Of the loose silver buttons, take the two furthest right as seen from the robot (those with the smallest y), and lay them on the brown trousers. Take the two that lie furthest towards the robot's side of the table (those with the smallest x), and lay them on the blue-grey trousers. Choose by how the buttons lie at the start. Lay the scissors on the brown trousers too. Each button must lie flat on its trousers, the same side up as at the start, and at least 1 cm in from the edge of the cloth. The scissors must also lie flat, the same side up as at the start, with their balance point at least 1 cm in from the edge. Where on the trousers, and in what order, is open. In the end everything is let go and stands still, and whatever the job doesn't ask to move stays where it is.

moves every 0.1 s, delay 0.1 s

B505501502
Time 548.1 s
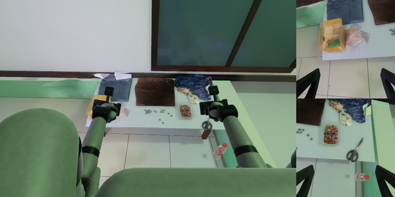C547 R585657380514567573598480499089e573604264 L443657380485566573597525497089e453604264

L497502498 B510501500
L497502498 B515502499
L498501499 B518502498
B519502498
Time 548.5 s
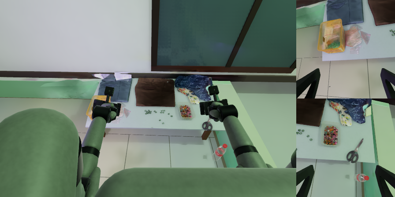C547 R585658387513567573598480500089e574604271 L443658386484566573597525498089e454604270

B519503498
B519503498
B519503499
B519503498
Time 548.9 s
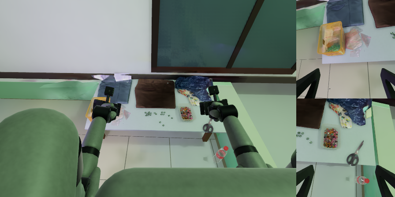C547 R586656380514567573598480499089e574602264 L444656380485566573597525498089e454602263

B519503498
B519503498
B519503498
B519503498
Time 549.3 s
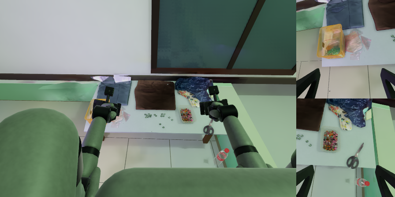C547 R585661380514567573598480499089e572607264 L442661381485566573597525497089e452607264

B519503498
B519503498
B519503498
B519503498
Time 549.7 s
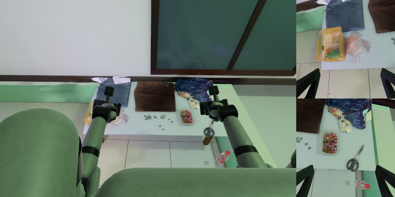C547 R588656384514567573598480499089e575603268 L446656384485566573597525498089e456603268

B519503498
B519503498
B519503497
B519503497
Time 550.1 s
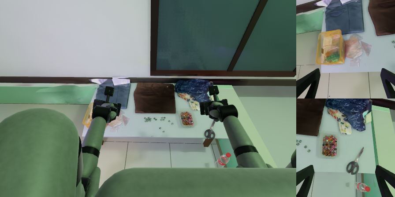C547 R584658385514567573598480500089e572604268 L442657384485566573597525498089e452604268

B518503498
B518503498
B519503498
B519503498
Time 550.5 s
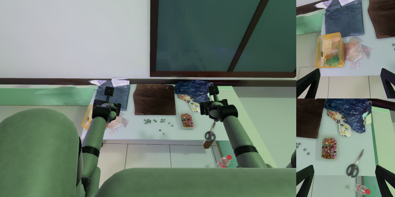C546 R585659384514567573598480499089e572606268 L443659385485566573597525497089e452606268

B519503498
B519503498
B519503498
B519503498
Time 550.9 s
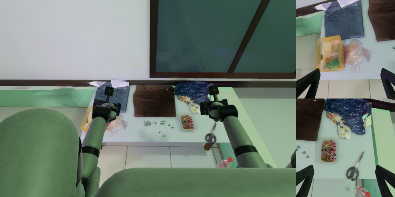C547 R582659389514567573598480499089e570606273 L440659389485566573597525498089e450605273

B519503497
B519503497
B519503498
B519503498
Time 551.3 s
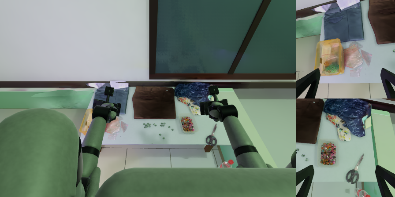C547 R585655386514567573598480500089e573602269 L442655385484566573597525498089e453602268

B519503498
B519503498
B519503498
B519503498
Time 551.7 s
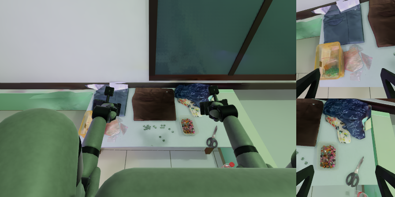C546 R590653384513567573598480500089e578599268 L447653383484566573597525498089e458599267

B519503498
B519503497
B519503497
B519503498
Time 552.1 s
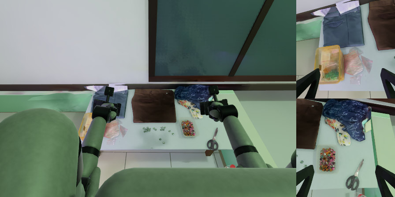C547 R589661383514567573598480500089e577607267 L447661383485566573597525498089e458607266

B519503498
B518503498
B518503498
B518503498
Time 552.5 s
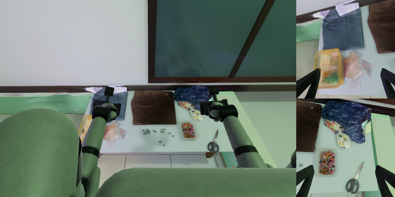C547 R586657382514567573598480500089e575604266 L444657381484566573597525498089e455603265

B519503498
B519503498
B519503498
B519503498
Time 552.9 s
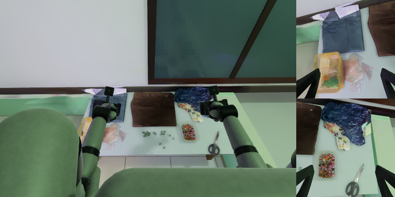C547 R586655382514567573598480499089e573602265 L443655382485566573597525497089e453602265

B519503497
B519503498
B519503498
B519503498
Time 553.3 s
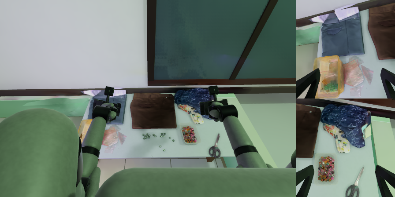C547 R583660387514567573598480499089e570606271 L440659387485566573597525498089e450606271

B519503498
B519503498
B519503497
B519503498
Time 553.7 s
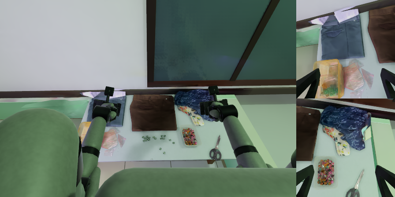C547 R585662384514567573598480499089e573608267 L443662384485566573597525497089e453608267

B519503498
B519503498
B519503498
B519503498
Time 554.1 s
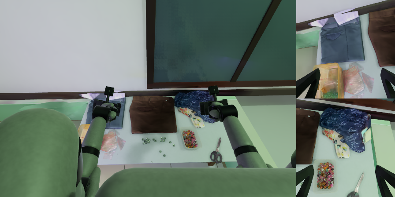C547 R587655386514567573598480500089e575601269 L444655385485566573597525498089e455601269

B518503497
B518503498
B518503498
B519503498
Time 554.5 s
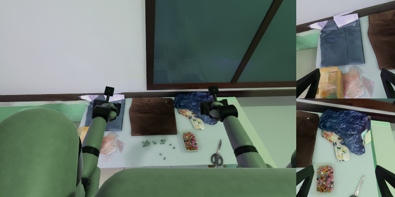C547 R586659383514567573598480499089e574606267 L444659383485566573597525497089e454606267

B519503498
B519503498
B519503498
B519503497
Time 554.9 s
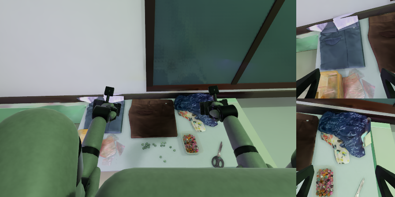C547 R587658381515567573598480499089e574605265 L444658382485566573597525497089e454604266

B519503498
B519503498
B519503498
B519503497
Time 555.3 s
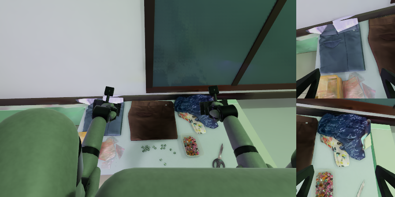C547 R587657385515567573598480498089e573604268 L444657386486566573597525497089e454603269

B519503498
B519503498
B519503498
B519503498
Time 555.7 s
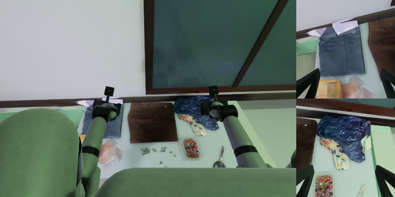C546 R588655387514567573598480499089e576601271 L446655387485566573597525497089e456601271

B518503498
B518504498
B518504498
B519503497
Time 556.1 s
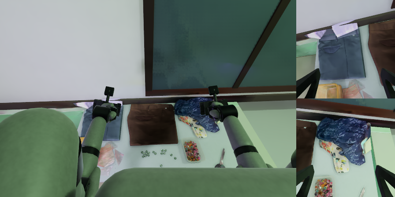C547 R587656382514567573598480499089e574602266 L444656383485566573597525497089e454602266

B519503497
B519503498
B519503498
B519503498
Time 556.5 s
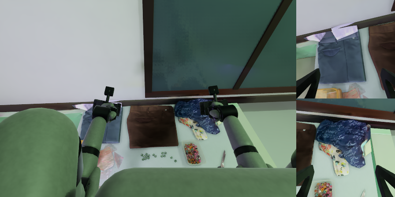C546 R585653389514567573598480499089e573599272 L443653388485566573597525498089e453599272

B519503498
B519503498
B519503498
B519503498
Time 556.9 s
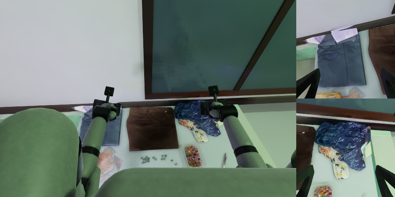C547 R586656384514567573598480499089e573603268 L443656384485566573597525497089e453602268

B519503497
B519503498
B519503498
B519503498
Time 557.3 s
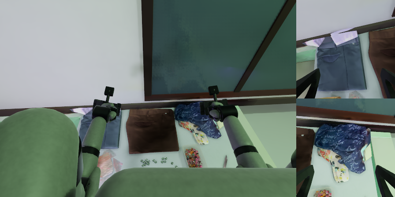C547 R587655385514567573598480499089e575602269 L445655385485566573597525498089e455602268

B519503498
B519503498
B519503498
B518503498
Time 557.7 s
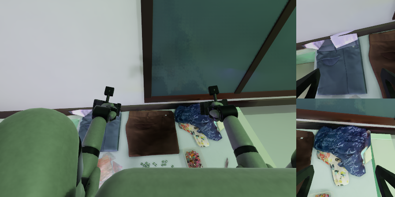C547 R586657385514567573598480499089e574604269 L444657385485566573597525498089e454604268

B518503497
B518503497
B519503498
B519503498
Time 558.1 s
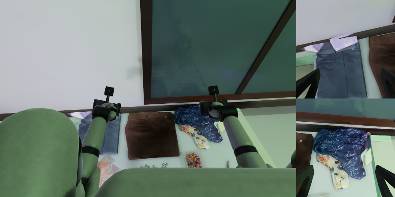C547 R586657386515567573598480498089e572603270 L444657388486566573597525497089e453603271

B514502499
B509502499
hold
hold
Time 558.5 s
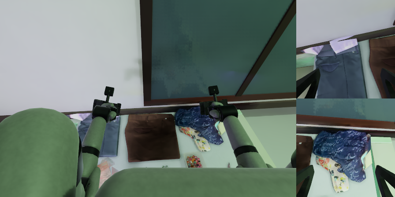C547 R584655384514567573598480500089e572601268 L441655383484566573597525498089e452601267

hold
hold
R497512498496499501460 L508507493499501500460
R494525496493498502460 L516514485498502500460
R491532494487496503460 L522521479496505499460
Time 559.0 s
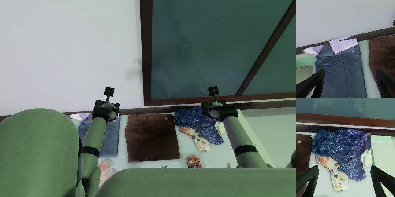C547 R584660383513571570598480501054e572600270 L443657381486567573597524497055e452602265

R488529495484495504478 L523523476494508499478
R490524499483494504494 L520521477492511500493
R491523500484494503500 L521520478491514499500e490499491
R491524499483494503500 L521520478490515500500
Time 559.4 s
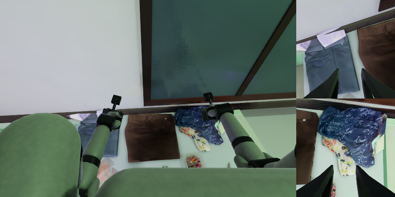C547 R581673380505586551598487512032e571594281 L453665373497574567596522481032e450603261

R489525498483494503500 L520521477490515501500
R489519501486494503500 L522521477490515501500
R487512505489495503500 L520520478491515502500
R479507507491494503500 L519520479491515503500
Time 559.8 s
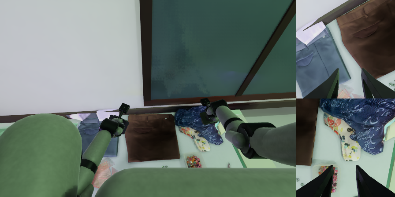C547 R583682376502595531598492520032e565584296 L462674363509583556589518459032e445603259

R477512507493496503500 L519521480491515503500
R489518499493498502500 L519523480491515503500
R496518498493498501500 L518524480492515503500
R499516498493498501500 L517524481492515504500
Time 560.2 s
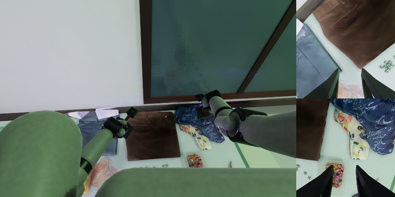C547 R578682377496597522597498525032e562581300 L475676354517589542578514439032e442601260

R499513500494498500500 L518524480492516505500
R500513499495498500500 L518523481492515505500
R500513498495498500500 L518523482493515505500
R500513497494499500500 L518522482493515506500
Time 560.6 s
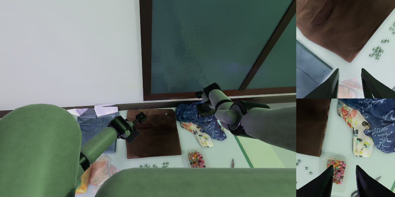C547 R576676376495599515596501527032e561578303 L483676346520594528561510421032e436596266

R500512499494498500500 L517523481493515506500
R499512500495498500500 L517523482493514507500
R499512499495498500500 L517523483494514507500
R499512498495499500500 L518523484495515507500
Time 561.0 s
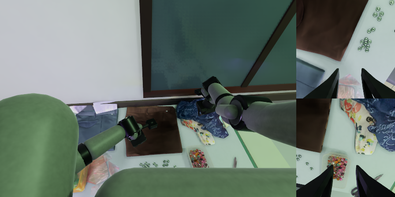C547 R574668377495600508595503530032e560572305 L489672338516597516545507411032e435589272

R500512499495499500500 L517524483494515507500
R500512499495499499500 L519524483494514508500
R500513498495499500500 L520523485496514508500
R499511500496498500500 L521523484497514507500
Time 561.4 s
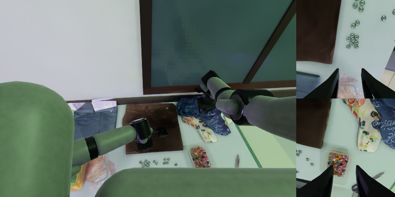C547 R574664375494600500595505532032e561570306 L499673327507600504522503403032e439586278

R499511499496498500500 L520524483497514506500
R500511498495499499500 L519524484498514504500
R501511498495499499500 L520524484500515503500
R499513500496499500500e499518505 L521524483500515501500
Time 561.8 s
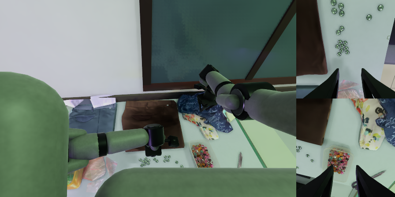C546 R573651373495600494594507534032e560560307 L506665318501600501502501400032e443576283

R498513500496499500500e499518505 L522525481500515500500
R497515498496498500500 L521524483501515500500
R495517498496497500500 L524524482500515499500
R492522497497497501500e498526500 L525523482500513500500e513524508
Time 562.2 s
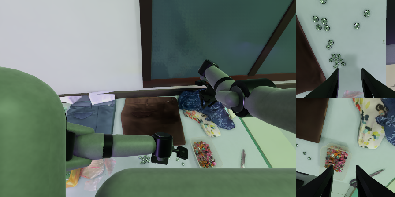C547 R576647372497599490593506536032e560560306 L513666310501600500484500401032e446576285

R489530495497496501500 L521526485501511500500
R490535494498495501500 L519531484500508500500
R489535494499494501500 L515532485500505501500
R491524495499496502500 L511520491
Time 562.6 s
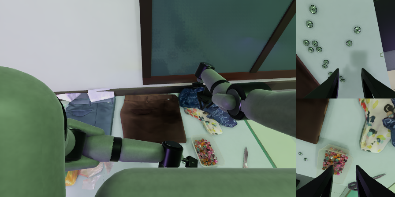C547 R575658372498599486591508541032e560568308 L523676307500600501470501405032e454583289

R493520497500497501500 L509518492
R494519499501496500500 L503519498
R493519499500496500500 L502519499
R495515498 L505512498
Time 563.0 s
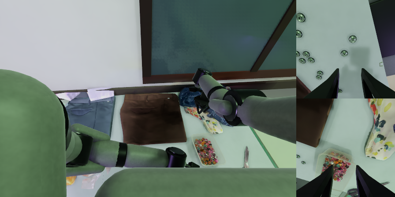C546 R572655372497599486590509543032e558566307 L524673304499600500468500405032e455580289

R498513499 L504509501
R496512499 L501507502
R495512499500498500500 L501506502
R496512498 L501505501
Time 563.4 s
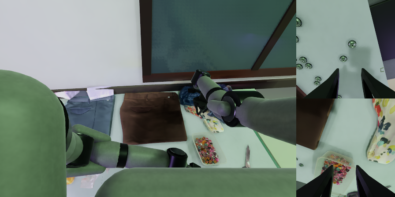C547 R570661368498599486589508545032e555570304 L523676301500600500468500405032e454584286

R496509500 L501505501
R497509501 L501505502
R497509500 L501504502
R497508500 L500505501
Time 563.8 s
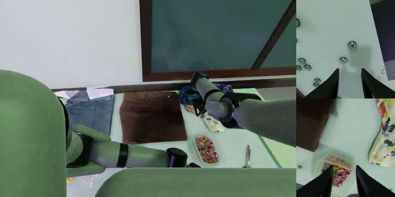C547 R569662368498599486589509546032e554571303 L523677301500600500468500405032e454583286

R498505500 L501503500
R499502502
R499501503
R499501502
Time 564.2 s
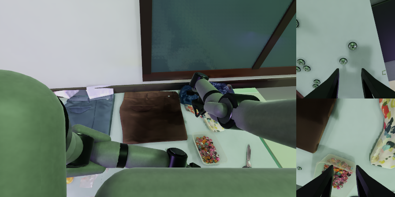C547 R570661373498599486588508546032e555570308 L524675306500600500469500405032e456582290

R498501501 L501500502
L501500502
hold
hold
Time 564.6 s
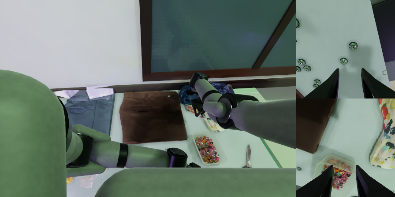C547 R569661373498599486588508547032e554570308 L524675306500600500469500405032e456582290

hold
hold
hold
L496504505
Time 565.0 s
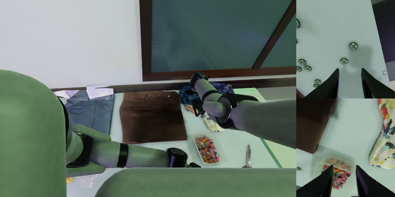C547 R569661373498599486588508547032e554570308 L525675306500600500469500405032e456582290

L492508509500501500500
L490514509499502500500
L490516511500502500500
L492517506
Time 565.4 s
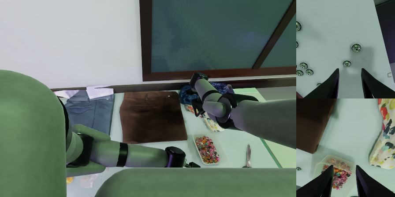C547 R569661373499599486588508547032e554570308 L524678309502600500465501406032e456582290

L494517502
L497512499
L498510499
L499509500
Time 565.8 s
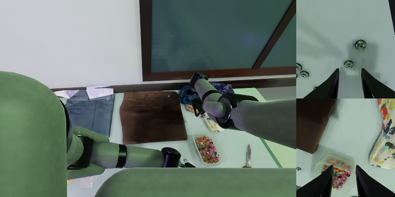C547 R569661373499599486588508547032e554570308 L522683309501600500465501406032e456584289

L499509500
L500509499
L501509501
L500507500
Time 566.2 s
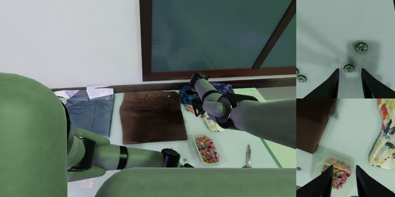C547 R569661373499599486588508547032e554570308 L522686309501600500465501406032e457585288

L499505500
L500505500
L499505500
L499505500
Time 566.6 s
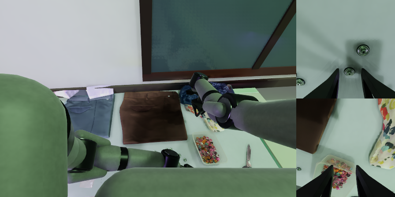C547 R569661373498599486588508547032e554570308 L521687309500600500466501406032e457585288

L500503500
L500503501
L500503501
L500503501
L500503501
L499503501
L499503501
L500503501
L500503501
L499503501
L500503501
L500503501
L499503500
L499502500
L499501501
L499501501499500500478
L499501501499499500478
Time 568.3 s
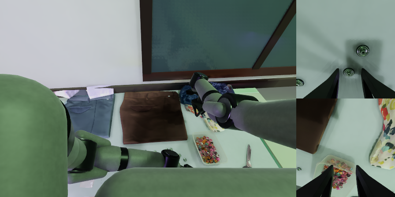C547 R569661373498599486588508547032e554570308 L522687309501600500465500406022e458585288

L500501501500499500488
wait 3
L499497500500500500506
L499493500
L499486499
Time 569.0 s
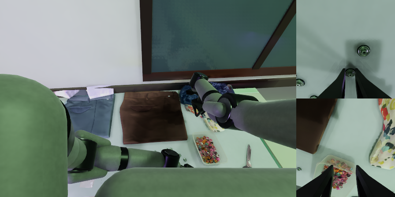C547 R569661373498599486588508547032e554570308 L522686310501600500466501406014e457585288

L500479500
L496488498
L494498496
L494502495
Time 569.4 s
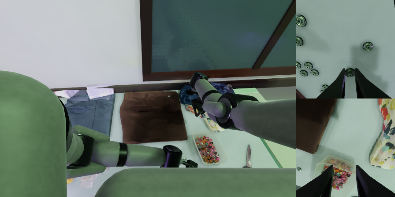C547 R569661373498599486588508547032e554570308 L524680312503600503466504406014e456583290

L496502494
L497502495
L498501497
L499500498
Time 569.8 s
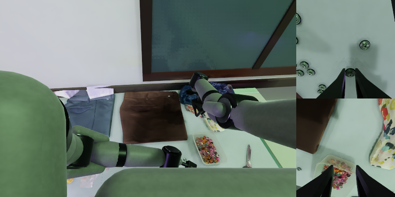C547 R569661373498599486588508547032e554570308 L523680311502600502466502406014e456583290

hold
hold
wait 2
L494497503
L489493506
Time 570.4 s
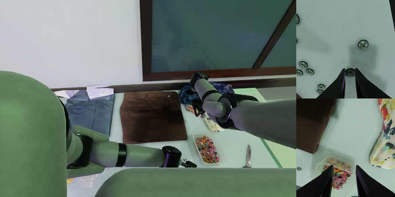C547 R569661373498599486588508547032e554570308 L523680310502600501466502406014e454582290

L479490512500499501500
L473489515500497501500
L468491518500494500500
L466494520500492499500
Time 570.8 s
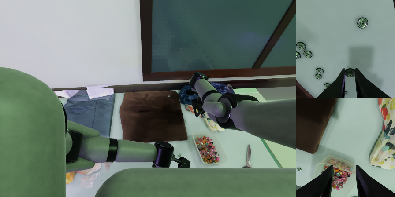C547 R569661373498599486588508547032e554570308 L513676314500600500470500405014e448577290

L469496519501492500500
L470499517501492500500
L471500518501492499500
L468501521502491499500
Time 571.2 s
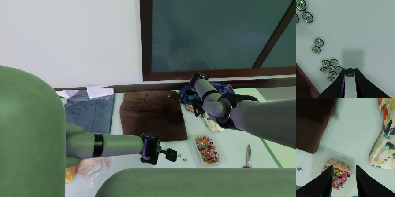C547 R569661373498599486588508547032e554570308 L500675321500600499481499402014e441574288

L466502519501490500500
L468502519501490499500
L468503519501491499500
L466504518501490500500
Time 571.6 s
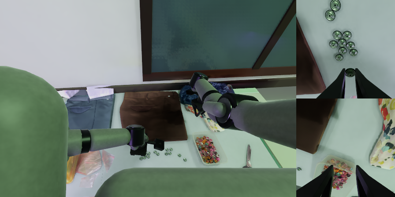C547 R569661373498599486588508547032e554570308 L488674328501600500494500400014e435571286

L465505518501490500500
L464505518501490500500
L463504518501490500500
L464504518501490500500
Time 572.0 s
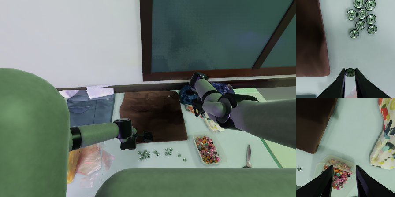C547 R569661373498599486588508547032e554570308 L477674334501600499507499400014e432570285

L464504518501490501500
L464504517501490501500
L465504517501490500500
L464504517500490500500
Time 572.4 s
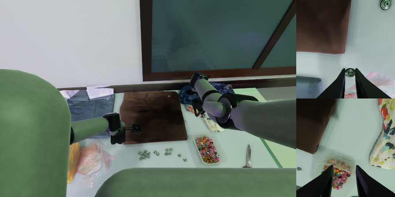C547 R569661373498599486588508547032e554570308 L462675343501600501522501402014e430569284

L464505517500490500500
L466504516500490500500
L467504516500490500500
L468504515500492499500
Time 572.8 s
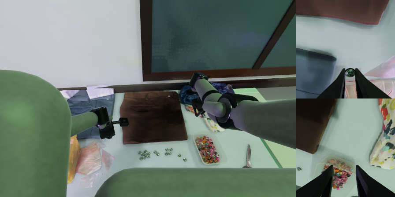C547 R569661373498599486588508547032e554570308 L445675350498600501536501407014e430569285

L470505516500494499500
L477504514500496499500
L479505513
L481506514
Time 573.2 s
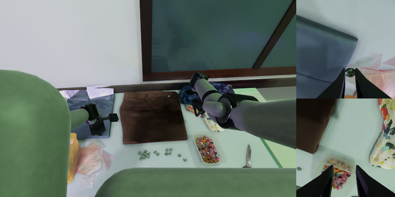C547 R569661373498599486588508547032e554570308 L435677354500600500542500409014e432570287

L482506511
L487507509
L493508508
L495509507
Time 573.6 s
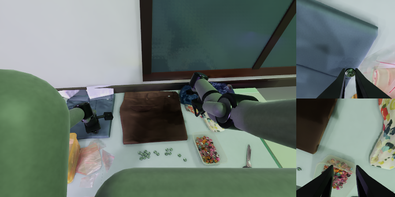C547 R569661373498599486588508547032e554570308 L428679358499600500543500410014e435571289

L496508505
L499505503
L500505502
L499507503
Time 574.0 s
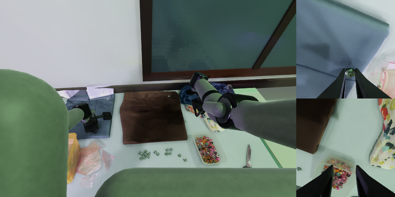C547 R569661373498599486588508547032e554570308 L426681360500600500542501409014e438573292

L498509502
L501507500
L504506500
L503506499
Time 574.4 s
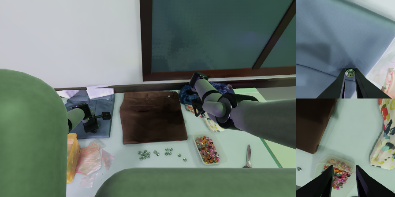C547 R569661373498599486588508547032e554570308 L425682361499600501542501409014e441574293

L502505499500499499520
L501504499500500500520
L500504499500500500514
L501504499
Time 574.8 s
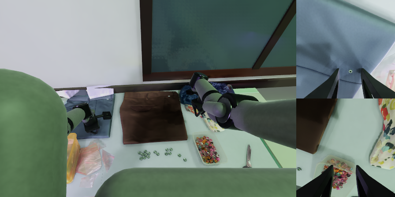C547 R569661373498599486588508547032e554570308 L425682361499600501543501410033e441574293

L501503499
L501503499
L501503499
L500503499
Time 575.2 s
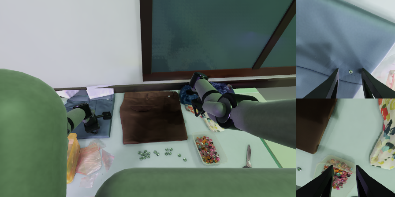C547 R569661373498599486588508547032e554570308 L425682361499600501543501410033e442574294

L500502499
L501502499
L500502499
hold
L500502499
L500502499
L500502499
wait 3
L502494498
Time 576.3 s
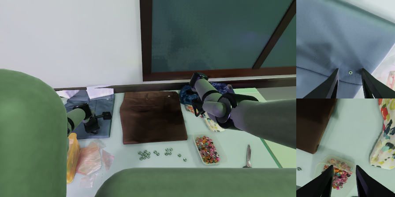C547 R569661373498599486588508547032e554570308 L425683361500600501543501410033e441574293

L504487497
L514479494
L516473492
L523467489501502501500
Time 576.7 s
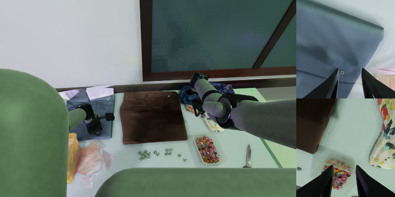C547 R569661373498599486588508547032e554570308 L434679356502600499542498409033e434570289

L527461488502503501500
L527467488502505502500
L524475488502506502500
L524479487501506501500
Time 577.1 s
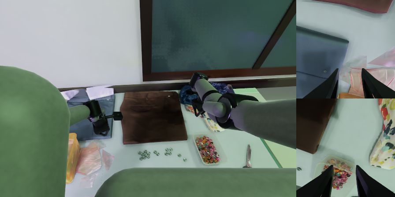C547 R569661373498599486588508547032e554570308 L446668350501600500536499407033e427563285

L514485492501504501500
L516489494501504501500
L522491489501505501500
L533492484501507500500
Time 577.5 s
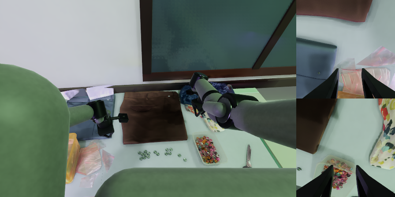C547 R569661373498599486588508547032e554570308 L453664344500600499530499405033e425560284

L522493491501505500500
L520496493502504501500
L525498491502505501500
L535500484501508500500
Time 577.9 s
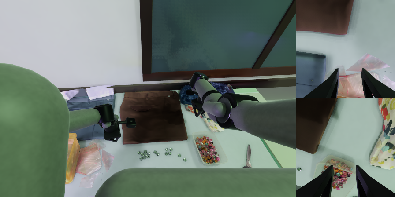C547 R569661373498599486588508547032e554570308 L462663338500600500524500403033e425560284

L526498492501505500500
L524498492501505500500
L526500489501506501500
L535501484501507500500
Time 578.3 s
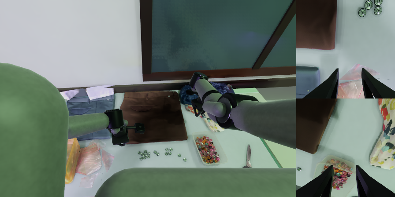C547 R569661373498599486588508547032e554570308 L471664333499600499516499401033e427562284

L528499491502505499500
L525499491502505499500
L526501488501506501500
L533502482500507500500
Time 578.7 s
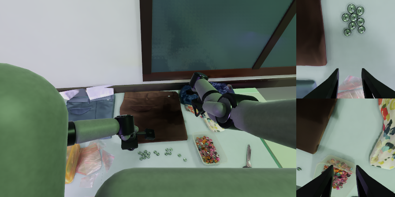C547 R569661373498599486588508547032e554570308 L482666328499600500509500400033e431565286

L528499490501505499500
L525499492502505500500
L527500489502506501500
L534502483501507500500
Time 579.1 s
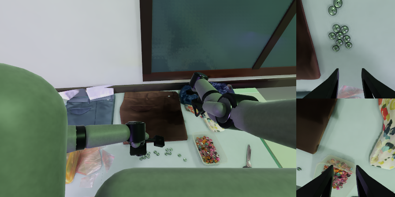C547 R569661373498599486588508547032e554570308 L493667322500600499501499400033e435569287

L525500491501505499500
L523500491501505500500
L526501488501506500500
L532502483501507500500
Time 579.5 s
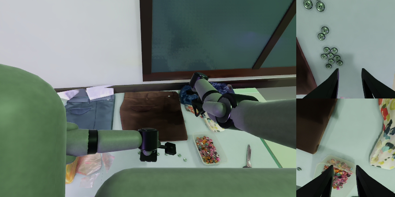C547 R569661373498599486588508547032e554570308 L504668316501600499493499400033e440573289

L523500491501504500500
L521501491501504501500
L524503489501505501500
L531503484501507501500
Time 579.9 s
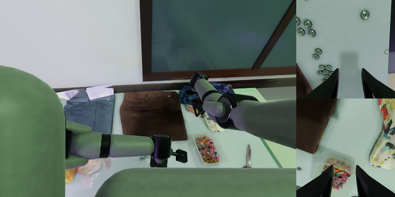C547 R569661373498599486588508547032e554570308 L513668311501600500487500401033e446576290

L533504484501506500500
L528506487501504500500
L521507489500503500500
L511504494
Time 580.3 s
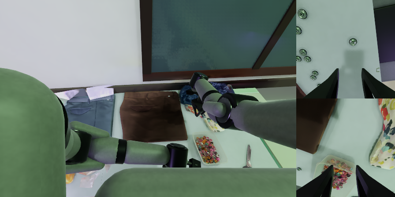C547 R569661373498599486588508547032e554570308 L525671305502600500480500402033e455581291

L506507498
L503511499
L503511498
L505508499
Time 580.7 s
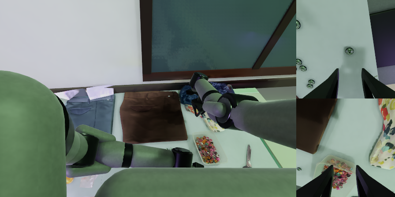C547 R569661373498599486588508547032e554570308 L527674303501600499479499402033e459583290

L504505501502501500500
L502506502
L501506503
L500507502
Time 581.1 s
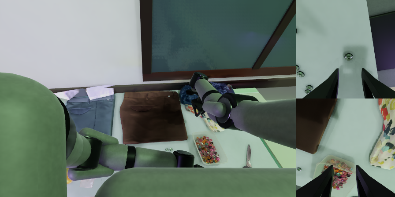C547 R569661373498599486588508547032e554570308 L528678302500600499479499402033e461585289

L501506503
L500503503
L500501503
L500499503
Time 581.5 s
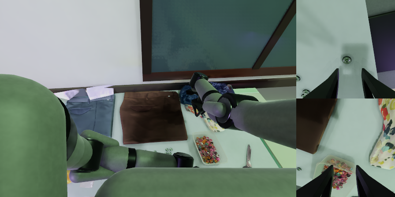C547 R569661373498599486588508547032e554570308 L528679302500600499479499402033e461586288

L500499503
L500499503
L500499504
L500500503
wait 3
L500506502
L500511503500499500500
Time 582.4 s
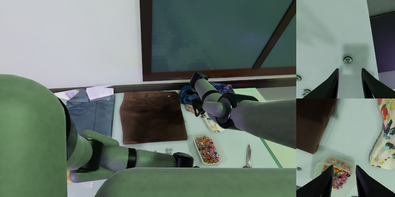C547 R569661373498599486588508547032e554570308 L529679302500600500478500402033e461586288

L499514503
L500513501
L501511499
L501510500
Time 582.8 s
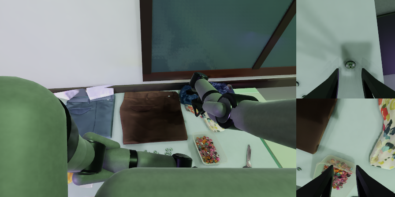C547 R569661373498599486588508547032e554570308 L528684303500600500479500402033e463588287

L500508500
L501506501
L500505501
L500504501
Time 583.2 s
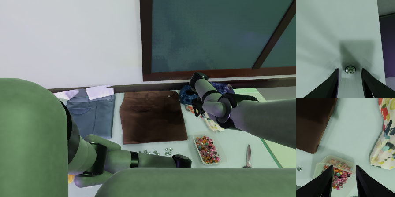C547 R569661373498599486588508547032e554570308 L528686303500600500479500402033e463588287

L500503500500499500477
L500502501500499500477
L500502501500499500487
hold
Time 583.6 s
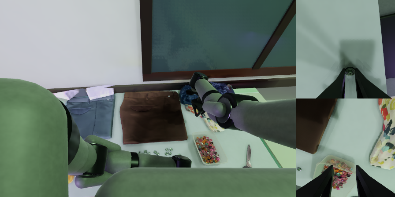C547 R569661373498599486588508547032e554570308 L528687303500600500479500402014e464589286

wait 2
L500497500500500500506
L499493500
L499485499
L500478499
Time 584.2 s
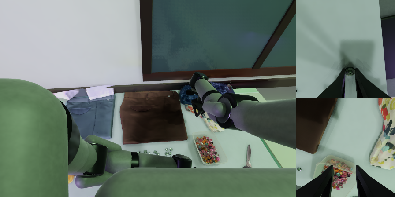C547 R569661373498599486588508547032e554570308 L530685304502600501479501402014e464589287

L497486499
L495497496
L494502495
L496502495
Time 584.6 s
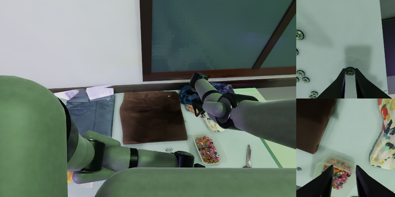C547 R569661373498599486588508547032e554570308 L530680305502600502479503402014e462587288

L498501497
hold
hold
hold
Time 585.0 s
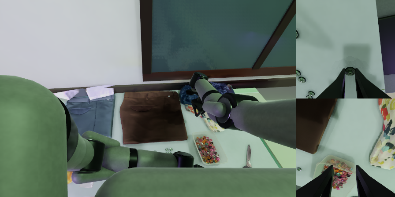C547 R569661373498599486588508547032e554570308 L530680304502600501479502402014e461586288

hold
L494496503
L489492506
L479490514500499501500
L472489517500497501500
L468491521500495500500
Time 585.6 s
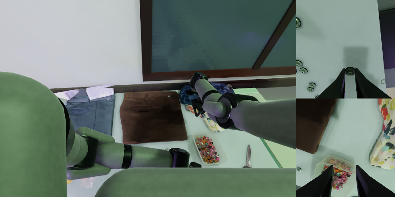C547 R569661373498599486588508547032e554570308 L523676306500600500480500402014e456583290

L466494523501494500500
L470496522501494500500
L471499519500494499500
L471501520500494499500
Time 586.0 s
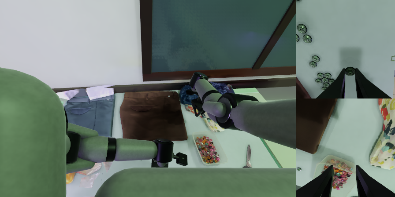C547 R569661373498599486588508547032e554570308 L511675314500600500489500401014e447578289

L467501522501493500500
L480501514501495500500
L481501514501496499500
L478501517500495498500
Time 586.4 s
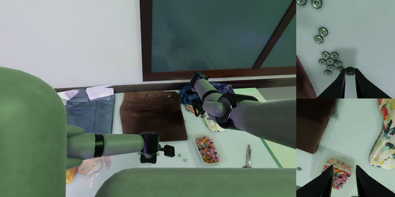C547 R569661373498599486588508547032e554570308 L500675320499600500496500400014e441575288

L472500524501493499500
L477502514500495501500
L479503513500496500500
L474503517500494499500
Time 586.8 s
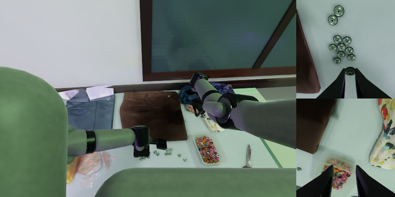C547 R569661373498599486588508547032e554570308 L493674326501600500502500400014e438573287

L464503523501492500500
L473504513500495501500
L477504511500496500500
L474503517500494499500
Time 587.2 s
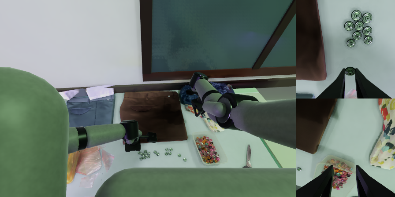C547 R569661373498599486588508547032e554570308 L482675332501600500510500401014e434571286

L467502523501492500500
L473503514500495501500
L477504511500496500500
L475503516500494499500
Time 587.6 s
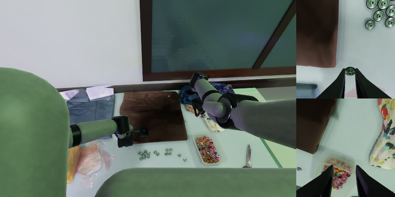C547 R569661373498599486588508547032e554570308 L472676337501600500518500402014e433570286

L467502523500492500500
L476502514500495501500
L478503512500496500500
L474503517501495499500
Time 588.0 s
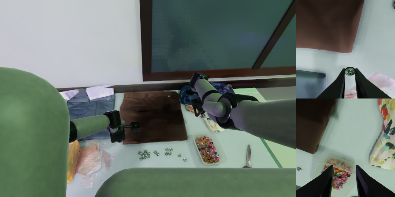C547 R569661373498599486588508547032e554570308 L463676344501600500525500403014e432569286

L465502522501493500500
L479502512500495500500
L480503512500496500500
L475503517500496500500
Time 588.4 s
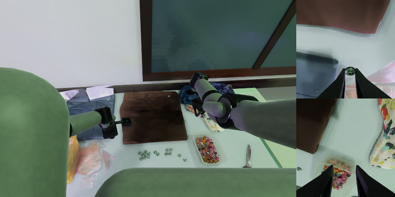C547 R569661373498599486588508547032e554570308 L452676349500600500533500405014e432569287

L471502519501496500500
L474503517
L480505516
L484505514
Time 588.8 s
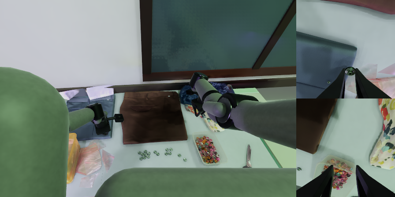C547 R569661373498599486588508547032e554570308 L440677356500600500536500407014e434569289

L488506512
L492508510
L494508507
L496508505
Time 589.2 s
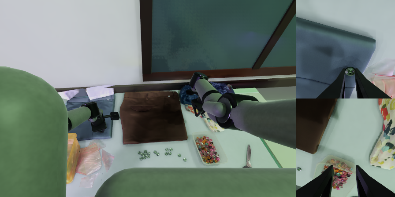C547 R569661373498599486588508547032e554570308 L435679360500600501536501407014e437571291

L499506503
L500506502
L500507502
L498509502
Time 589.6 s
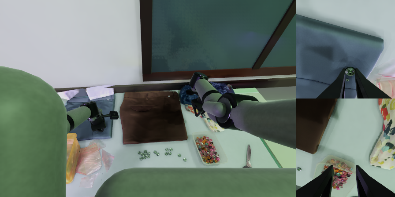C547 R569661373498599486588508547032e554570308 L434680362500600501536501407014e440572293

L499508500
L502508498
L503507499
L501506499499500500520
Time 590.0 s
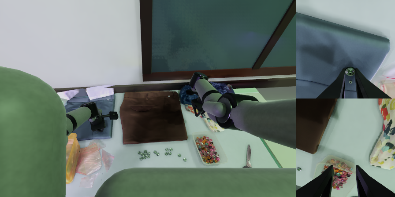C547 R569661373498599486588508547032e554570308 L434681362500600501536502407014e442573294

L501505498499500500520
L502504499500500499514
L502503499
L501503499
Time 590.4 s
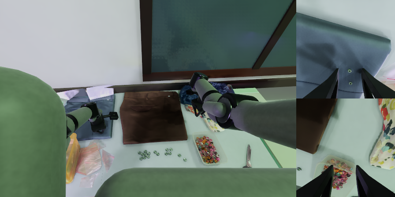C547 R569661373498599486588508547032e554570308 L434682362499600501536501407033e443573294

L500503499
L501503500
hold
hold
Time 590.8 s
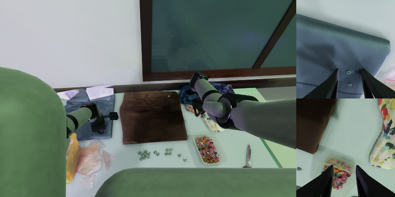C547 R569661373498599486588508547032e554570308 L434682362500600501536501407033e443573294

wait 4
R502501501501500500500e501501500
R505499505502499499500e503502499
R510496512505499497500e506503499
R515493519508499495500e508504498
R520490522510498494500e513506497
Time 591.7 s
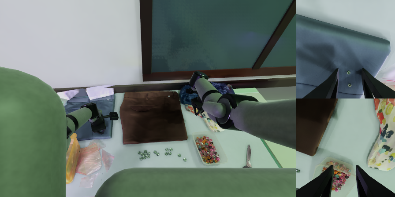C547 R570660376500600490588505548032e555571308 L434683362500600501536501407033e443573294

R521488525511497493500e517508495
R520488525512497493500e519506495
R520487523512497493500e521506494
R515485523512495493500e522508492
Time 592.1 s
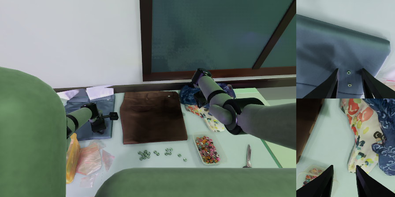C547 R575654387508599509584489553032e561573306 L434683362500600501536501407033e443573294

R508489518512493493500e522508491
R499495511510492494500e523508490
R494500503508491495500e522508489
R489504496506491496500e523507488
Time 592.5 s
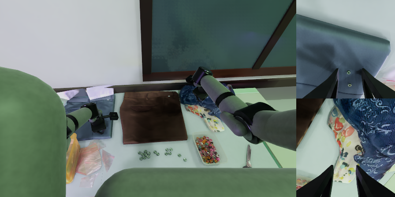C547 R573650394513596525575474560032e569576302 L434683362500600501536501407033e443573294

R482510487504490498500e523506487
R478518476502489499500e524506486
R477524464499489499500e524505484
R479529453496490499500e523504484
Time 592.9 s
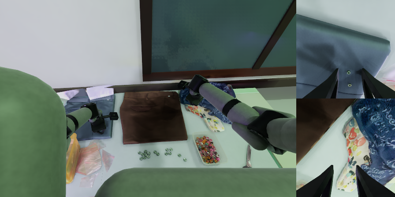C547 R560656385508595530564472571032e577577297 L434683362500600501536501407033e443573294

R480531444494490500500e523502484
R482531437492491501500e522501484
R487529432491493501500e521500484
R491526431490494500500e519499485
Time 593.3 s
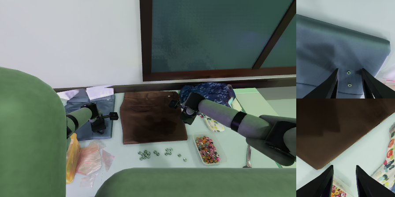C547 R550666364502597522555480581032e585578291 L434683362500600501536501407033e443573294

R494523431489495500500e517499486
R496519435490496500500e515499488
R499514442491497500500e513498489
R501510452492497500500e511498491
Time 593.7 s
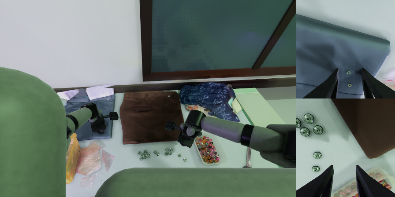C547 R545675337499600507548494587032e591578286 L434683362500600501536501407033e443573294

R503507465494498499500e508498494
R504504480497499499500e505499496
R503502492e503500498
R504501498
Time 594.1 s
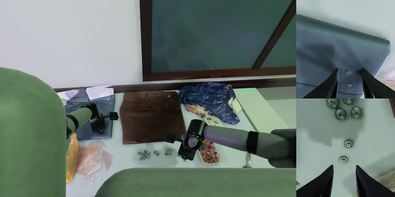C547 R545677324498600500546501589032e593577284 L434683362500600501536501407033e443573294

R503500500
R503500500
R503500500
R503501500
R502501500
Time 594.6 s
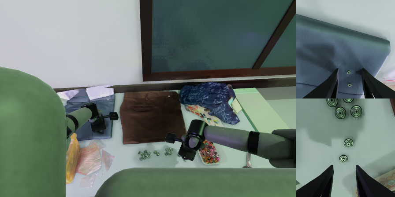C547 R545677324498600500546501589032e593577284 L434683362500600501536501407033e443573294

hold
hold
R503505497 L500492500
R505510494500501499500 L500483500
R505514494 L500473499
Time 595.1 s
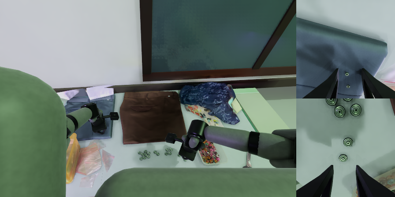C547 R546678323499600500546500589032e593578283 L437681361502600500536499407033e440571293

R503517496500502500500 L494464500
R500514501 L495462494
R498511502 L497464489
R495507503 L497475490
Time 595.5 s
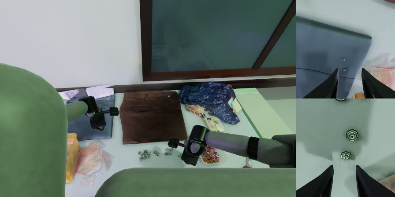C547 R549684321501600499548500588032e593579282 L438668359502600500536499407033e431564289

R496506503 L497480490
R497506503 L500482488
R497506503 L503483487
R496503502 L499490493
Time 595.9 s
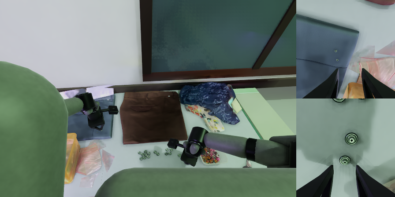C547 R549686321501600500548500588032e592580282 L438661355502600500536499407033e426558286

R496503502 L498492494
R496503502 L501493492
R496503502 L502492492
R496502501 L500492494
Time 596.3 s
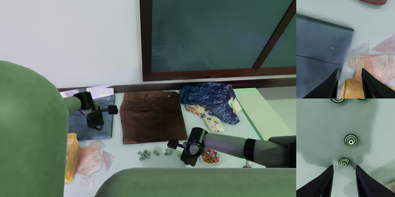C547 R549686321501600500548500588032e591581282 L439658353502600500536500407033e423555284

R497502502 L499494495
R497503502 L500495494
R497503502 L501495493
R496502500 L501494493
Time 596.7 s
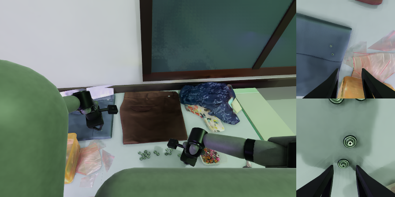C547 R549687322501600500548499588032e591581282 L440656351501600500536500407033e422553283

R497502500 L500496496
R497502500 L499498498
R497502500 L499500497
R497502500 L499500497
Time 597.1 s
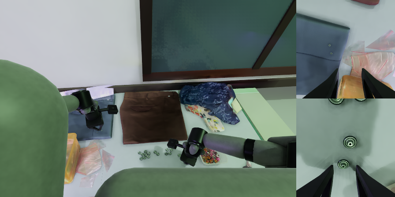C547 R549687322501600500548500588032e591581282 L440655351501600501536500407033e421552283

R497502500 L499500497
R497502500
R497502500
R497502500
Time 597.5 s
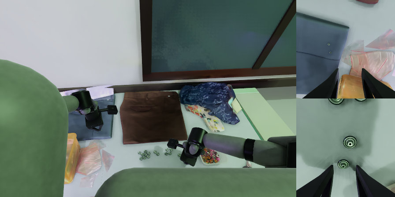C547 R549687322501600500548500588032e591581282 L439654350501600501536500407033e421552283

R497502500
R497502500
R497502500
R497502500
R497502500
R498502500
R495501501
R492500502
R492501502
R493502502
R493502502500499501478
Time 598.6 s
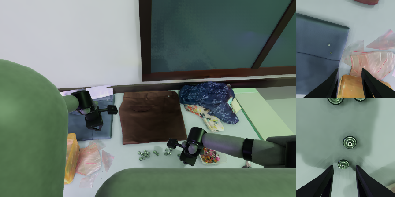C547 R548687322501600500548500588032e590581282 L439654350501600500536500407033e421552282

R494501502500499501478
R495502503501499501488
R498500503
R498500503
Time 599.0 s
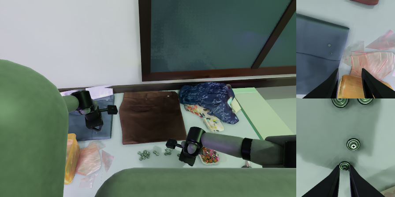C546 R547687322501600498546501589014e591581284 L439654349501600501538500407033e422551281

R498500503
R499496503502500500506
R499492503
R499485502
R504480501
R506487502
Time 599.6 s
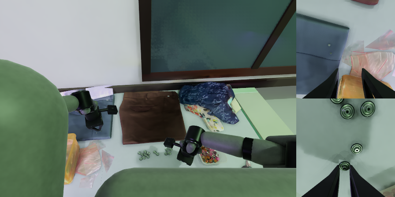C547 R544682321499600499547502588014e591581282 L439654350501600500536500407033e421552282

R504495503
R503500501
R504500501
R503500500
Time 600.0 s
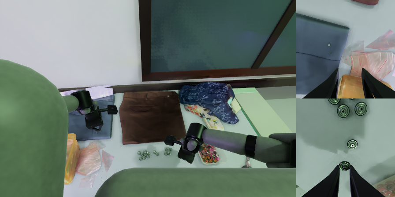C547 R545680322499600500547500588014e592579283 L439654350501600500536500407033e421552282

R503500500
R503500500
hold
hold
hold
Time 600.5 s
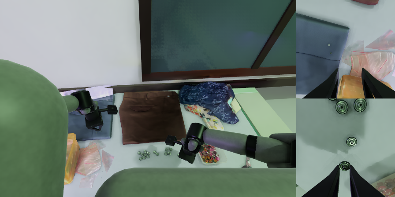C547 R545680322500600500548500588014e592579283 L439654350501600500536500407033e421552282

hold
R499497507
R499493514
R498491527500499501500
R497491535
R495493527
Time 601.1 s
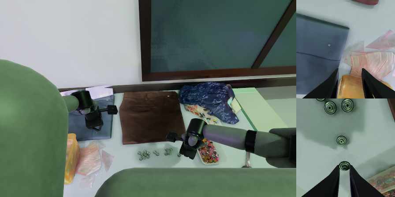C547 R548678329501600499548500588014e591577286 L439654350501600500536500407033e421552282

R493495528501498501500
R493499531499497501500
R494499537500497501500
R491497542501497502500
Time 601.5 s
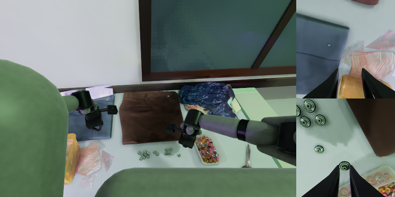C547 R548677341502600499546500589014e585574293 L439654350501600500536500407033e421552282

R491499540500497502500
R492498537
R491499535500498501500
R490501531500497501500
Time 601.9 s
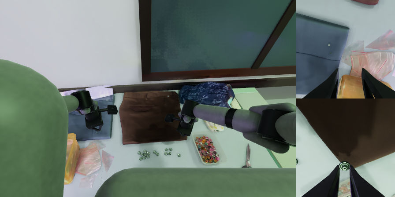C547 R547677356501600499544500590014e575572299 L439654350501600500536500407033e421552282

R491502525
R491505519
R491506514
R491507510
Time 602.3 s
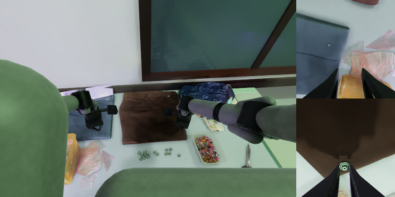C547 R547679365502600500543499590014e565571303 L439654350501600500536500407033e421552282

R491506507
R491505502
R492506499
R494507500
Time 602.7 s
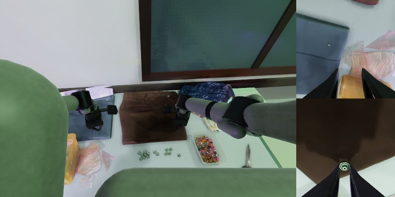C547 R546680368502600501543498590014e559571305 L439654350501600500536500407033e421552282

R495509501
R493508498
R491508495498498502500
R493507495
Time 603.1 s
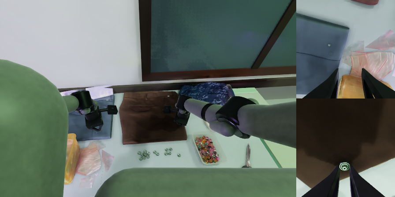C547 R546682369501600501543498590014e556572305 L439654350501600500536500407033e421552282

R496505497499499501520
R495502498499499501520
R495501499499499501514
R494501499
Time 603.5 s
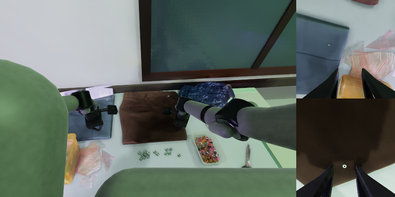C547 R547683369502600501543499590033e555573305 L439654350501600500536500407033e421552282

R494501499
R495501498
R498501499
hold
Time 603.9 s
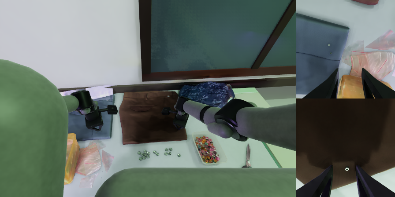C547 R545683368500600500542500591033e555574305 L439654350501600500536500407033e421552282

hold
hold
hold
R500493498
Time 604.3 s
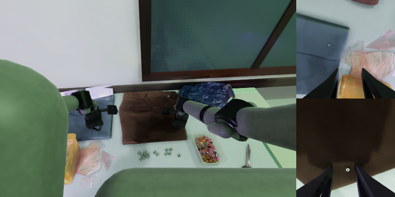C547 R545683368500600500542500591033e556572305 L439654350501600500536500407033e421552282

R500486495
R505478490
R509473484503501498500
R514480472501502498500
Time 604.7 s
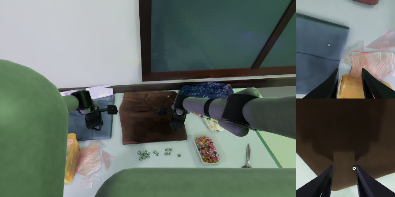C547 R538676362497600499540502592033e562566305 L439654350501600500536500407033e421552282

R516486469501502497500
R513489467501502497500
R506493465
R504496465
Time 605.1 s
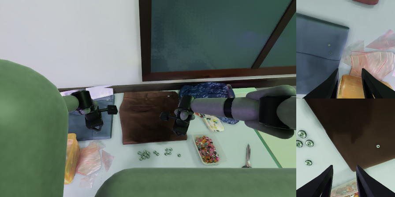C547 R540670348498600500541501591033e577563302 L439654350501600500536500407033e421552282

R506499464
R507502474
R506506475
R504506474
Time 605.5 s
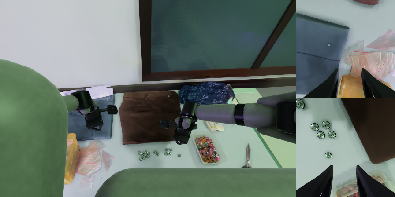C547 R540670338499600501541500591033e584564298 L439654350501600500536500407033e421552282

R502506472
R504506480
R506509489
R505512491
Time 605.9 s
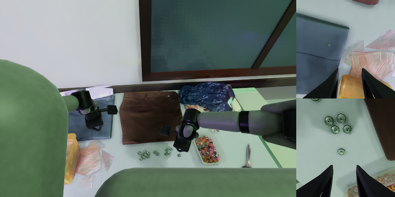C547 R539672331498600500542501591033e587566295 L439654350501600500536500407033e421552282

R503513492
R503512492
R503508496
R502508499
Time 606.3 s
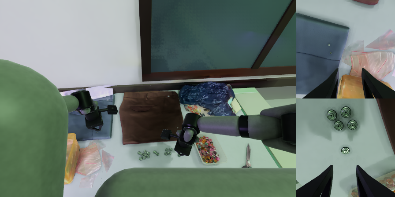C547 R540675327499600499542501591033e587568294 L439654350501600500536500407033e421552282

R503509500
R502510500
R500509500
R500506499
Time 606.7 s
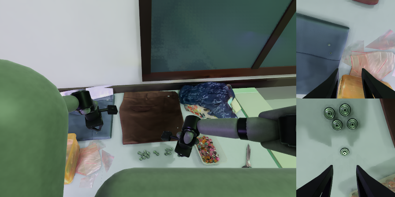C547 R542678328500600500543500590033e586569294 L439654350501600500536500407033e421552282

R500503499
hold
hold
R497507501500499500500
R494512502500498500500
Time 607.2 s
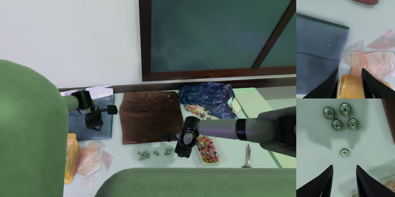C547 R542679328500600501542499591033e585571294 L439654350501600500536500407033e421552282

R494514500
R495513498
R499512498
R500511498
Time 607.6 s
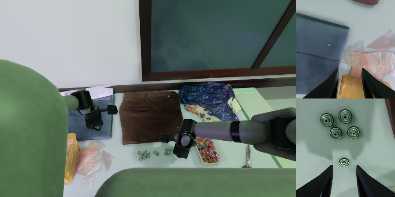C547 R540684328500600500541500591033e582573294 L439654350501600500536500407033e421552282

R500509498
R499506499
R499504500
R499504500
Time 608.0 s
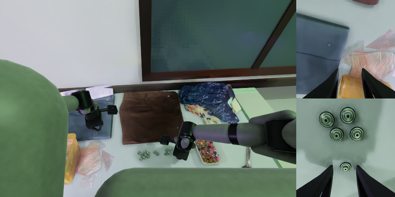C547 R540687328500600500541500591033e581574294 L439654350501600500536500407033e421552282

R500503500500500500477
R499502499500500500477
R501501500500500500486
R500501500
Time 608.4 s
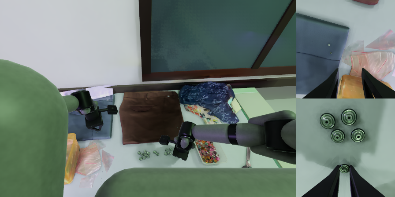C547 R540687328500600499541501591014e581574294 L439654350501600500536500407033e421552282

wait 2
R501497500501500499506
R501493500
R500484501
R503479500
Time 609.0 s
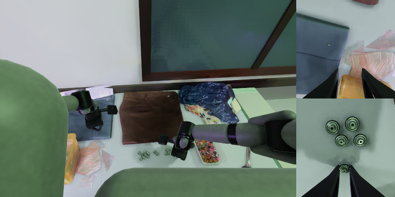C547 R537684327498600499540501592014e581574294 L439654350501600500536500407033e421552282

R508486503
R507496502
R505501499
R504501499
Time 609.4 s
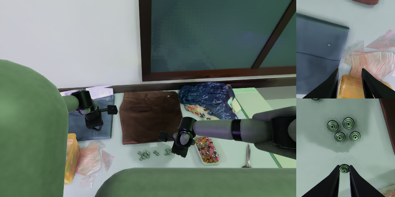C547 R537680329498600501540500592014e583571294 L439654350501600500536500407033e421552282

R505501499
R505501499
R504501499
R502501499
hold
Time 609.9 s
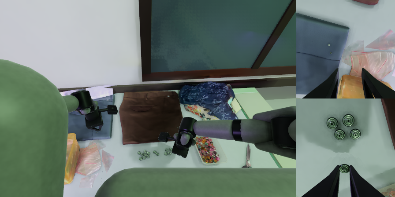C547 R538680328499600501540500592014e583571295 L439654350501600500536500407033e421552282

hold
R501497506
R502493512
R503491523
R502490531
R501493538
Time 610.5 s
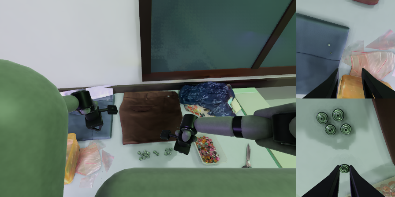C547 R543679334502600499541500591014e582569297 L439654350501600500536500407033e421552282

R495494540
R494497530
R495500525
R495503523
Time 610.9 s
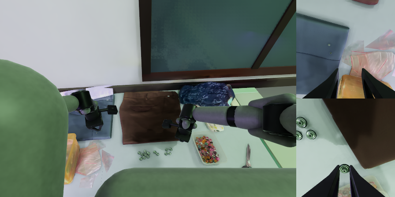C547 R544677346502600500541499591014e577567300 L439654350501600500536500407033e421552282

R495503522
R493504517
R492505513
R493506510
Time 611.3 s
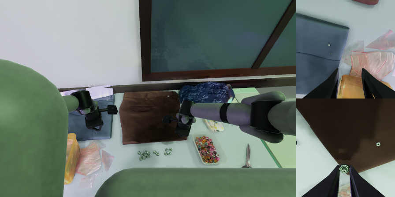C547 R545679354502600501541498591014e571567302 L439654350501600500536500407033e421552282

R493505508
R492504502
R492505501499499502500
R493507502
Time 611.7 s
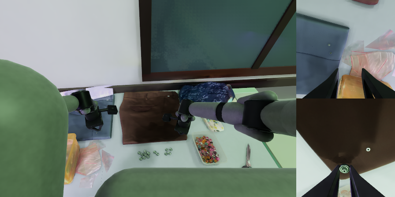C547 R545680357502600501541498591014e567568303 L439654350501600500536500407033e421552282

R494508503
R493505501
R492503499
R492504499
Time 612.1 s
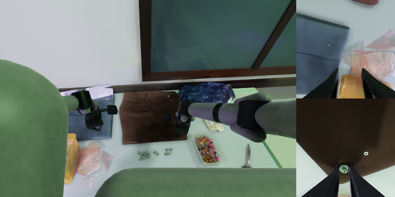C547 R545682358502600501541498591014e565569303 L439654350501600500536500407033e421552282

R493503499499499502520
R494502498499499502520
R493501499499499502514
R494501500
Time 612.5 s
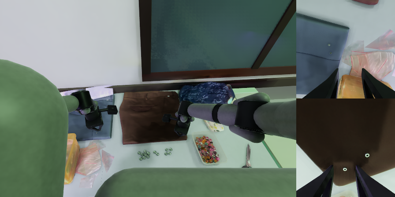C547 R545683358502600501541499591033e565569303 L439654350501600500536500407033e421552282

R494501499
R494501499
R495501499
R497501500
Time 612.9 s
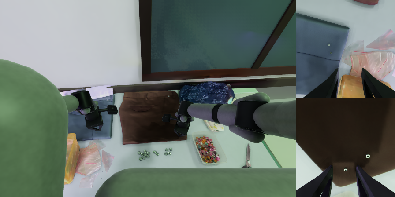C547 R545683357501600500541500591033e564569303 L439654350501600500536500407033e421552282

R497500501
hold
hold
hold
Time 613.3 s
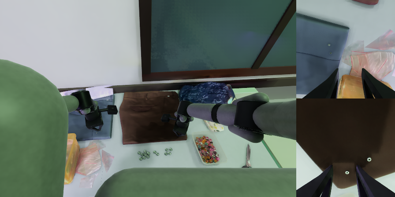C547 R544683357500600500541500591033e565569303 L439654350501600500536500407033e421552282

hold
R502493500
R503485499
R510475496
R524469497501502498500
R536468494502509497515
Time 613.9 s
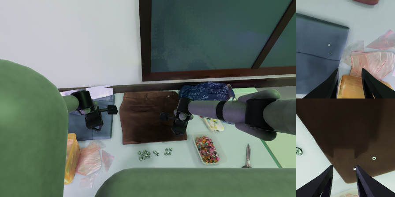C547 R542674355497600498539503592033e573565302 L439654350501600500536500407033e421552282

R541469491502515497515
R542479486501519498508
R544488485500520498500
R530496491500513498500
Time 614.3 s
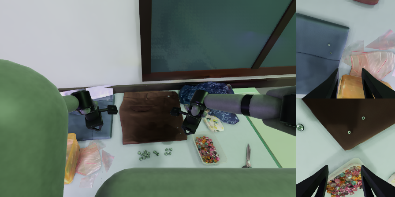C547 R556664351498600501560501580047e587560299 L439654350501600500536500407033e421552282

R528503485499513498500
R530502483500517499500
R522501488500512499500
R532503486499513497500
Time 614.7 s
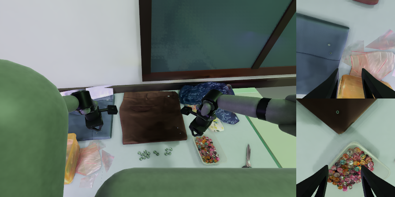C547 R565664346498600500573501568047e594560294 L439654350501600500536500407033e421552282

R533503484499517498500
R523503487499512499500
R530504484499512498500
R533502483500517498500
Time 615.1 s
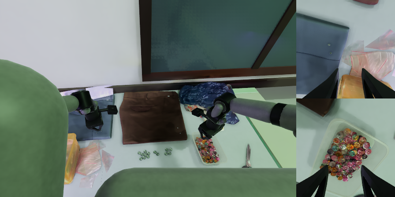C547 R573664343498600500583501555047e600561289 L439654350501600500536500407033e421552282

R525502487500512498500
R529503486499512498500
R531502485500517499500
R522501489500512499500
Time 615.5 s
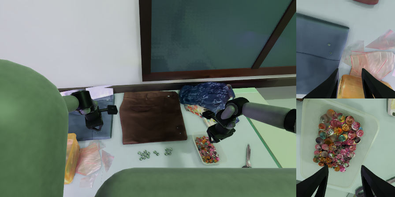C547 R582664337497600500594502535047e605561284 L439654350501600500536500407033e421552282

R530503486499512498500
R531502484500517499500
R523502488500513499500
R530502485499512497500
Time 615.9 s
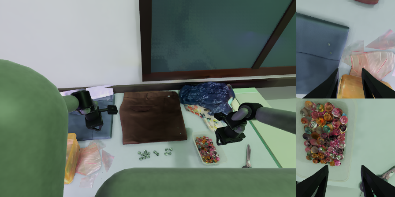C547 R593665332498600500598502518047e609559279 L439654350501600500536500407033e421552282

R532501485500516498500e508488493
R523501489500512499500e505488497
R532501486499513497500
R532498490501517498500
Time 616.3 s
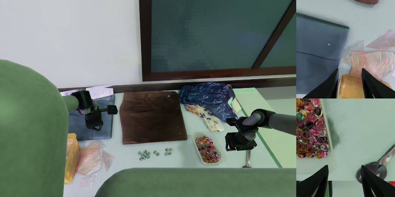C547 R600666327497600499600503500047e612556277 L439654350501600500536500407033e421552282

R525499491500513498500
R532501485499513497500
R532501484499517499500
R525501487499512498500
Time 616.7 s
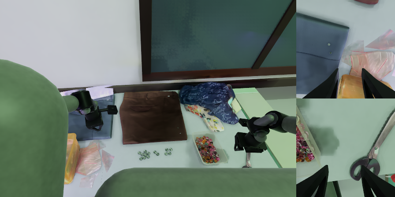C547 R609666324497600501598504480047e614553275 L439654350501600500536500407033e421552282

R528505485499510497500e500494500
R524508486499510499500
R522507492500510500500
R513509497501507500500
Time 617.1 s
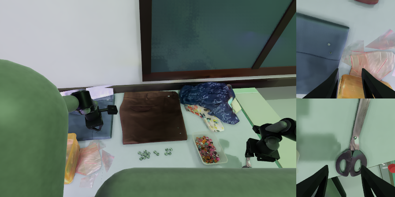C547 R620668318500600500594500467047e614552274 L439654350501600500536500407033e421552282

R507513497500504500500
R503515494e493507508
R500513497e492504510
R501507501
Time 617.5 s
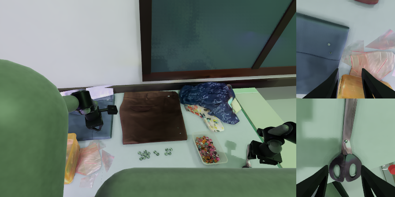C547 R622673315500600498593500463047e613554275 L439654350501600500536500407033e421552282

R500504507
R500506504
R500508501
R500508500
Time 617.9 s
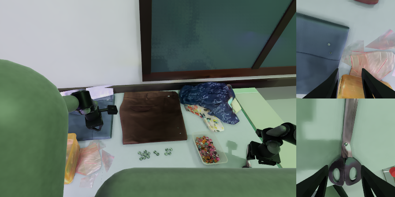C547 R623675318500600500593500463047e611556277 L439654350501600500536500407033e421552282

R500506499e495502506
R501503499e496499506
hold
R500498506
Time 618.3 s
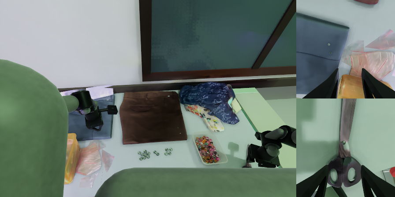C547 R623677316500600499593500464047e610556278 L439654350501600500536500407033e421552282

R500500503
hold
hold
R501506501
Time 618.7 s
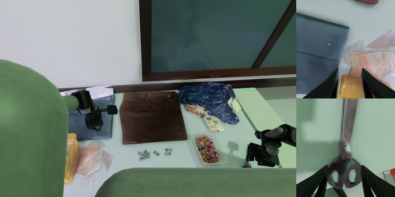C547 R622677316500600499593500463047e609557279 L439654350501600500536500407033e421552282

R503511501
R501515501
R498517497
R497516496
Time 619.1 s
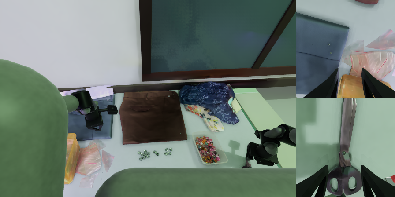C547 R624681318500600500593500463047e608560280 L439654350501600500536500407033e421552282

R498514497
R499511497
R498510497e491506507
R499508498e491505507
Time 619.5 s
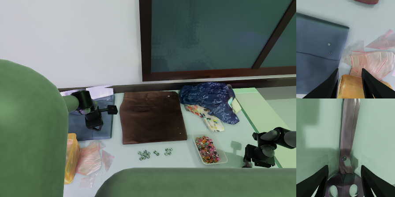C547 R624685317500600500593500463047e605563281 L439654350501600500536500407033e421552282

R499506500
R498503503
R500503501
R501503499500500500462
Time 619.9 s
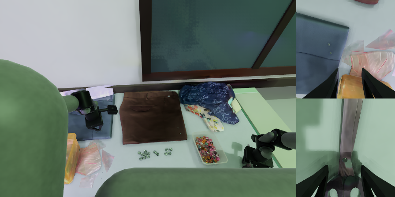C547 R623686317499600500593501463047e603564283 L439654350501600500536500407033e421552282

R501502499500500500462
R500501499500499500476
R500501500500499499489
R501501499500500499489
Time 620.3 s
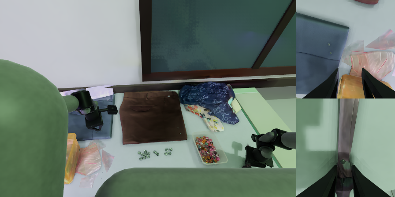C547 R623686317499600500593501462022e603565283 L439654350501600500536500407033e421552282

R501501500500500499489
R501497500
R501494499
R500489499
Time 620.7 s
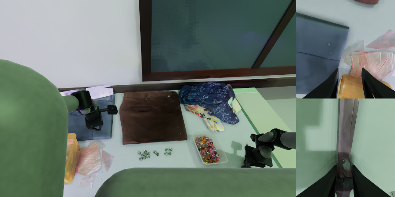C547 R621686318498600500593502463022e604563283 L439654350501600500536500407033e421552282

R505484499
R507480501
R507480500e506481500
R506488499e502487502
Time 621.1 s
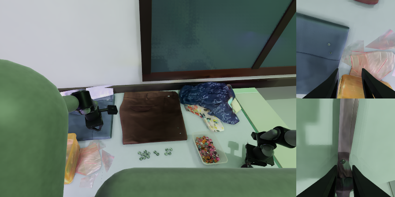C547 R621680317498600500593501463022e606559281 L439654350501600500536500407033e421552282

R505494503
R502498504
R501499502
hold
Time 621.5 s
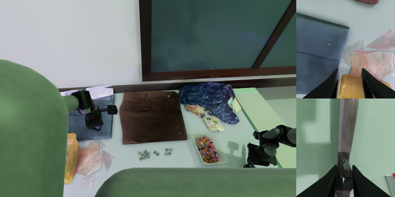C547 R622679317499600499593501464022e607556282 L439654350501600500536500407033e421552282

hold
R497493502
R493486503
R485479507500497499490
R480476509500495499490
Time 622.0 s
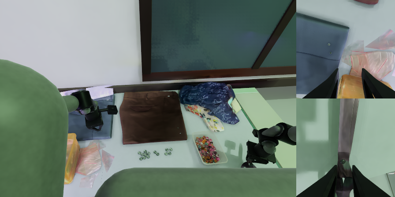C547 R619675318499600500593501464022e608554281 L439654350501600500536500407033e421552282

R473480512500490500490
R472484514500485499490e493485510
R479491508499487499490e491489511
R474495512500485500490
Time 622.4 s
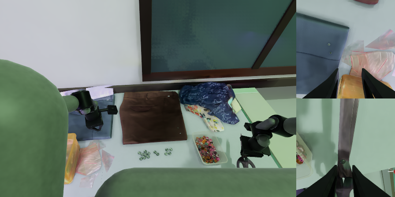C547 R609668321500600498598500479022e607547283 L439654350501600500536500407033e421552282

R467496516501482500490
R461499515500479501490
R459502511499478501490
R461501512499478501490
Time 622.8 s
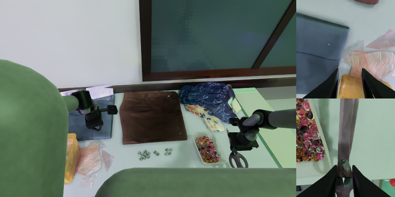C547 R597667328501600501600499504022e603546288 L439654350501600500536500407033e421552282

R461500512499478501490e480498518
R461501512499478501490e478498519
R462500515500479500490
R463499517501479500490
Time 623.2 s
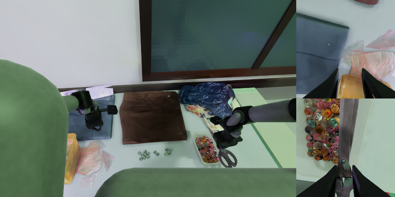C547 R584667332500600500595500530022e597546293 L439654350501600500536500407033e421552282

R463500514500479500490
R465502510499479500490
R464501511499478500490
R464500512499478500490
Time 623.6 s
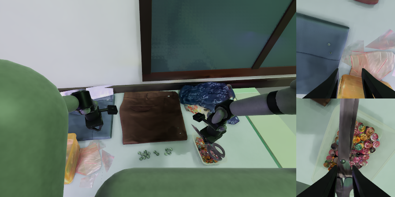C547 R568667338499600501581500559022e588547299 L439654350501600500536500407033e421552282

R464500513499479500490
R464501513499479500490
R464501512499479499490
R464501511500479499490
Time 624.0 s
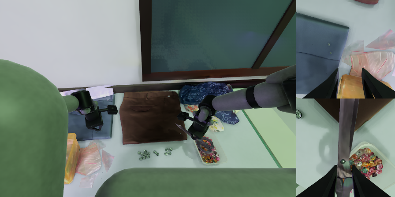C547 R555667344499600500560501580022e578547304 L439654350501600500536500407033e421552282

R464500512500479500490
R464500512500479500490
R464500513500479500490
R462500513500478500490
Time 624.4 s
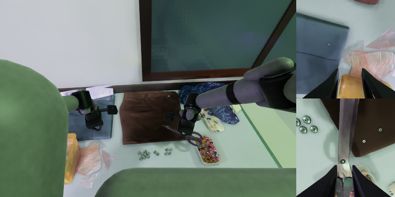C547 R542667349500600500535500594022e568548307 L439654350501600500536500407033e421552282

R462501513500478500490
R462500513500479500490
R462501512500479500490
R475502505499487500490
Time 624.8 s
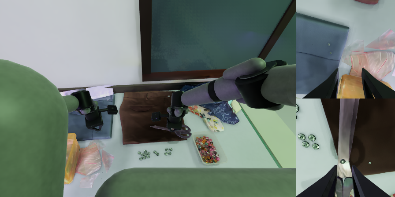C547 R528666355500600501507499600022e557549308 L439654350501600500536500407033e421552282

R476506504499491500490
R472511507499491499490
R472511509500491499490
R466516503499494501490
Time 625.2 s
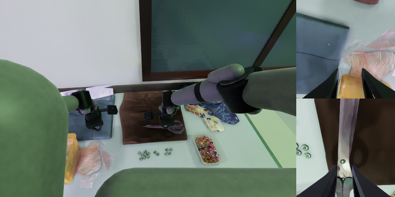C547 R520668360501600501495499600022e546554307 L439654350501600500536500407033e421552282

R472521501498497501490
R480522500
R484520496
R483518493e495517500
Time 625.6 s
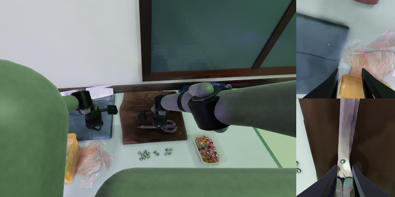C547 R514674362501600501493499600022e534561303 L439654350501600501536500407033e421552282

R487517496e491514500
R497514502 L499504499
R504510500 L500502497
R498510497 L501500498
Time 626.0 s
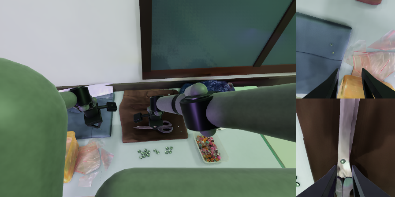C547 R512676360500600500493500600022e533563300 L441652348500600501536501407033e422551280

R498509498e509506506 L502497500
R496510498e519508510 L500497501
R499508499
R509509499
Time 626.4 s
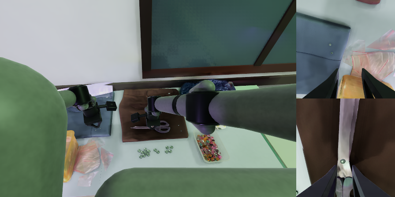C547 R507675360497600501491499600022e535563302 L441650348500600501536501407033e422549279

R510509497
R505506497500500499522
R500503497500500500522
R500502499500501500516e506503501
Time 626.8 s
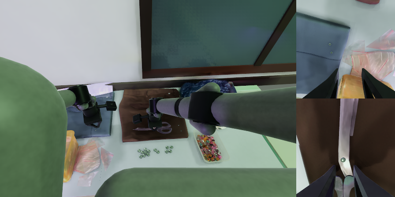C547 R511678358500600499492501600040e537564302 L441649348501600501536501407033e422549279

R501502501e506504501
hold
R505503499
R501502499
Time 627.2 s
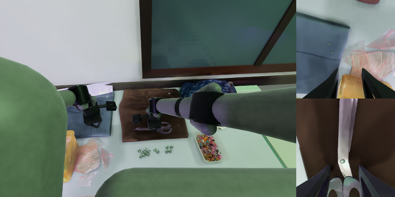C547 R510677359499600500492500600041e538565302 L441649348501600501536501407033e422549279

hold
hold
hold
hold
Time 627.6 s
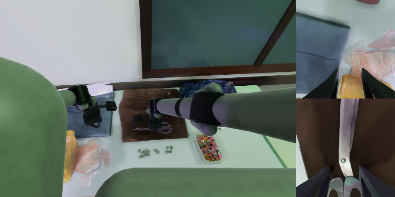C547 R510678359499600500492500600041e538565302 L441649348501600501536501407033e422549279

hold
R500492500
R500483500
R502470505
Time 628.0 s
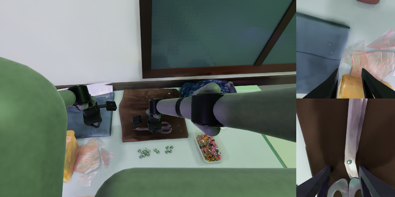C547 R509676356499600497492503600041e541562303 L441649348501600501536501407033e422549279

R507463508
R518462506
R525461505
R528466504
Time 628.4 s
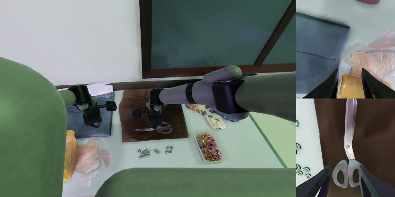C547 R512661356498600498491502600041e552553306 L441649348501600501536501407033e422549279

R528471503
R526478501
R522482501
R517487502
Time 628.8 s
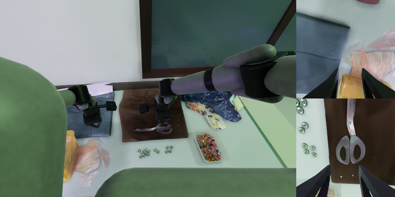C547 R520653356498600499491501600041e561544307 L441649348501600501536501407033e422549279

R512490501
R507495500
R503499500
hold
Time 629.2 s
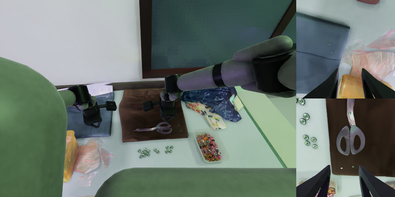C547 R524649356499600499492501600041e565541307 L441649348501600501536501407033e422549279

hold
hold
hold
hold
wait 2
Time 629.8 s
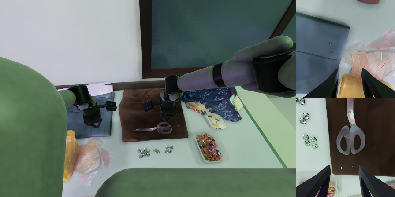C547 R524649356499600499492501600041e565541307 L441649348501600501536501407033e422549279

hold
hold
hold
hold
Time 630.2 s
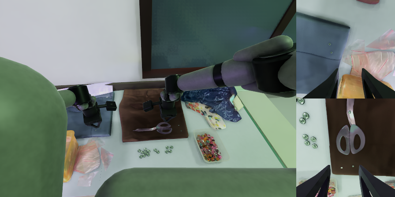C547 R524649356499600499492500600041e565541307 L441649348501600501536501407033e422549279

hold
hold
hold
hold
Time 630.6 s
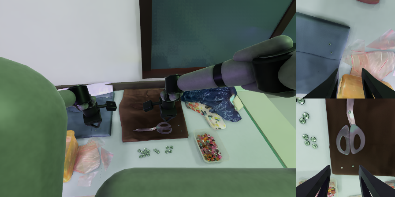C547 R524649356499600499492500600041e565541307 L441649348501600501536501407033e422549279

done
